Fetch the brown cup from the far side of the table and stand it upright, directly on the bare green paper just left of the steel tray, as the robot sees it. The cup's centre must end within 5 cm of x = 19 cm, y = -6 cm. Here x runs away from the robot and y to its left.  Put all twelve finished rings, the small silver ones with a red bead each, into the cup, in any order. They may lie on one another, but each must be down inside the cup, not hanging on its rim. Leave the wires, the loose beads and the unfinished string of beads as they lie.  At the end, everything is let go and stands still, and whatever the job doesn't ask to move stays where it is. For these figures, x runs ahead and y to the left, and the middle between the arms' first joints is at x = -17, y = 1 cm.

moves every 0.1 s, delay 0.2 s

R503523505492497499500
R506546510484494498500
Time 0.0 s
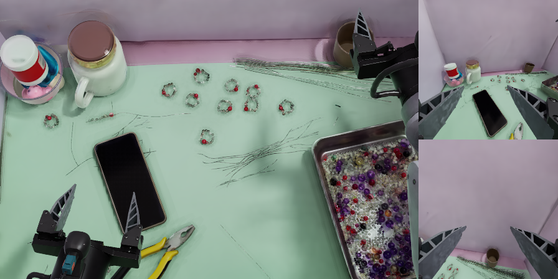C571 R564696369486526596599499514082e583721242 L469733317515531594599498485082e437699182

R511561514481494497500
R511566515481494496500
R510570515483498496500
R509569515486501496500
R503568512490508498500e489501510
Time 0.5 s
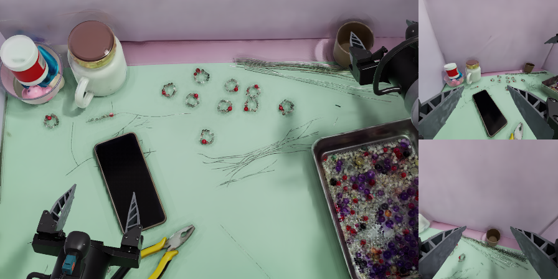C571 R567723374480552583597501523082e589717248 L469733317515531594599498485082e437699182

R500565510494514499500e474507506
R494551505496513500500
R492538503498511501500
R494519502500506501500
R496508499
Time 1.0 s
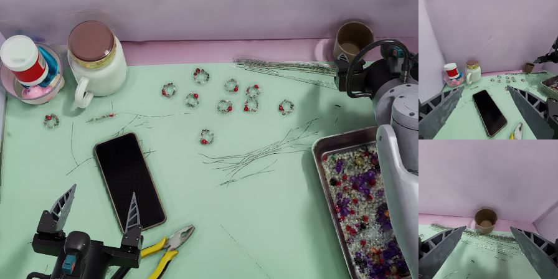C571 R569751380495563578600499507082e583718252 L469733317515531594599498485082e437699182

hold
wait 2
R499511513
R497523527
R496525530
R497521529
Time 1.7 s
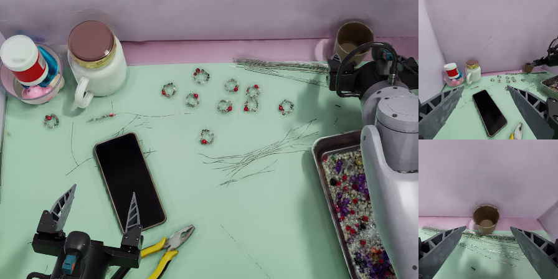C571 R568759383499562578600500502082e578718255 L469733317515531594599498485082e437699182

R498510518499499500470
R498501507499499500470
R499498502500500500482
R499500500500500500491
R499500500500500500491
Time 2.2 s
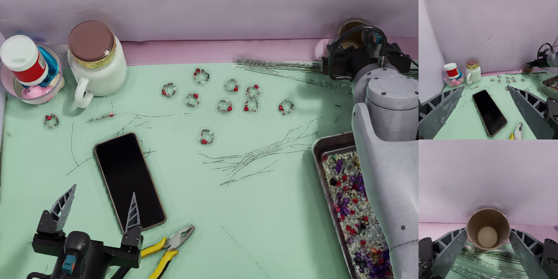C571 R567766392498563578600500502062e575713265 L469733317515531594599498485082e437699182

R499500500500500500491
R499490496
R500480492
R491474477
R482475462501499500490
R470477450
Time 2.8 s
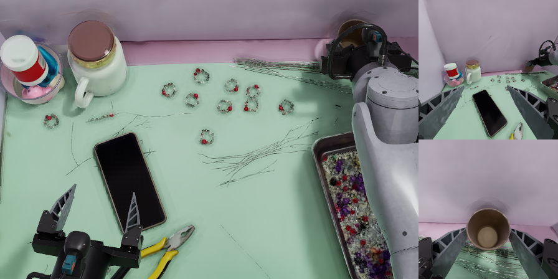C571 R566761389499563577600499502062e575715261 L469733317515531594599498485082e437699182

R469479446
R466483443500498501490
R466487442
R465495440500498501490
R465501439
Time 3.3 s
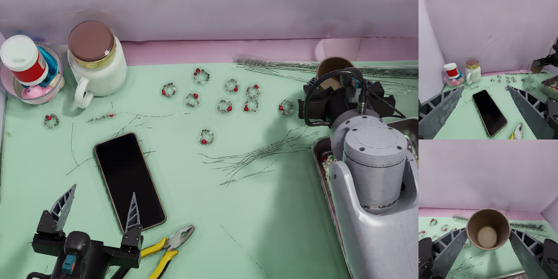C571 R553749365497563578600499504062e572723239 L469733317515531594599498485082e437699182

R468511438499497501490e502498445
R469517438499496501490e509493446
R476525442499495500490
R479529447499495500490
R486526460498497499490
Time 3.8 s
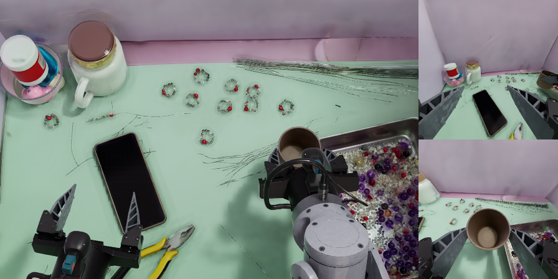C571 R537751335493562578600500509062e571723214 L469733317515531594599498485082e437699182

R491521471498498500490
R496511486
R499506493
hold
hold
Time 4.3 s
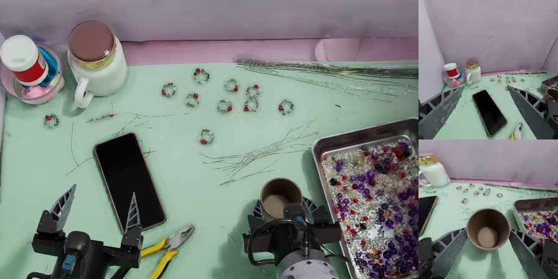C571 R532761321490563577599500512062e575719201 L469733317515531594599498485082e437699182

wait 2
R500506500
R500512500
R500515500
R500512500
R500507500
R500503500
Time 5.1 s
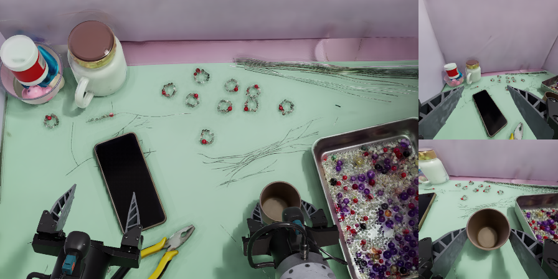C571 R532765320490563577599500513062e575719201 L469733317515531594599498485082e437699182

R500501501500499499514
R500501500500499499511
R501494500500500500507
R500487499
R501475498
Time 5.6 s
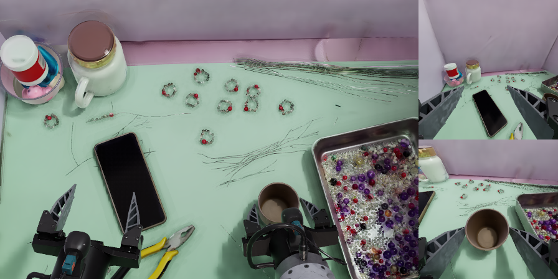C571 R532766320490563577599500513071e575719202 L469733317515531594599498485082e437699182

R501468497
R503477525504499501500
R506489553508497501500
R513504569505496500469
R516513572500495499469
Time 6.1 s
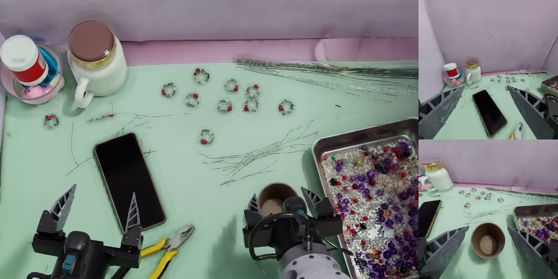C571 R532756322488562578599501515071e575720202 L469733317515531594599498485082e437699182

R518520569492495497481
R517524565486494495500
R514517552487495495500
R511511538488497496500
R504504520494498498500
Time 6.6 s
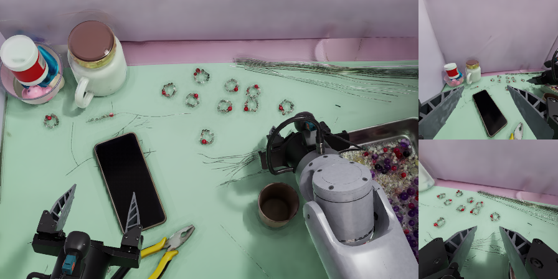C571 R537767356481571568597501526041e577723237 L469733317515531594599498485082e437699182

R502498509
hold
hold
hold
hold
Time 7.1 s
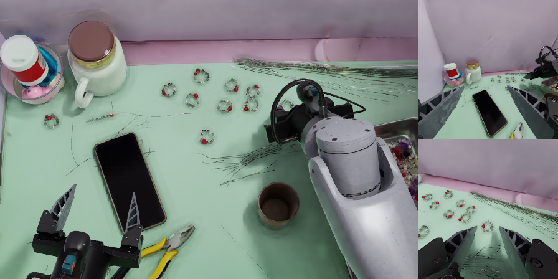C571 R539769363482576562596500528041e577720249 L469733317515531594599498485082e437699182

R498507503
R497515506
R496516505
R497513504
R498508501
R499505499
R499504498
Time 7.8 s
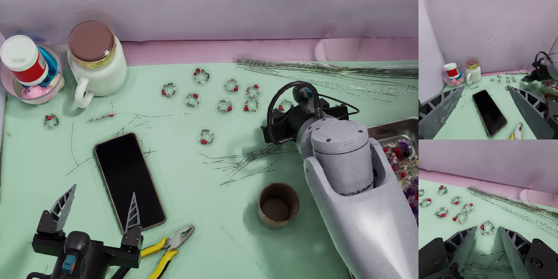C571 R539775365482576562596500528041e576719251 L469733317515531594599498485082e437699182

R500506498
R499504498
R500503498
R500503498e504499502
R500503498
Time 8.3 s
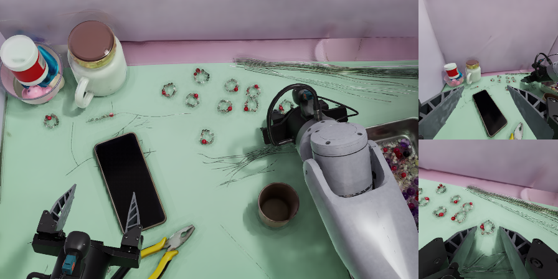C571 R538776365482575563596500528041e576719251 L469733317515531594599498485082e437699182

R501503498
R501503498
R500502498
R500502498
R501502498
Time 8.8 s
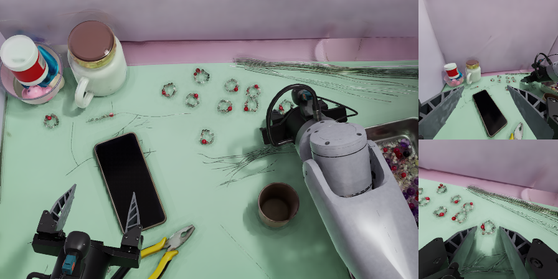C571 R538776365482575563596500528041e577719252 L469733317515531594599498485082e437699182

R500502499
R500502499
R500502499
R500502499
R500501500499500500470
R500499501499500500470
R499500501499500500482
R498500501500500500488
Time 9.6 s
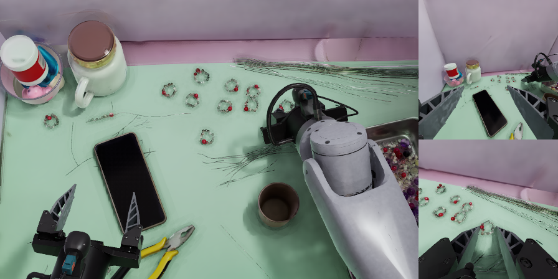C571 R538776365482576563596500528026e577719252 L469733317515531594599498485082e437699182

R499490500500500500488
R500480498500500500488
R493473484503505501490
R487473469504511501490
R478477452503511502490
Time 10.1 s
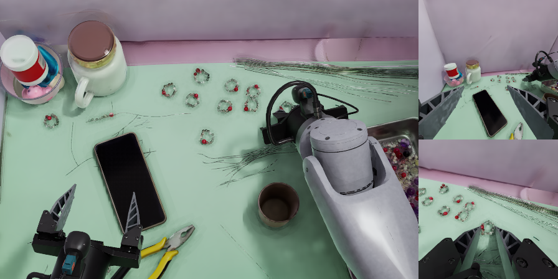C571 R539773363484577562597499526024e576720249 L469733317515531594599498485082e437699182

R479476447504510503490e481510445
R484477444504507503490e492504444
R489478443504504502490
R494481447502502501490
R497483451
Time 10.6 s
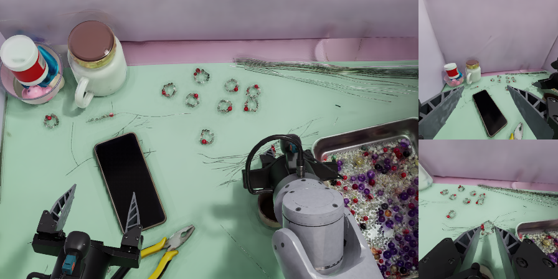C571 R533763342494574567599499510024e569725227 L469733317515531594599498485082e437699182

R500486464
R501490474500499501490e515494481
R501494488e512497494
R502495499
R500495503
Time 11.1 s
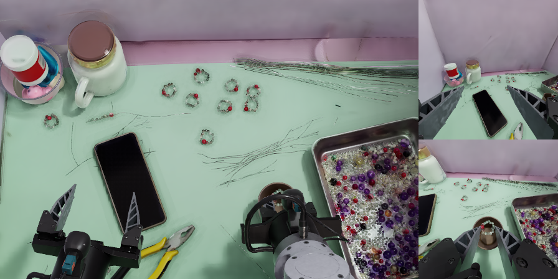C571 R532757319494574567600500509024e571722207 L469733317515531594599498485082e437699182

R500495503
R500495503
R499494503
R499496502
R500497502
hold
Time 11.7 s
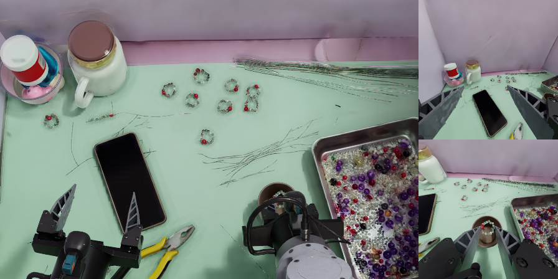C571 R533756319494573568600500509024e573721207 L469733317515531594599498485082e437699182

hold
hold
hold
R499510504
R497520509
R498523507
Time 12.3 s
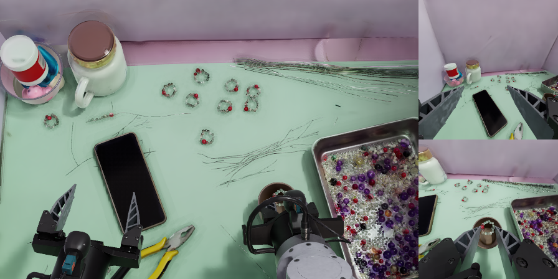C571 R532756320493573568600500509024e573722207 L469733317515531594599498485082e437699182

R499519505
R500512502499500499514
R500506500499500499505e509500506
Re511500506
R501502499
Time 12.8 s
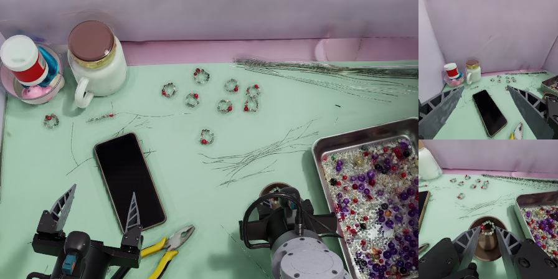C571 R532763323494573568600500509026e573722210 L469733317515531594599498485082e437699182

R501485498
R501469497
R495478524501499501506
R490498549501498501506e498507551
R490510565499497500509e499504568
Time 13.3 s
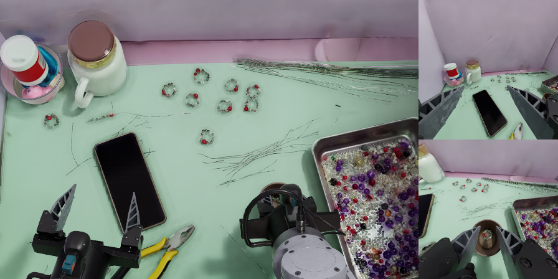C571 R531757323494574567600499510029e574722214 L469733317515531594599498485082e437699182

R490513570498496499506
R490516567497497499500
R491519562497497499500
R493516547497498499500
R497511534498499499500
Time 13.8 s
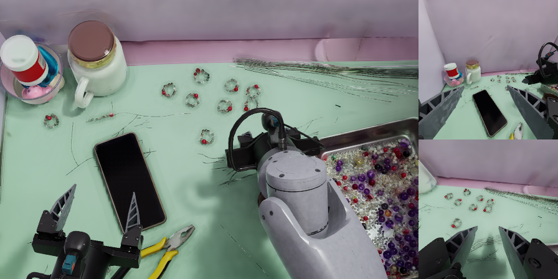C571 R525765353490577563599500516039e571723242 L469733317515531594599498485082e437699182

R497504517e504491521
R500501506e506496509
R503500502
R503501501
R502500500
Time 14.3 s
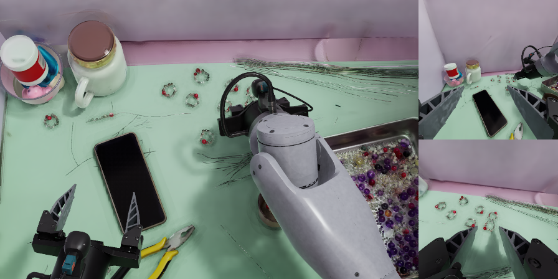C571 R523769364488578561598501518039e569718256 L469733317515531594599498485082e437699182

hold
hold
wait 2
R500507504
R499515507
R500517505
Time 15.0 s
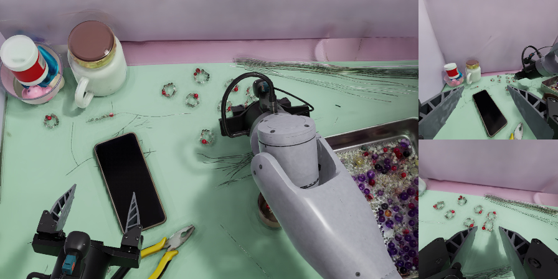C571 R523769364489578561598500517039e569718256 L469733317515531594599498485082e437699182

R499514504
R499510502
R499507500
R499504499500500500473
R499502500500500500473e505498504
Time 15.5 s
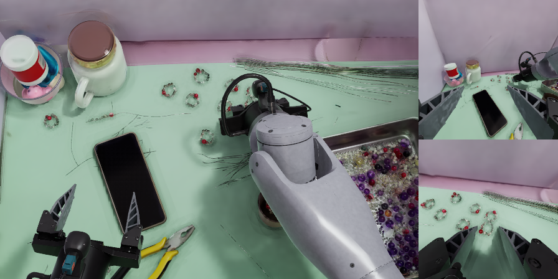C571 R524776367489578562598500517039e569717259 L469733317515531594599498485082e437699182

R498501500500499500485e506497504
R502501500500499499491
R502491499500500499491
R501482497500500500491
R503475481500503501490
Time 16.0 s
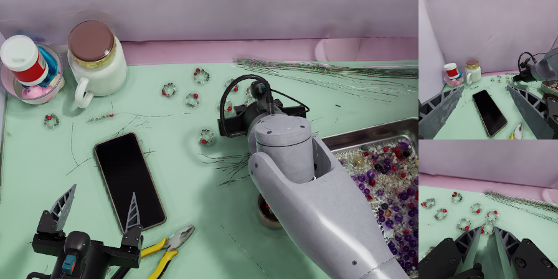C571 R523776366489578562598500518022e570717259 L469733317515531594599498485082e437699182

R508476464499505500490
R507478449499506501490e508515457
R508479444499508501490e507513453
R508481441499508501490
R507484440499508501490
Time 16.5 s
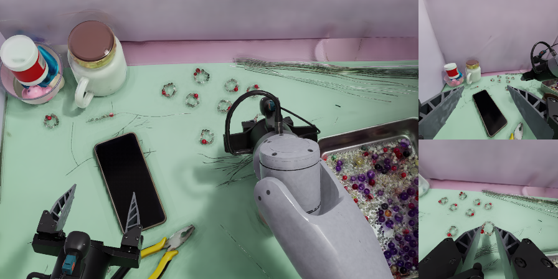C571 R527763352495578562600499509022e572721246 L469733317515531594599498485082e437699182

R504490442496508502490
R503494445494508502490e494501460
R501497459494507502490e497499475
R500498471495504501490
R499499485497502501490
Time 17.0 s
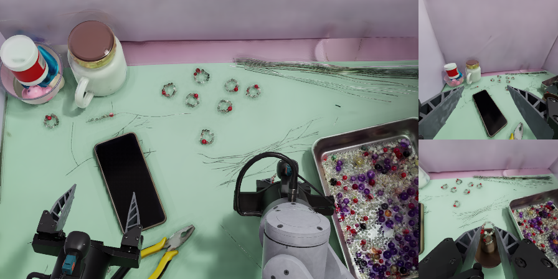C571 R532756325504581558600499493022e570724224 L469733317515531594599498485082e437699182

R497500494
hold
hold
hold
hold
hold
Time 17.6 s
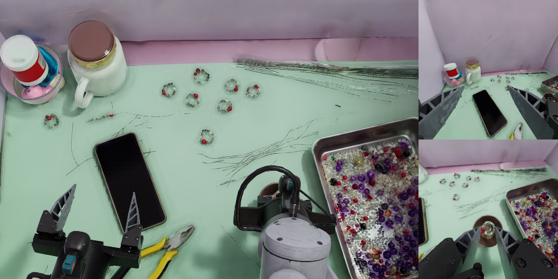C571 R532756320505583555600500491022e569724220 L469733317515531594599498485082e437699182

R500511504
R500521507
R502523507
R502520505e517499511
R502512503500500499514e516499510
R503505502500499499508
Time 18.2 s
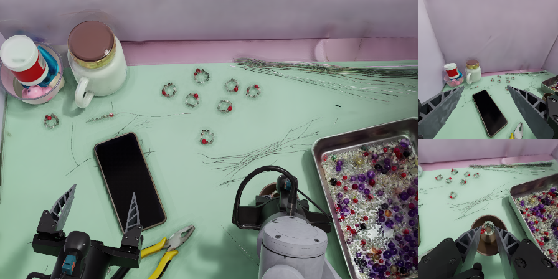C571 R532763321505584555600501490022e571724222 L469733317515531594599498485082e437699182

hold
hold
R500483499
R500465498e492501503
R489474519504500501506e493501520
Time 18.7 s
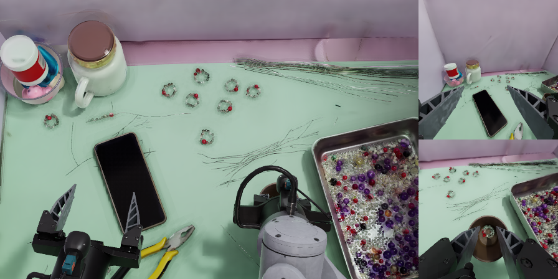C571 R533764322505584554600500491029e575724225 L469733317515531594599498485082e437699182

R481495540507499500506
R476508549506498499509
R475510553506498499506
R475512554507498499500
R475514554507497499500
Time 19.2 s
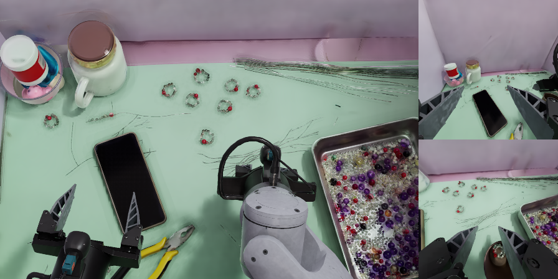C571 R526759333505581559600500492037e571724235 L469733317515531594599498485082e437699182

R478514548505497499500
R481513543505498499500
R485510533504499500500
R488507523
R494502512
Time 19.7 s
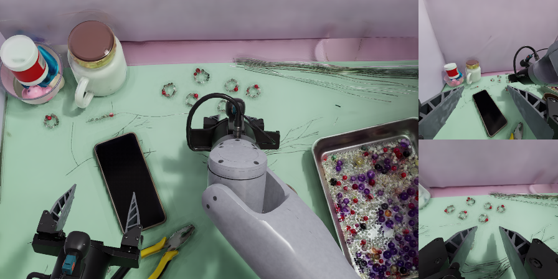C571 R514768359502574567600500496040e564719255 L469733317515531594599498485082e437699182

R497499505
R499498502
R499498501
R498498501
R498499501
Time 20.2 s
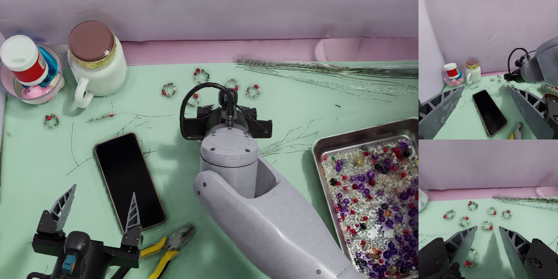C571 R512769363502573568600500496040e561717259 L469733317515531594599498485082e437699182

hold
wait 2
R500507504
R500515508
R501516507
R500513505
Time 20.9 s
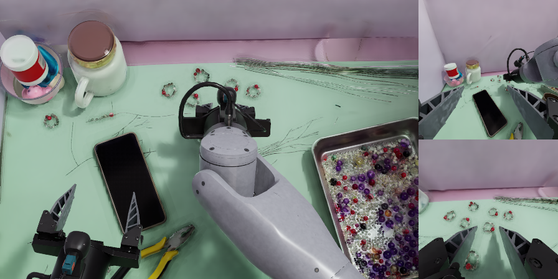C571 R511771364502573568600501497040e561716260 L469733317515531594599498485082e437699182

R500509502
R500507500
R500504500501499499472
R500502500500499499472
R501501500500500500484
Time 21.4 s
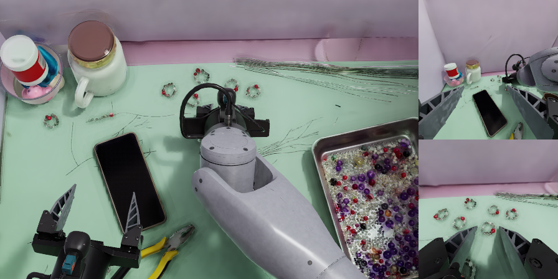C571 R511776366502573568600500497034e559715262 L469733317515531594599498485082e437699182

R501501500500501500491
R501491498500500500491
R501481497500500500491
R508475481498500501490
R516475464495500501490
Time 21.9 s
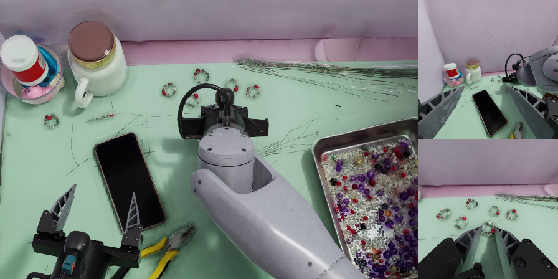C571 R511774366502573569600499498022e560716260 L469733317515531594599498485082e437699182

R522477452494500501490
R525478447494500501490
R526481443493500501490
R526483442492499501490
R524489445493499501490
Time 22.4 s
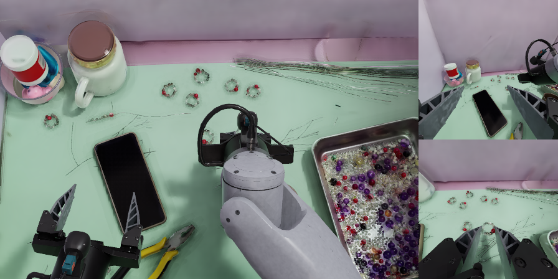C571 R520761345501579561600500499022e569722246 L469733317515531594599498485082e437699182

R524492449493499500490
R519497460494499500490e521499476
R513499472496500500490e525497488
R510500487
R504500496
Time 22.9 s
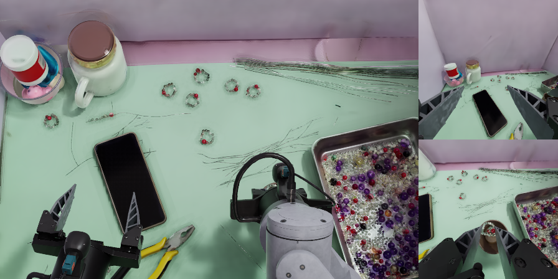C571 R529756323499585552600501501022e575724229 L469733317515531594599498485082e437699182

hold
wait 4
R500511504
R500521507
R502524506e518495511
R502521505e518495512
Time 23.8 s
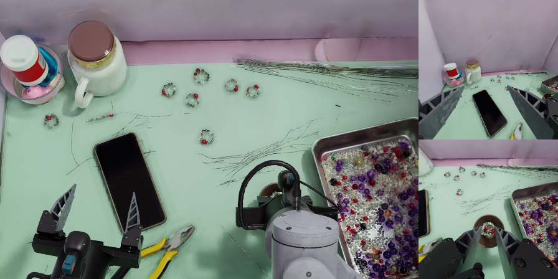C571 R532758320499586551600500501022e580723228 L469733317515531594599498485082e437699182

R503512505501500499514
R502505502501500499508
hold
R500501500e508497507
R500482499e505498508
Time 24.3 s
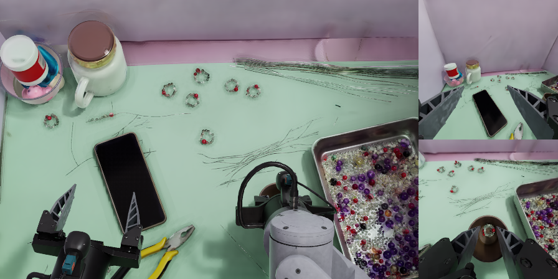C571 R532765322500586552600500500029e585722232 L469733317515531594599498485082e437699182

R501463498
R491475524505499501507
R483499547508498502507
R482513557507498500510e496492545
R481513561507498500506e493489548
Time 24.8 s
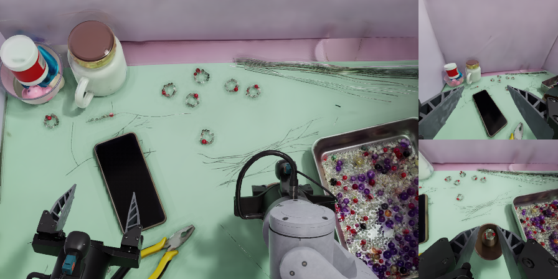C571 R531757325499585553600500502031e585721235 L469733317515531594599498485082e437699182

R482511565507497500500
R481511565507496500500
R482511561505497500500
R483510556504497499500
R487505544503498499500
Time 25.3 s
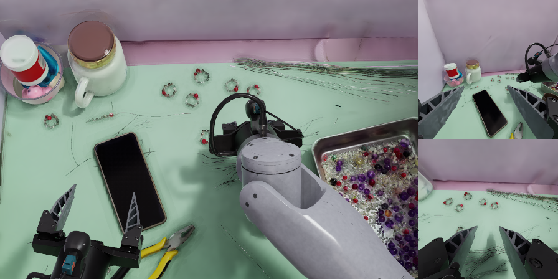C571 R520766357494578563600501508040e578716259 L469733317515531594599498485082e437699182

R491503532502498500500
R495499517
R499498507
R499498502
R499498502
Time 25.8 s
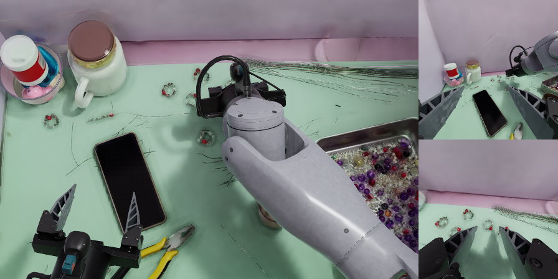C571 R515769373492576565599500512040e570709271 L469733317515531594599498485082e437699182

R500498502
R500498502
hold
hold
hold
hold
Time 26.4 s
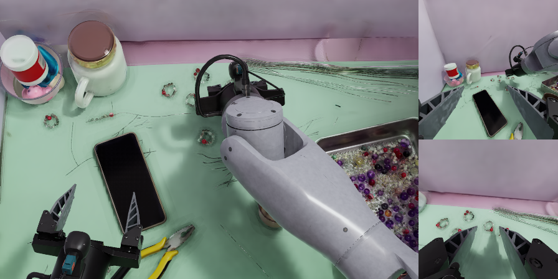C571 R515769373492575565599500512040e569709271 L469733317515531594599498485082e437699182

R500507504
R499515507
R498516506
R497513505
R498508503
R498506500
R498503500500500500472
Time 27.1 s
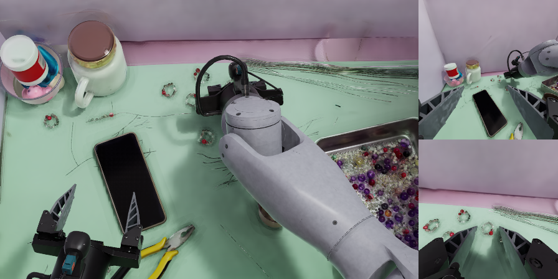C571 R515775376492575565599500512040e566708273 L469733317515531594599498485082e437699182

R498501500500500500472
R498501499500500500483
R498501499500500500490
R499491498500500500490
R499481497500500500490
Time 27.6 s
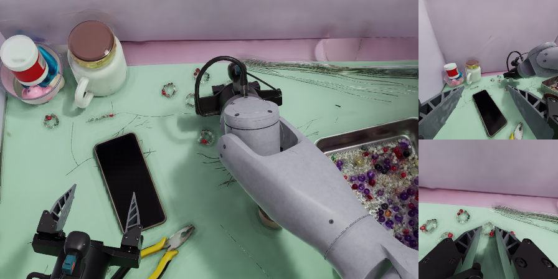C571 R514776376493575566599500511023e566708273 L469733317515531594599498485082e437699182

R506476476499502501490
R514479454497505500490
R518482439496505500490
R518483434496505501490
R519483433495504501490e518521446
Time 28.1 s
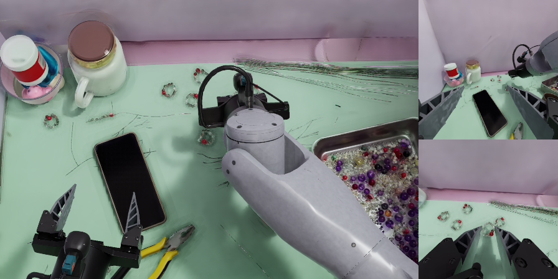C571 R518766364497577564600499507023e573713264 L469733317515531594599498485082e437699182

R520485432494504501490e515517446
R519487434494504502490
R519489437494502501490
R515492452495501500490
R511495466496500500490
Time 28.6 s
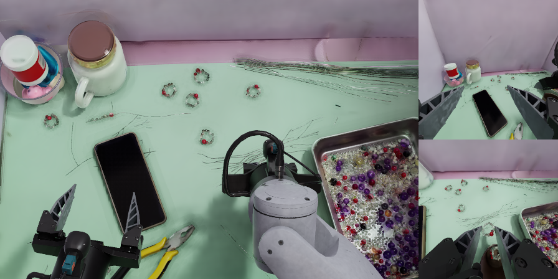C571 R528758331500583556600500499023e582721241 L469733317515531594599498485082e437699182

R506497483
R503499494e506498498
Re505498502
hold
hold
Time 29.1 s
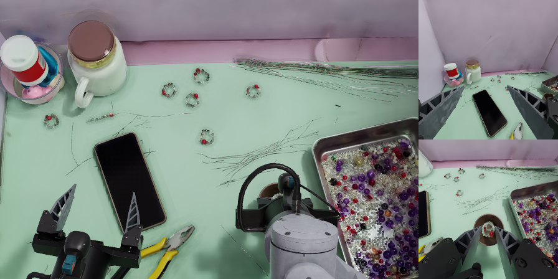C571 R532756319500585552600500499023e586721232 L469733317515531594599498485082e437699182

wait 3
R501510505
R501521509
R502525507
R501521504
R501513502500500500514
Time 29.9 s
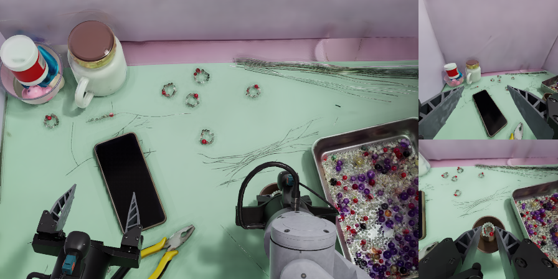C571 R532761321500585553600500499023e587721233 L469733317515531594599498485082e437699182

R501506500500500500507
R501502500
hold
R500483498
R500465497
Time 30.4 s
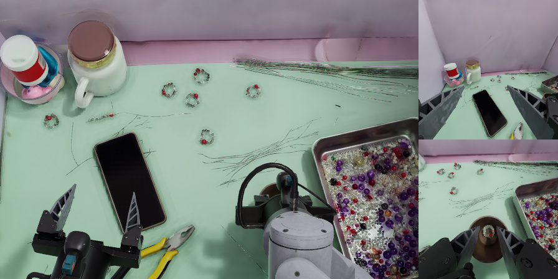C571 R532765322500585553600500499029e588721235 L469733317515531594599498485082e437699182

R483476519504500501506e486501520
R468498540507501501506e478500534
R461510550507500500509
R457511553507499500507
R457512554507499500500
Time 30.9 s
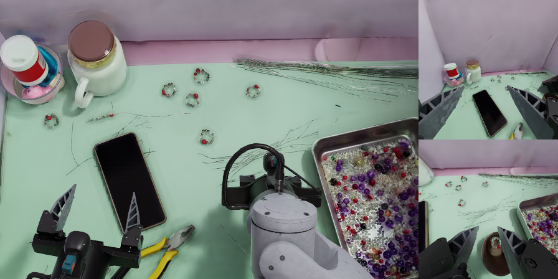C571 R525758331501582557600500498036e581721242 L469733317515531594599498485082e437699182

R457513554507499500500
R460514550506498499500
R462514547505498499500
R471510536503499500500
R479506526502499500500
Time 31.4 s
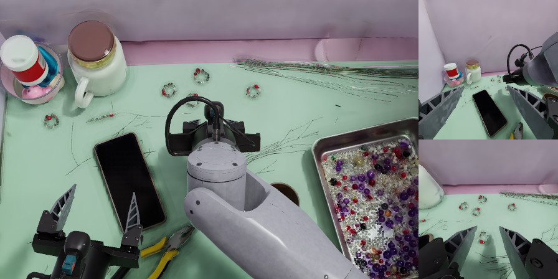C571 R506765355500575566600500500041e565716260 L469733317515531594599498485082e437699182

R489503513
R496501504
hold
hold
hold
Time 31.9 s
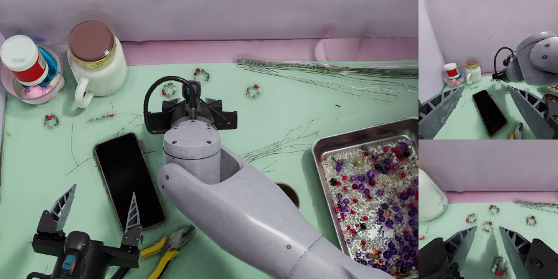C571 R498769366499573568600500501041e555710268 L469733317515531594599498485082e437699182

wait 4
R499507504
R499515507
R501516506
R501513505
R500509503
R500506501
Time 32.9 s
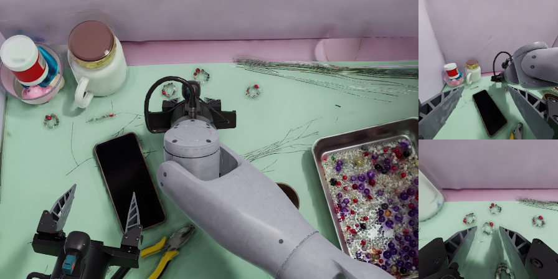C571 R497774368499573569600500501041e552709270 L469733317515531594599498485082e437699182

R499503500500500500470
R500501499500500500470
R500501499500500500482
R500501499500500500490
R501491498500500500490
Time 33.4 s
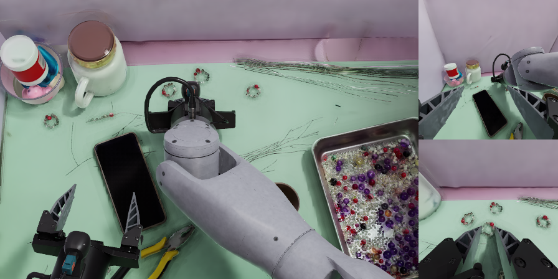C571 R497776369499572569600500501022e551708270 L469733317515531594599498485082e437699182

R501481497500500500490
R511478482498501500490
R522480467496502500490
R530482456495502501490
R533482451495502501490
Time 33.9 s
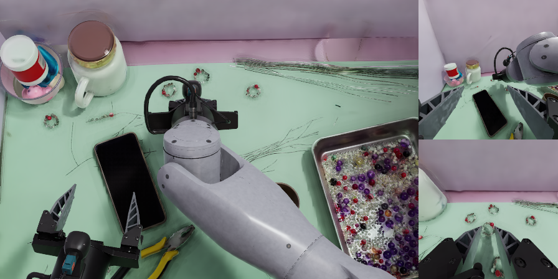C571 R499768364500574567600499501022e556711267 L469733317515531594599498485082e437699182

R535483450495502501490
R535485449495501501490
R536487449495501500490e525513454
R536490448494501500490e523510452
R533494450494500501490
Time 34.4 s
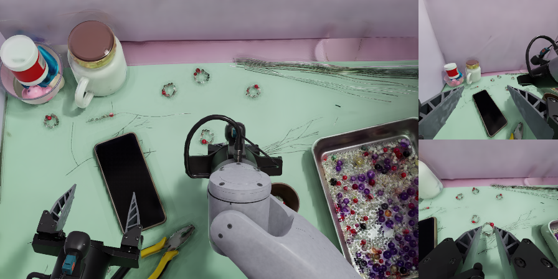C571 R514759343501579561600500498022e572720252 L469733317515531594599498485082e437699182

R532496455495499500490
R526499466496500500490
R519500475497500500490
R511500487
R505501496
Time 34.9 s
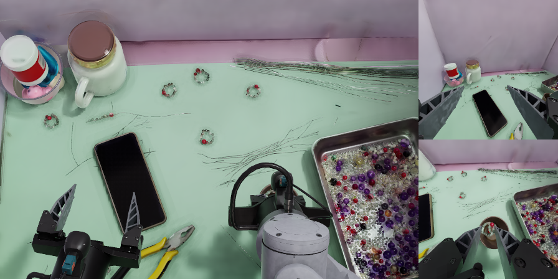C571 R530756319500584554600501499022e584722232 L469733317515531594599498485082e437699182

R502500500
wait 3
R501508500
R501515501
R501518500
R501516499
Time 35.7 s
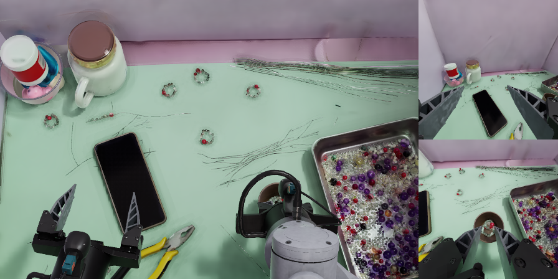C571 R532757318500585553600501499022e586721230 L469733317515531594599498485082e437699182

R501510499499500499514
R501506499499500499507
R499502500
R498500500
R499485499e502499503
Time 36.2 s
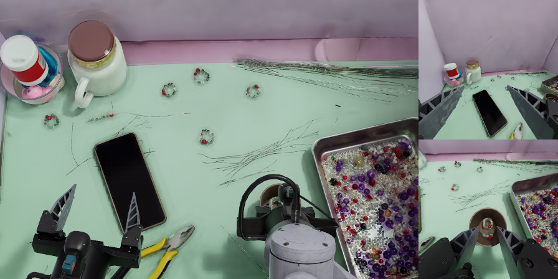C571 R533763318501585552600499498030e588721230 L469733317515531594599498485082e437699182

R499472498e499500504
R495480525505500501506
R492496549508501501506
R493507561508502499509
R490509565508501499507
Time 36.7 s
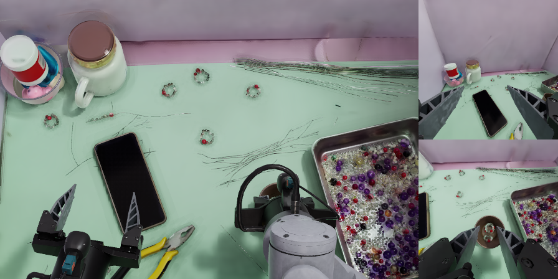C571 R531757323501584555600500498032e586721235 L469733317515531594599498485082e437699182

R490513566507501500500
R491515565507501500500
R491516560506501499500
R491516556505501499500
R492511542504500499500
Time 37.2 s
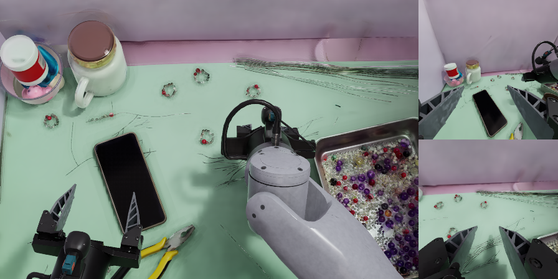C571 R527764355502576565600501496040e579718254 L469733317515531594599498485082e437699182

R494507530
R495503515
R498499506
R498499501
hold
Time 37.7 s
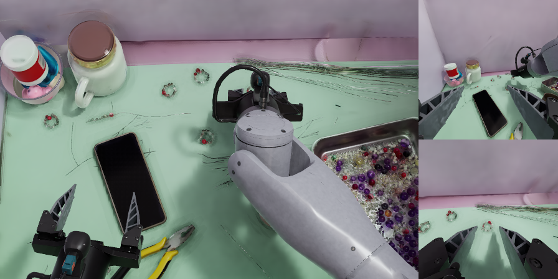C571 R524769370503573568600500495040e571713265 L469733317515531594599498485082e437699182

hold
R499507504
R500515508
R501516506
R500512504
R499508502
R499506501
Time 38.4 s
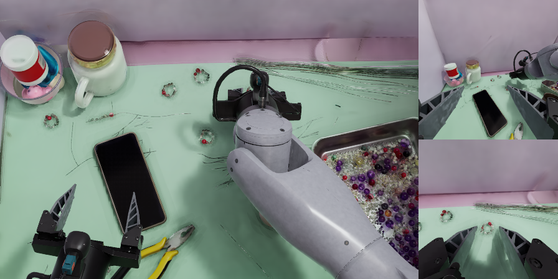C571 R524774373503573569600500496040e569712267 L469733317515531594599498485082e437699182

R499503501501500500471
R499501500501500500471
R499501500500500500483
R499501500500500500490
R500491498500500500490
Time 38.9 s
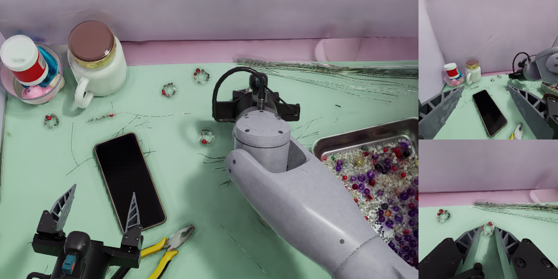C571 R524776373503572569600500495022e569712267 L469733317515531594599498485082e437699182

R500481497500500500490
R503475478498500501490
R506474457496500501490
R508476442495500501490
R509478437495500501490e516519453
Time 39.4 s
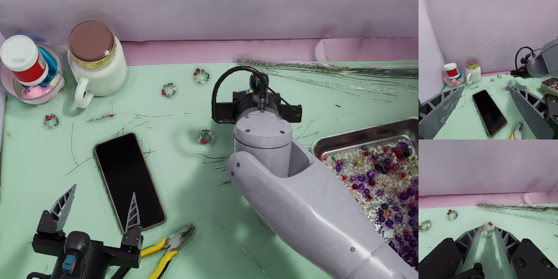C571 R524768367503574567600500496022e572714263 L469733317515531594599498485082e437699182

R509481434494500501490e512516450
R509484431493500501490
R509488435493498501490
R509492438493498501490
R508497452494499500490
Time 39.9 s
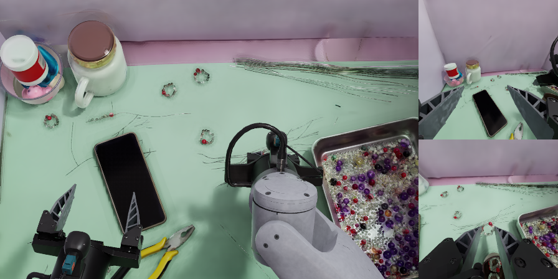C571 R529758338503580560600499496022e580721243 L469733317515531594599498485082e437699182

R505500465495499501490
R504500483
R503500495e506498499
R502500500e505499503
R502499501
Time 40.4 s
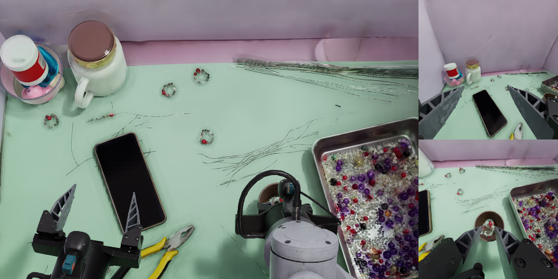C571 R532756317500585552600501498022e585722229 L469733317515531594599498485082e437699182

hold
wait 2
R500507501
R500515502
R501518501
R501515500
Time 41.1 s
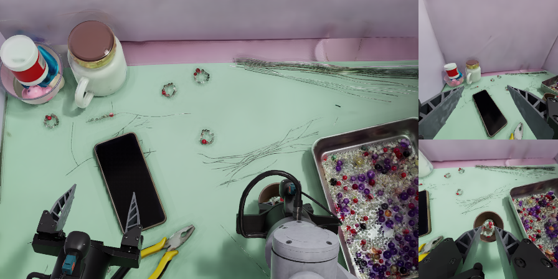C571 R532757318500585553600501498022e586722229 L469733317515531594599498485082e437699182

R501510500500499499514
R500506499500499499507
R500502500
R500500500
R500487499
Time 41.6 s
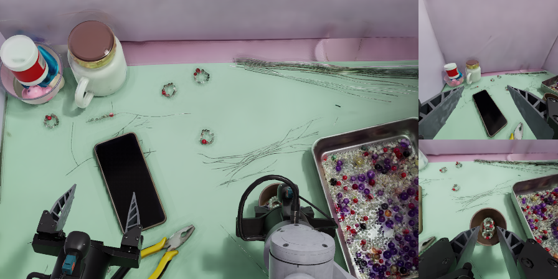C571 R532762318501585553600500499030e587721230 L469733317515531594599498485082e437699182

R500473498
R488478521504499501506e492501521
R477490543507498501506e489499537
R473498556508496500509
R470500560508495500507
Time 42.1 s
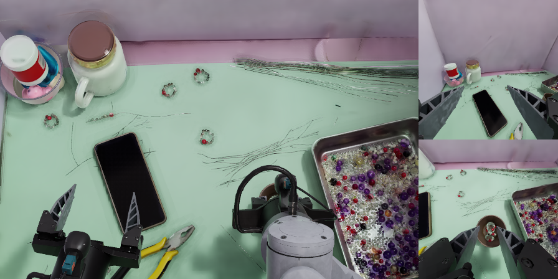C571 R529756322500584555600500500032e585721234 L469733317515531594599498485082e437699182

R471505561507495500500
R471507561507495500500
R472512560506495500500
R472516558505495500500
R475518554505495500500
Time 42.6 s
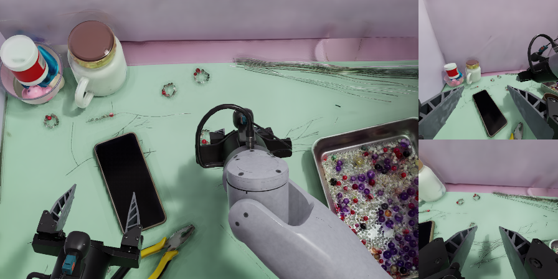C571 R514759352494576565600500509040e576717256 L469733317515531594599498485082e437699182

R476518550504495500500
R483515537503497499500
R488510526502498499500
R492505512
R497501504
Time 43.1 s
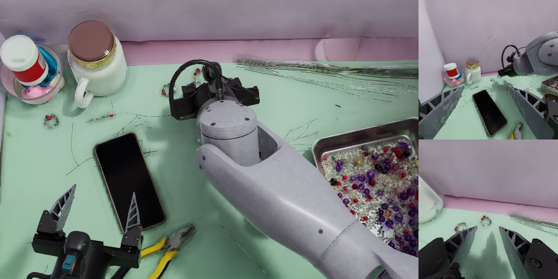C571 R503768375488571570599500517040e564708272 L469733317515531594599498485082e437699182

R498500501
hold
hold
hold
hold
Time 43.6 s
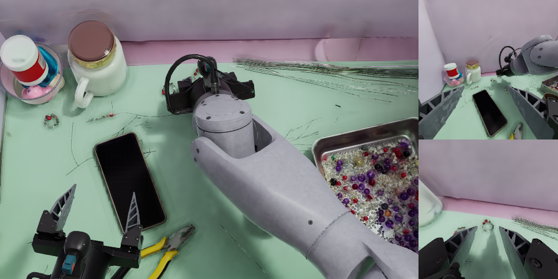C571 R502769377488571570598500517040e560706275 L469733317515531594599498485082e437699182

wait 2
R499507504
R498515509
R498516508
R498512505
R498508502
R499507501
R500504500500500500471
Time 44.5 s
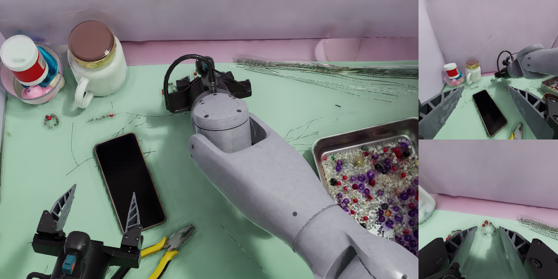C571 R501775380488571570598500517040e555703276 L469733317515531594599498485082e437699182

R500501500500500500471
R500501500500500500483
R500501500499500500487
R501491498499500500487
R501481497500500500487
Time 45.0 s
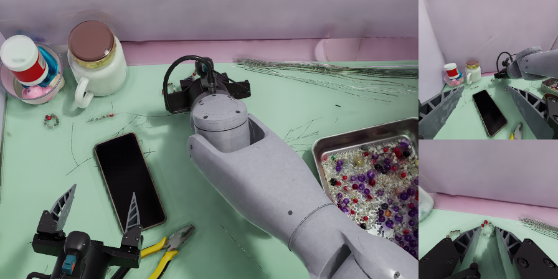C571 R501776380488570570598500518025e554703276 L469733317515531594599498485082e437699182

R511478478499503500490
R521482458496505500490
R526485445495506501490
R530485441495506500490
R529486439494506500490
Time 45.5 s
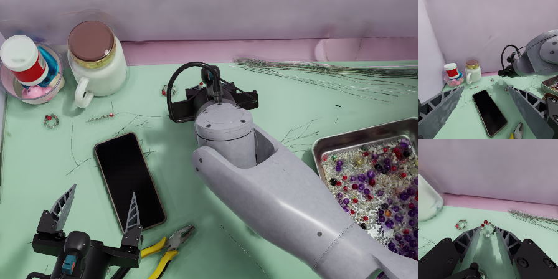C571 R504767372491573568599499514025e564709271 L469733317515531594599498485082e437699182

R530487439494506500490e520521449
R530488439494505501490e518518448
R529490437493504501490
R529493440493504500490
R528494444493503501490
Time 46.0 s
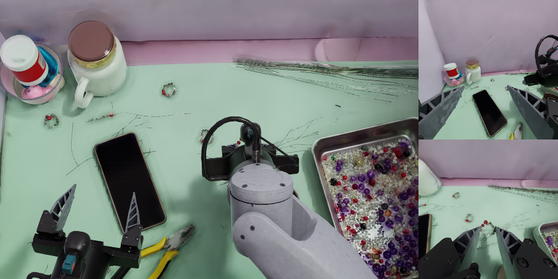C571 R521758339499580560600499503025e577720247 L469733317515531594599498485082e437699182

R522497457494502501490
R517498470496501500490
R509500484
R504501495e507498499
Re504499503
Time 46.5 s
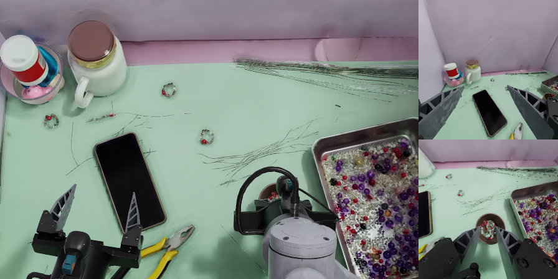C571 R531756318500585553600500499025e585722230 L469733317515531594599498485082e437699182

hold
hold
hold
R501507501
R501515501
R501517500
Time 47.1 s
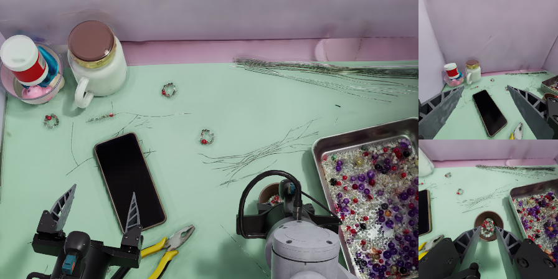C571 R532756317500585553600500499025e586722230 L469733317515531594599498485082e437699182

R501515500
R500509500500500500514
R500505499500500500505
R500502499
R500501499
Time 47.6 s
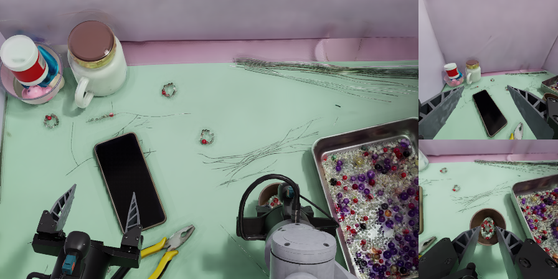C571 R532762318500585553600500499030e588721230 L469733317515531594599498485082e437699182

R500487499
R499474498
R482479519505499501505
R465491539508497501505e481502535
R456506549509496500509e478499544
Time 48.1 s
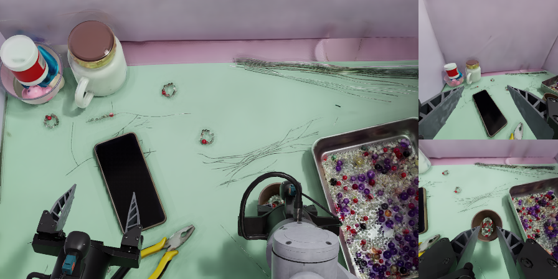C571 R533758317501585552600499499030e587721230 L469733317515531594599498485082e437699182

R455512554510495500507
R458521548508495500500
R463525544507496500500
R472523532505497500500
R481517523503498500500
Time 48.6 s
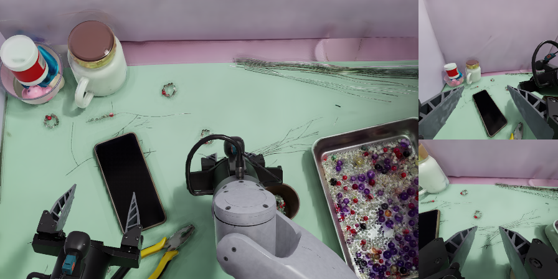C571 R513762339496576565600500506040e576721248 L469733317515531594599498485082e437699182

R490508511
R496501504
R498499501
hold
hold
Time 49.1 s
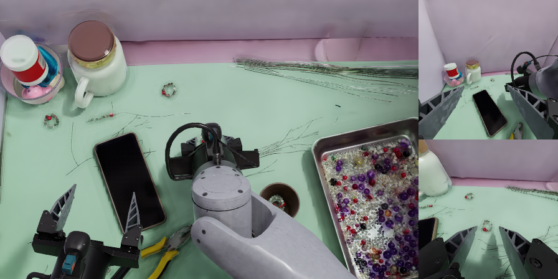C571 R505769349494573568600500509040e570718255 L469733317515531594599498485082e437699182

R498507504
R497514508
R499516507
R499513505
R499509502
R499506500
R499503500500500500471
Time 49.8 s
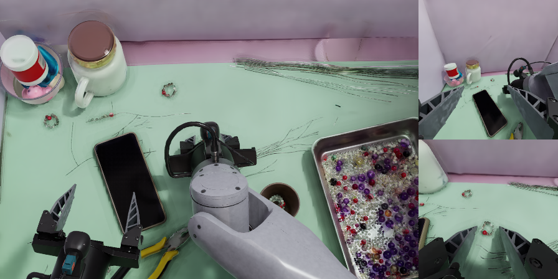C571 R504775352494573568600500509040e568718257 L469733317515531594599498485082e437699182

R500501500500500500471
R500501500500499500483
R500501500500499500490
R501491499500500500490
R501481497500500500490
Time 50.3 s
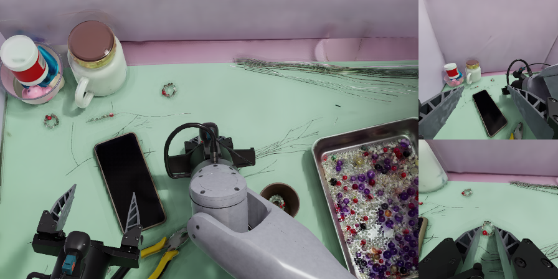C571 R503776352494573569600500509022e567718257 L469733317515531594599498485082e437699182

R510473486498502500490
R520472474496503500490
R528472465495504501490
R532473461494504500490
R535478458493504500490e515509462
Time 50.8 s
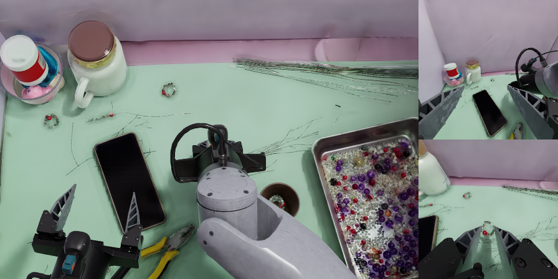C571 R509765345496575566600500507022e572719252 L469733317515531594599498485082e437699182

R536481457493504501490e514507459
R534490458493504501490
R532496461494503500490
R524500470495501500490
R518502479496501500490
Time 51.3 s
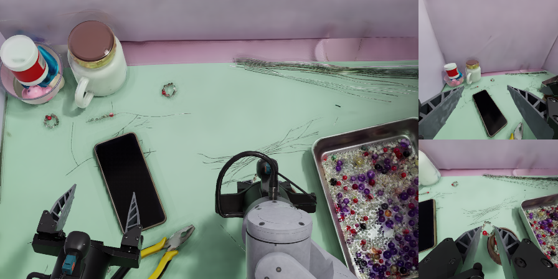C571 R526755324500583556600500500022e580722236 L469733317515531594599498485082e437699182

R511501490
R504501497e509498501
Re507498503
R502499501
hold
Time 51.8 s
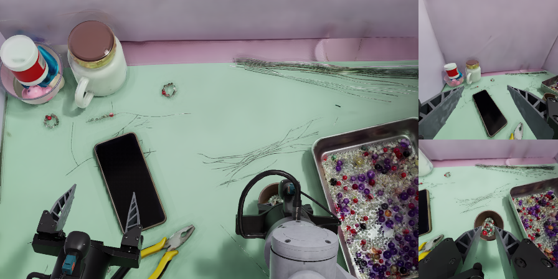C571 R532756317501585552600500498022e585722229 L469733317515531594599498485082e437699182

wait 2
R500507501
R500515501
R500518500
R501516500
R500510499500499500514
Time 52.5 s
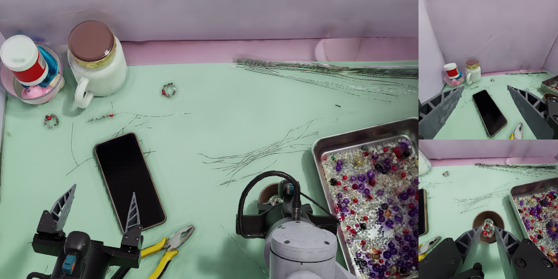C571 R532759318501585553600500498022e587721230 L469733317515531594599498485082e437699182

R500505499500500500507
R500502499
hold
R499487498e501500503
R499474497e498500505
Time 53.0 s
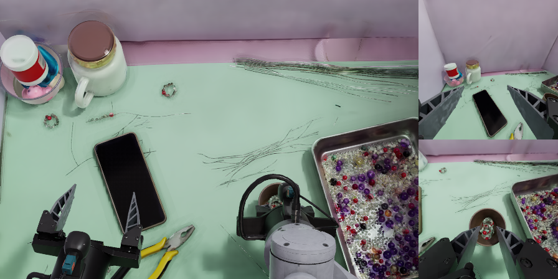C571 R532762318501585553600500498029e588721231 L469733317515531594599498485082e437699182

R483480520504497501506
R468494539508495501506
R460503549508493500509
R457505552508492500507
R457506554508493501500
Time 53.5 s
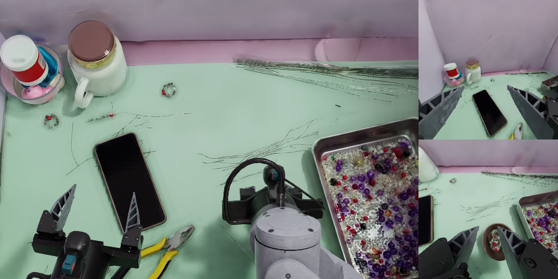C571 R525757326498582557600500503035e583721238 L469733317515531594599498485082e437699182

R457508553507493501500
R458511553507492500500
R458512554507492500500
R461513550505493500500
R464513547504493500500
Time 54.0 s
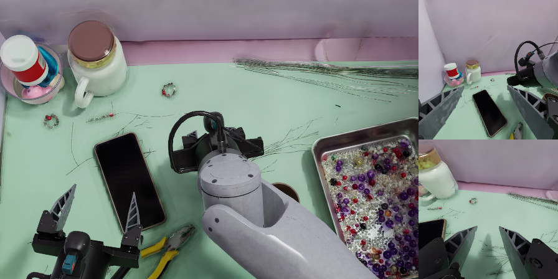C571 R503763352488574567599500517040e571716259 L469733317515531594599498485082e437699182

R472509535503495500500
R480505525503496500500
R488502512
R496500504
R498499501
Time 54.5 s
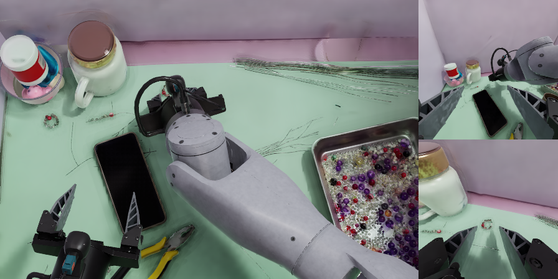C571 R489769370481569569596500527040e557708272 L469733317515531594599498485082e437699182

hold
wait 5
R499507504
R498515509
R498516508
R498513505
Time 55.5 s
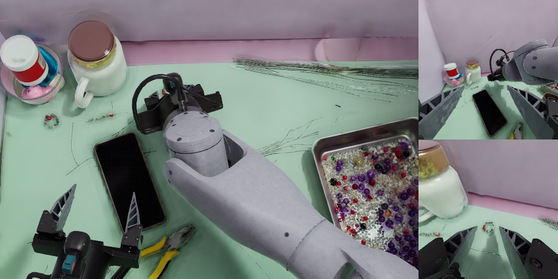C571 R487771372480569570596500527040e555706273 L469733317515531594599498485082e437699182

R498509502
R500506500
R499503500500500500471
R500502500500500500471
R500501500499500500483
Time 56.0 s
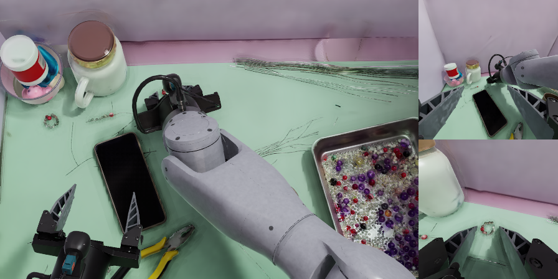C571 R487776374481569570596500527035e550704275 L469733317515531594599498485082e437699182

R500501500499500500491
R501491498500501500490
R501481497500501500490
R514479480497505500490
R529482464494510499490
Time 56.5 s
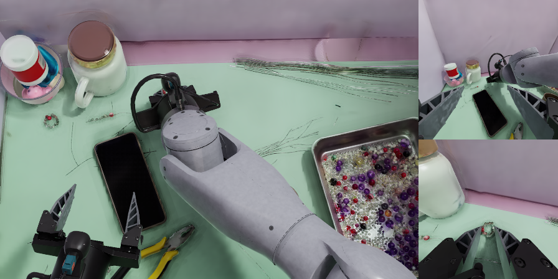C571 R487774373481569570596499527022e551705274 L469733317515531594599498485082e437699182

R536485452493511500490
R539485448493512501490
R541486446494512501490
R541487446494512501490
R542489446494511501490e515519449
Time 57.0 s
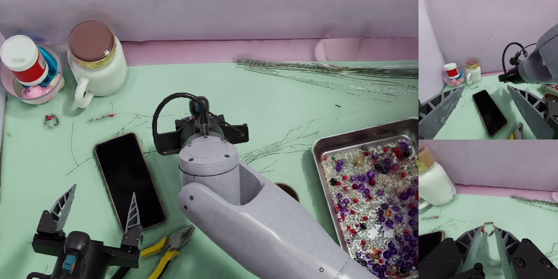C571 R502763354495576565600499509022e565716260 L469733317515531594599498485082e437699182

R542489447495510501490e513515446
R541492449496509501490
R539494452497508501490
R531497463498506500490
R523499473498504500490e505501468
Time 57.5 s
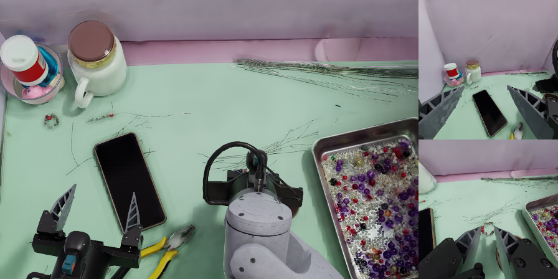C571 R523756328506581559600500490022e574723238 L469733317515531594599498485082e437699182

R513499487e499501480
R503501494
hold
hold
hold
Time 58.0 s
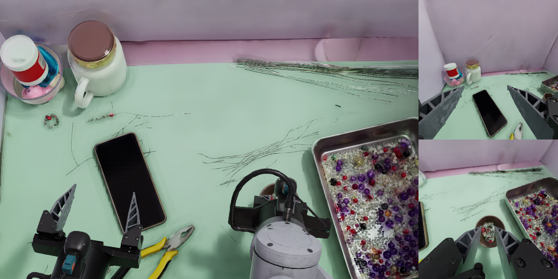C571 R531756320508582557599500485022e577724227 L469733317515531594599498485082e437699182

R501508503 L500500500500500501500
R501517506 L500500500500500502500
R503519506
R503517504
R502510502500500499514e495501495
R501505501500500499508e493501494
R499503499
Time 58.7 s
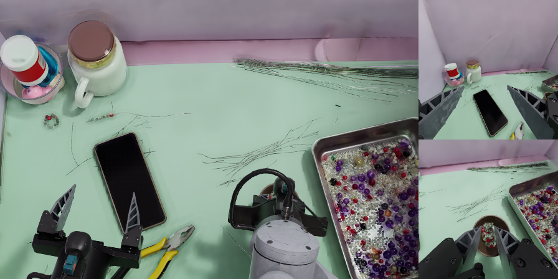C571 R532762322508582557599500485023e578723227 L469733317514531594599500485082e437699182

R500501499
R501485499
R500470498
R513474516506503500505e494501500 L487508497490499502460
R529486532510506499505e506499505 L473517494480497503460
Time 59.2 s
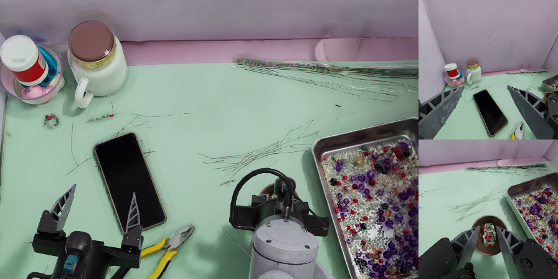C571 R532762321509582556599499485029e576724226 L469733317514531594599500485082e437699182

R541493538510507498509 L470518493479493503471
R544491543510505497507 L474522491479489503490
R546490545509504496500 L484527487481485501500
R547489546508503497500 L491529485483482499500
R546488547506502497500 L503534481485480497500
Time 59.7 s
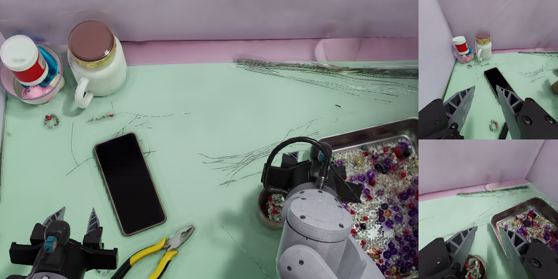C571 R547752338515572568597501477039e581723231 L457745311501563577600501498040e439703185

R546488547505502497500 L508536480487479496500e551518505
R541488544504501498500 L517538477487479494500e552513505
R539489540503501499500 L520537477487479494500
R530490531 L521529481489484494500
R522492523 L517521486491488494500
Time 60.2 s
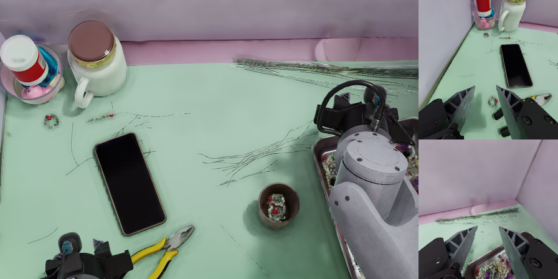C571 R567748361518565574597501476040e589719243 L458762300479581554594501535040e462712188

R510496512 L509511493496494497500e510502504
R505498504 L504504498e495501501
hold
hold
hold
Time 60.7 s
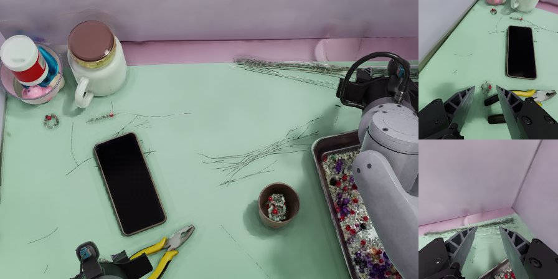C571 R573746368519564574597500475040e592716249 L463769296477587543588500547040e475714190

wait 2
L498509501
L496517503
L495517503
L496513503e483504505
L498509502e482503504
L498506501
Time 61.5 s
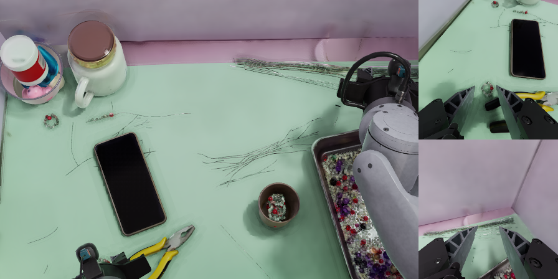C571 R574746368519564574597500475040e592716249 L462775296477588543588500548040e472715191

L500503501500500500470
L500502500499500500470
L501502500499500499483e488501503
L501502500500500499489e485501502
L502488499500501500489
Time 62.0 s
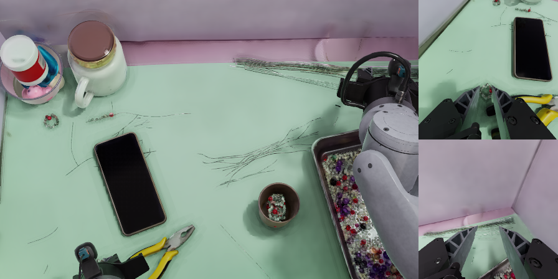C571 R574746368519564574597500475040e592716249 L461776297476587543588500548022e468715192

L503474497499501500489
L519470511502507500490
L535475523504513501490e483509518
L548480530506518501490e475512528
L551482533507520502490
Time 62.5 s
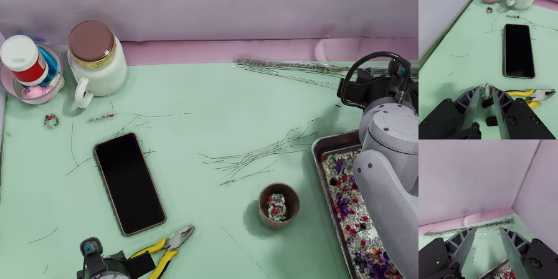C571 R574746368519564574597500475040e592716249 L466769298479588544591501542022e466716194

L555486529506521501490
L557487528507522500490e477510540
L557488524507523501490e474508544
L556489522506523502490
L560491516505522500490
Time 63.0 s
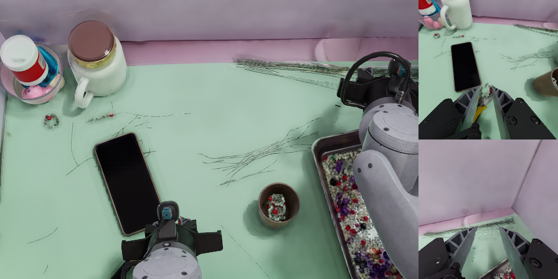C571 R574746368519564574597500475040e592716249 L494761313497582558600499506022e458721209

L560491513505521499490e491502545
L556493506504518500490e493500543
L550494504504516500490
L538496500502511500490
L526497499501507500490
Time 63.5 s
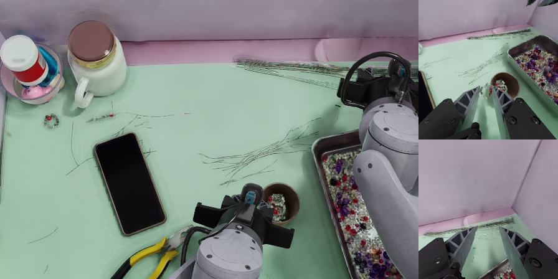C571 R574746368519564574597500475040e592716249 L524757319520577561595500469022e454723229

L513499499501503500490e496497516
L502501500e492497512
L496501501
L497502500
L497502500
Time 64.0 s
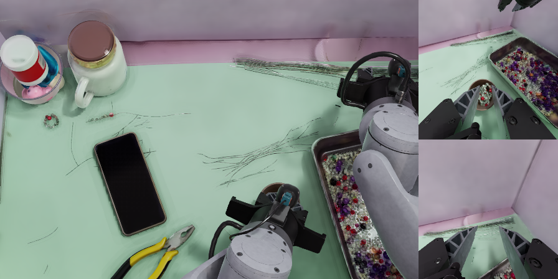C571 R574746368519564574597500475040e592716249 L535755319526575560592500461022e455723237

L497501500
L498501500
hold
hold
L500508503
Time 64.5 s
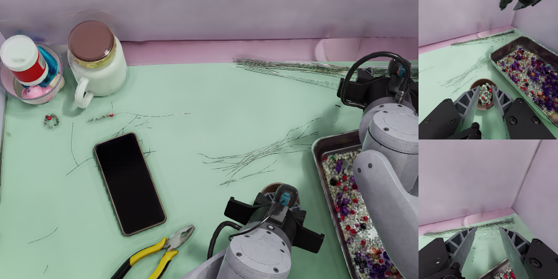C571 R574746368519564574597500475040e592716249 L534756319525575560592500461022e454723237

L501516507
L501518506
L501515504e492495515
L501510501499501500514e491495515
L498505502500501501506
L499501501
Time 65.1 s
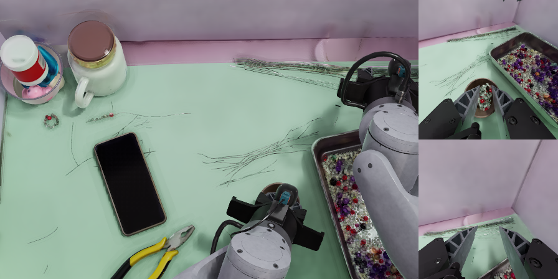C571 R574746368519564574597500475040e592716249 L535762321526576560592499461023e453722241

L500500499
L500486499e497497507
L499472498e498497509
L479477496501490500506
L457491491500480500506
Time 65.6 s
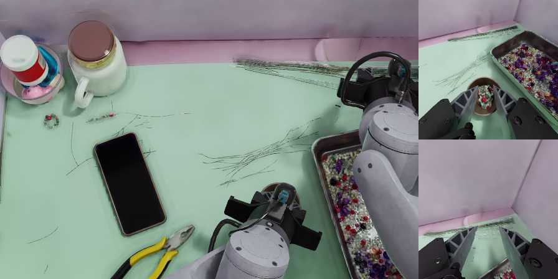C571 R574746368519564574597500475040e592716249 L534762321525576559592499461027e451721243

L447502479496480500509
L444502474494483500507
L445504469493488501500
L447506465493493501500
L454512458495500501500
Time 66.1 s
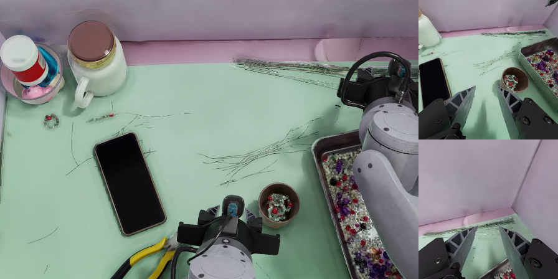C571 R574746368519564574597500475040e592716249 L511756313507579561599500489038e444720229

L460517453496506501500
L475523451498513501500
L487526454500516501500
L496524461500514501500
L500519472501511501500
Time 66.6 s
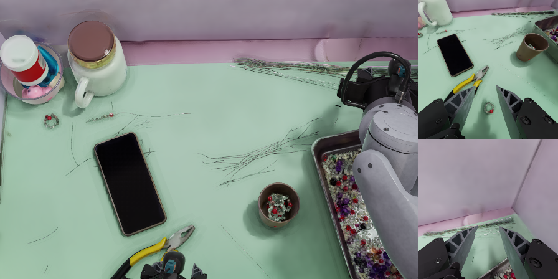C571 R574746368519564574597500475040e592716249 L494763292512582556598499481039e421706215

L501511486501506501500
L500506494
hold
hold
hold
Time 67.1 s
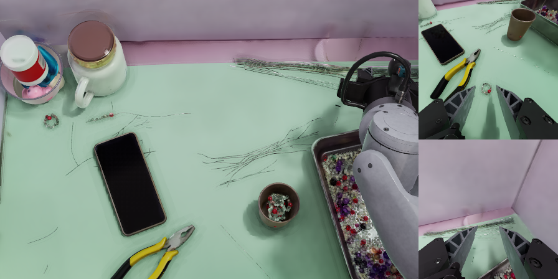C571 R574746368519564574597500475040e592716249 L494769283518581556595500468039e414698214

hold
L501508501
L501516504
L501516504
L500513504
L501509502
L500507501
L501504500500500499472
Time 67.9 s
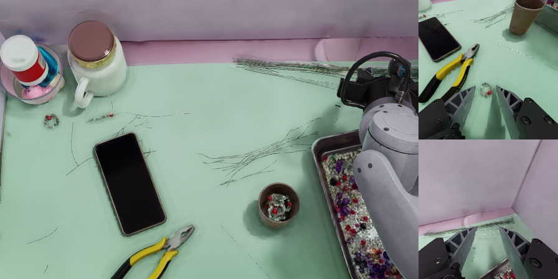C571 R574746368519564574597500475040e592716249 L494775284518581555595501468039e416700214

L500502499499500500472
L500502498499500500484
L500502498499500500489
L499492497499500500489
L498482496499500500489
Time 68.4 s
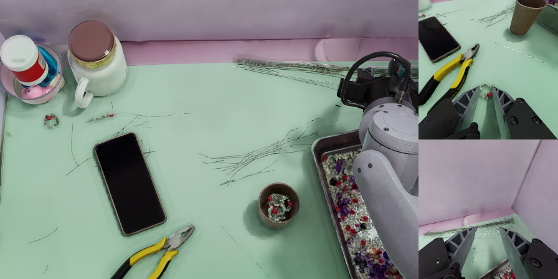C571 R574746368519564574597500475040e592716249 L495776285518581556595500468023e417702215

L505471517497495501490
L513467537494489502490
L531461552498490499490e560550516
L542461552501493498490
L549469548504497497490
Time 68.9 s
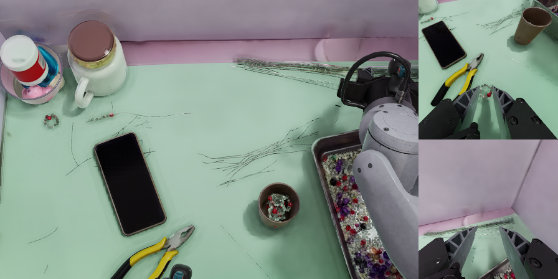C571 R574746368519564574597500475040e592716249 L497767292511586550597502476023e424708217

L555475545506500496490
L555486537508502498490e538510543
L555492533509503498490e529504542
L541499523507503499490
L529502515505501499490
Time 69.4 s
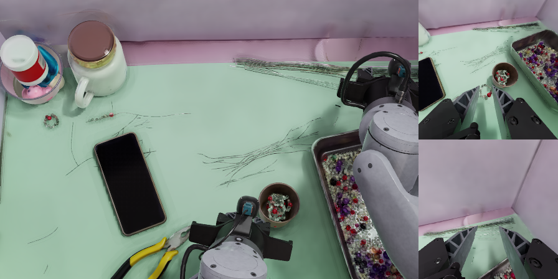C571 R574746368519564574597500475040e592716249 L522756313512581557598500479023e451722233

L515502507
L506500502
hold
hold
hold
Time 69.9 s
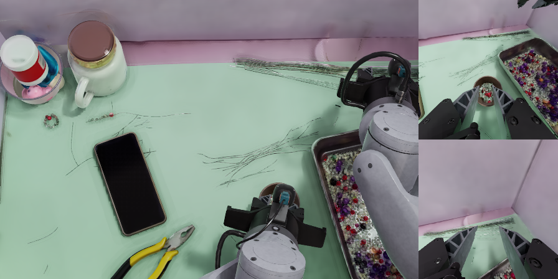C571 R574746368519564574597500475040e592716249 L532756319514578561597501477023e457723240

hold
L500506502
L501514502
L499516501
L499514500
L499508501500500500514
L499505500500500500506
L499501501
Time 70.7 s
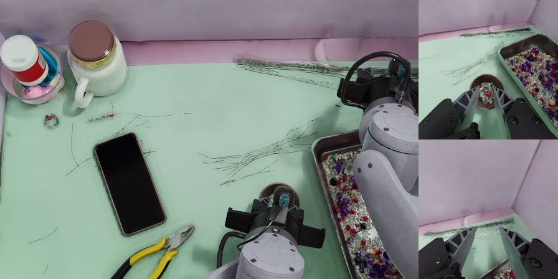C571 R574746368519564574597500475040e592716249 L532761319514577562597500478023e456722241

hold
L499487499
L498475498
L489473515503490499505
L478479531507480498505
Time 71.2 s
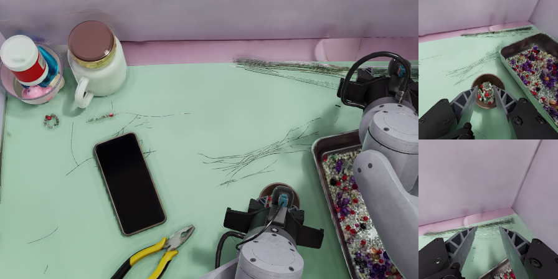C571 R574746368519564574597500475040e592716249 L532759319514578562597501477028e457722241

L470484536508476499509
L466486536507475500507
L461486535506475500500e529502497
L456487534505475500500e533501496
L451494529502475500500
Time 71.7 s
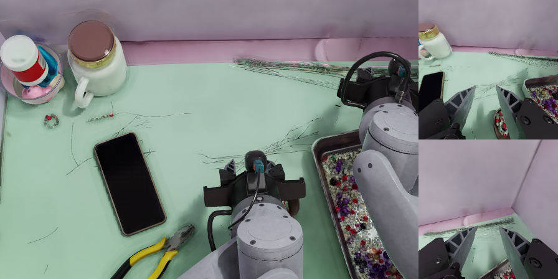C571 R574746368519564574597500475040e592716249 L517749335489569572599501514038e464723242

L447495528502475501500
L443496527502479501500e518497506
L442499524501482500500e517498503
L440509516499485498500
L439511514499489499500
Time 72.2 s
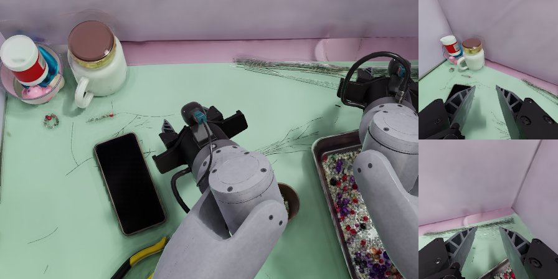C571 R574746368519564574597500475040e592716249 L490745350459564565585500553039e474722244

L437514511499494500500e487502498
L438518509e482503492
L440527502499504500500
L441531501500510501500
L446533497501514503500
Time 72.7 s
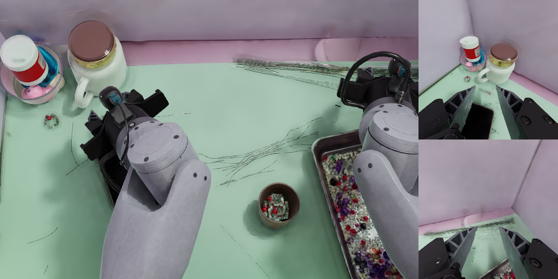C571 R574746368519564574597500475040e592716249 L461752356455566560579499561039e468722243

L452534495502516504500
L465530494502514504500
L474523494501511503500
L488512496500506502500
L493505496
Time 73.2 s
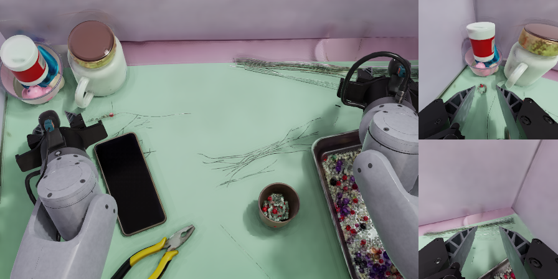C571 R574746368519564574597500475040e592716249 L441766356469562572591499541039e444720233

hold
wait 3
L498508506
L496516512
L496517511
L498513508
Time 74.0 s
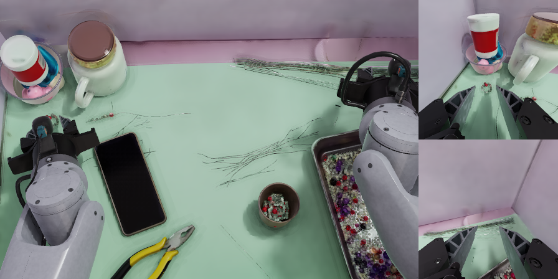C571 R574746368519564574597500475040e592716249 L438771357471561574593500536039e440719233

L500509504
L500507502
L501504501500500499472
L501503500500500499472
L501503499500501500484
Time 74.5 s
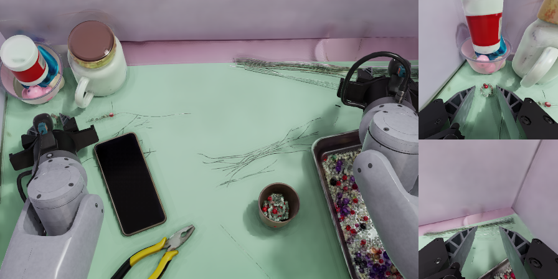C571 R574746368519564574597500475040e592716249 L436776359471561574593500536033e441719236

L501503499500500500489
L501493498499500500489
L501483497499500500489
L519475491498504499490
L536475484496508498490
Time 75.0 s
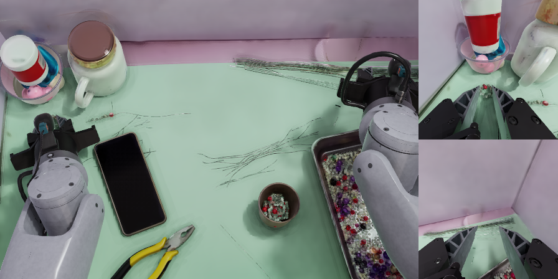C571 R574746368519564574597500475040e592716249 L437775359472562573593500536023e441719236

L550475480496510498490
L555475478495511498490
L559478477495512498490
L558479477496511499490
L560483476496511499490
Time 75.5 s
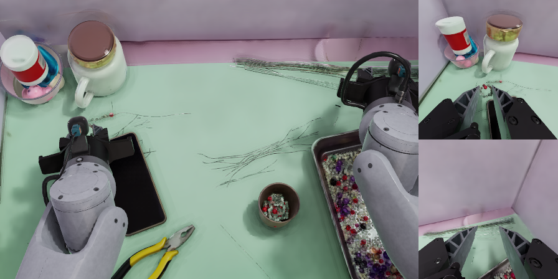C571 R574746368519564574597500475040e592716249 L458763350484569571598501521023e443720230

L561484476497512498490
L561487475497512498490e508502500
L560490475497511499490e507502504
L560492476498512500490
L562493476498513499490
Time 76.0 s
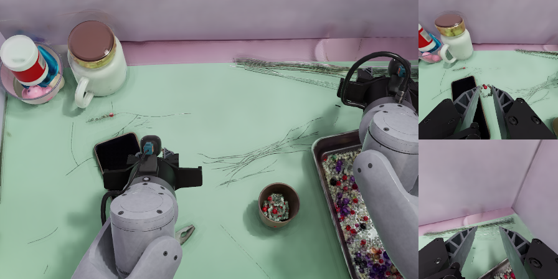C571 R574746368519564574597500475040e592716249 L488756337499575567600500501023e449722228

L562496475497513500490
L561498475497512500490e514502513
L557501477497511500490e510501517
L551502479498511501490
L540502485498508500490
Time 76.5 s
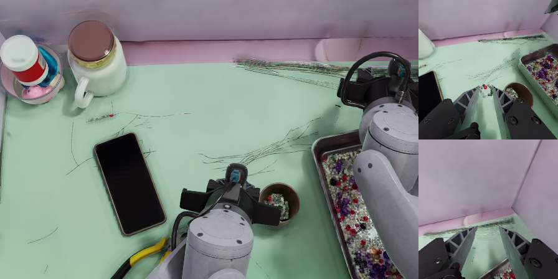C571 R574746368519564574597500475040e592716249 L518755324513578561598500480023e457724231

L529502489498506500490
L513501496499503501490e499498512
L504500499e494498511
L498499503
hold
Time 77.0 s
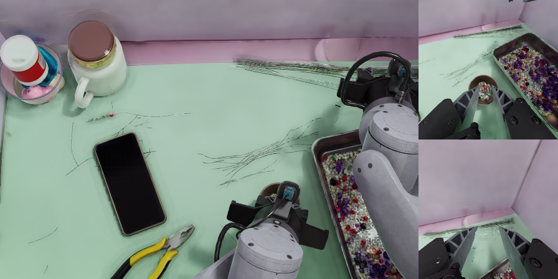C571 R574746368519564574597500475040e592716249 L534756318519581556595499469023e461724236

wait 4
L500507501
L500514501
L499516501e485496513
L500514501e484495516
L498508502501501501514
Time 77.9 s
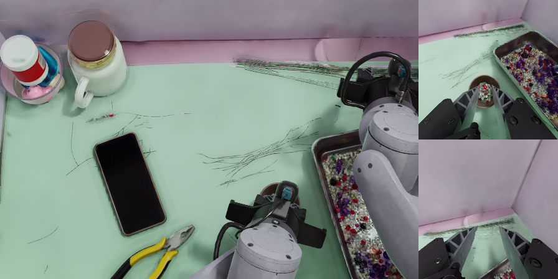C571 R574746368519564574597500475040e592716249 L534760318519580556595499469023e459723238

L500504500501501500506
L500501500
L500499500e494497510
L500486499e496497511
L499472500
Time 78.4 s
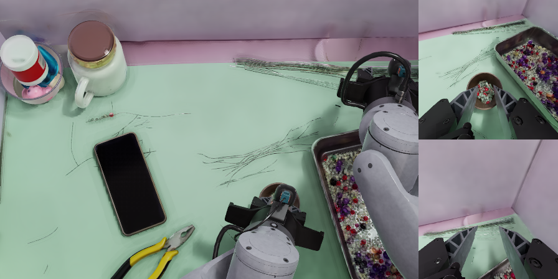C571 R574746368519564574597500475040e592716249 L533763319519580557595500469029e455722242

L490469515505495498506
L479473531509489496506
L469475540510487497510
L467474542510489498507
L466473544509491499500e487492515
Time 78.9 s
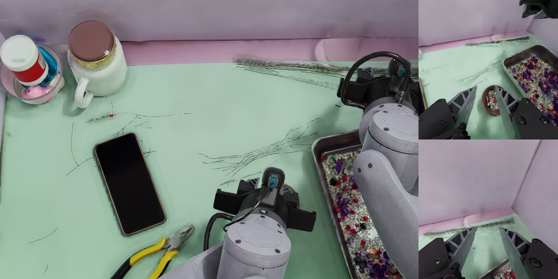C571 R574746368519564574597500475040e592716249 L527752326514575564598500478035e452720245

L466473544509492499500
L468475542508494499500
L470480537506496500500
L477485528504498500500
L484489520
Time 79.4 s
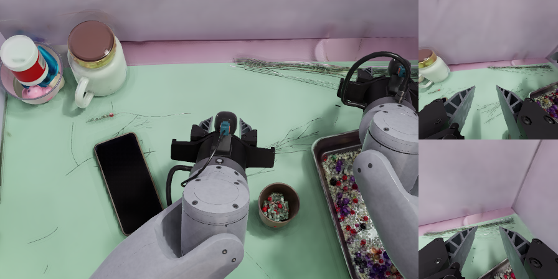C571 R574746368519564574597500475040e592716249 L510739347506565576600500492039e447717251

L492494510
L497497504
hold
hold
hold
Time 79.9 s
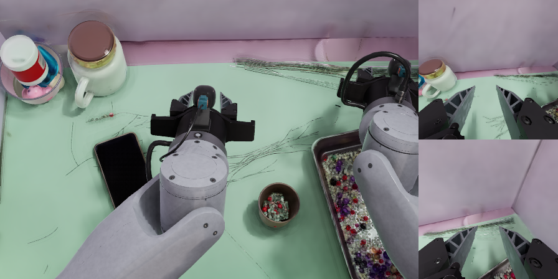C571 R574746368519564574597500475040e592716249 L505735354505562578600500494039e444715254

hold
hold
hold
hold
hold
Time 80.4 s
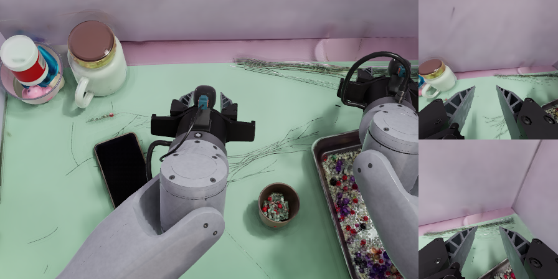C571 R574746368519564574597500475040e592716249 L505736354505563578600500493039e444715254

hold
hold
hold
hold
hold
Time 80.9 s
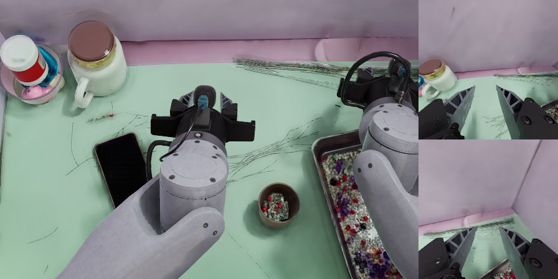C571 R574746368519564574597500475040e592716249 L505736354505563578600500493039e444715254

done
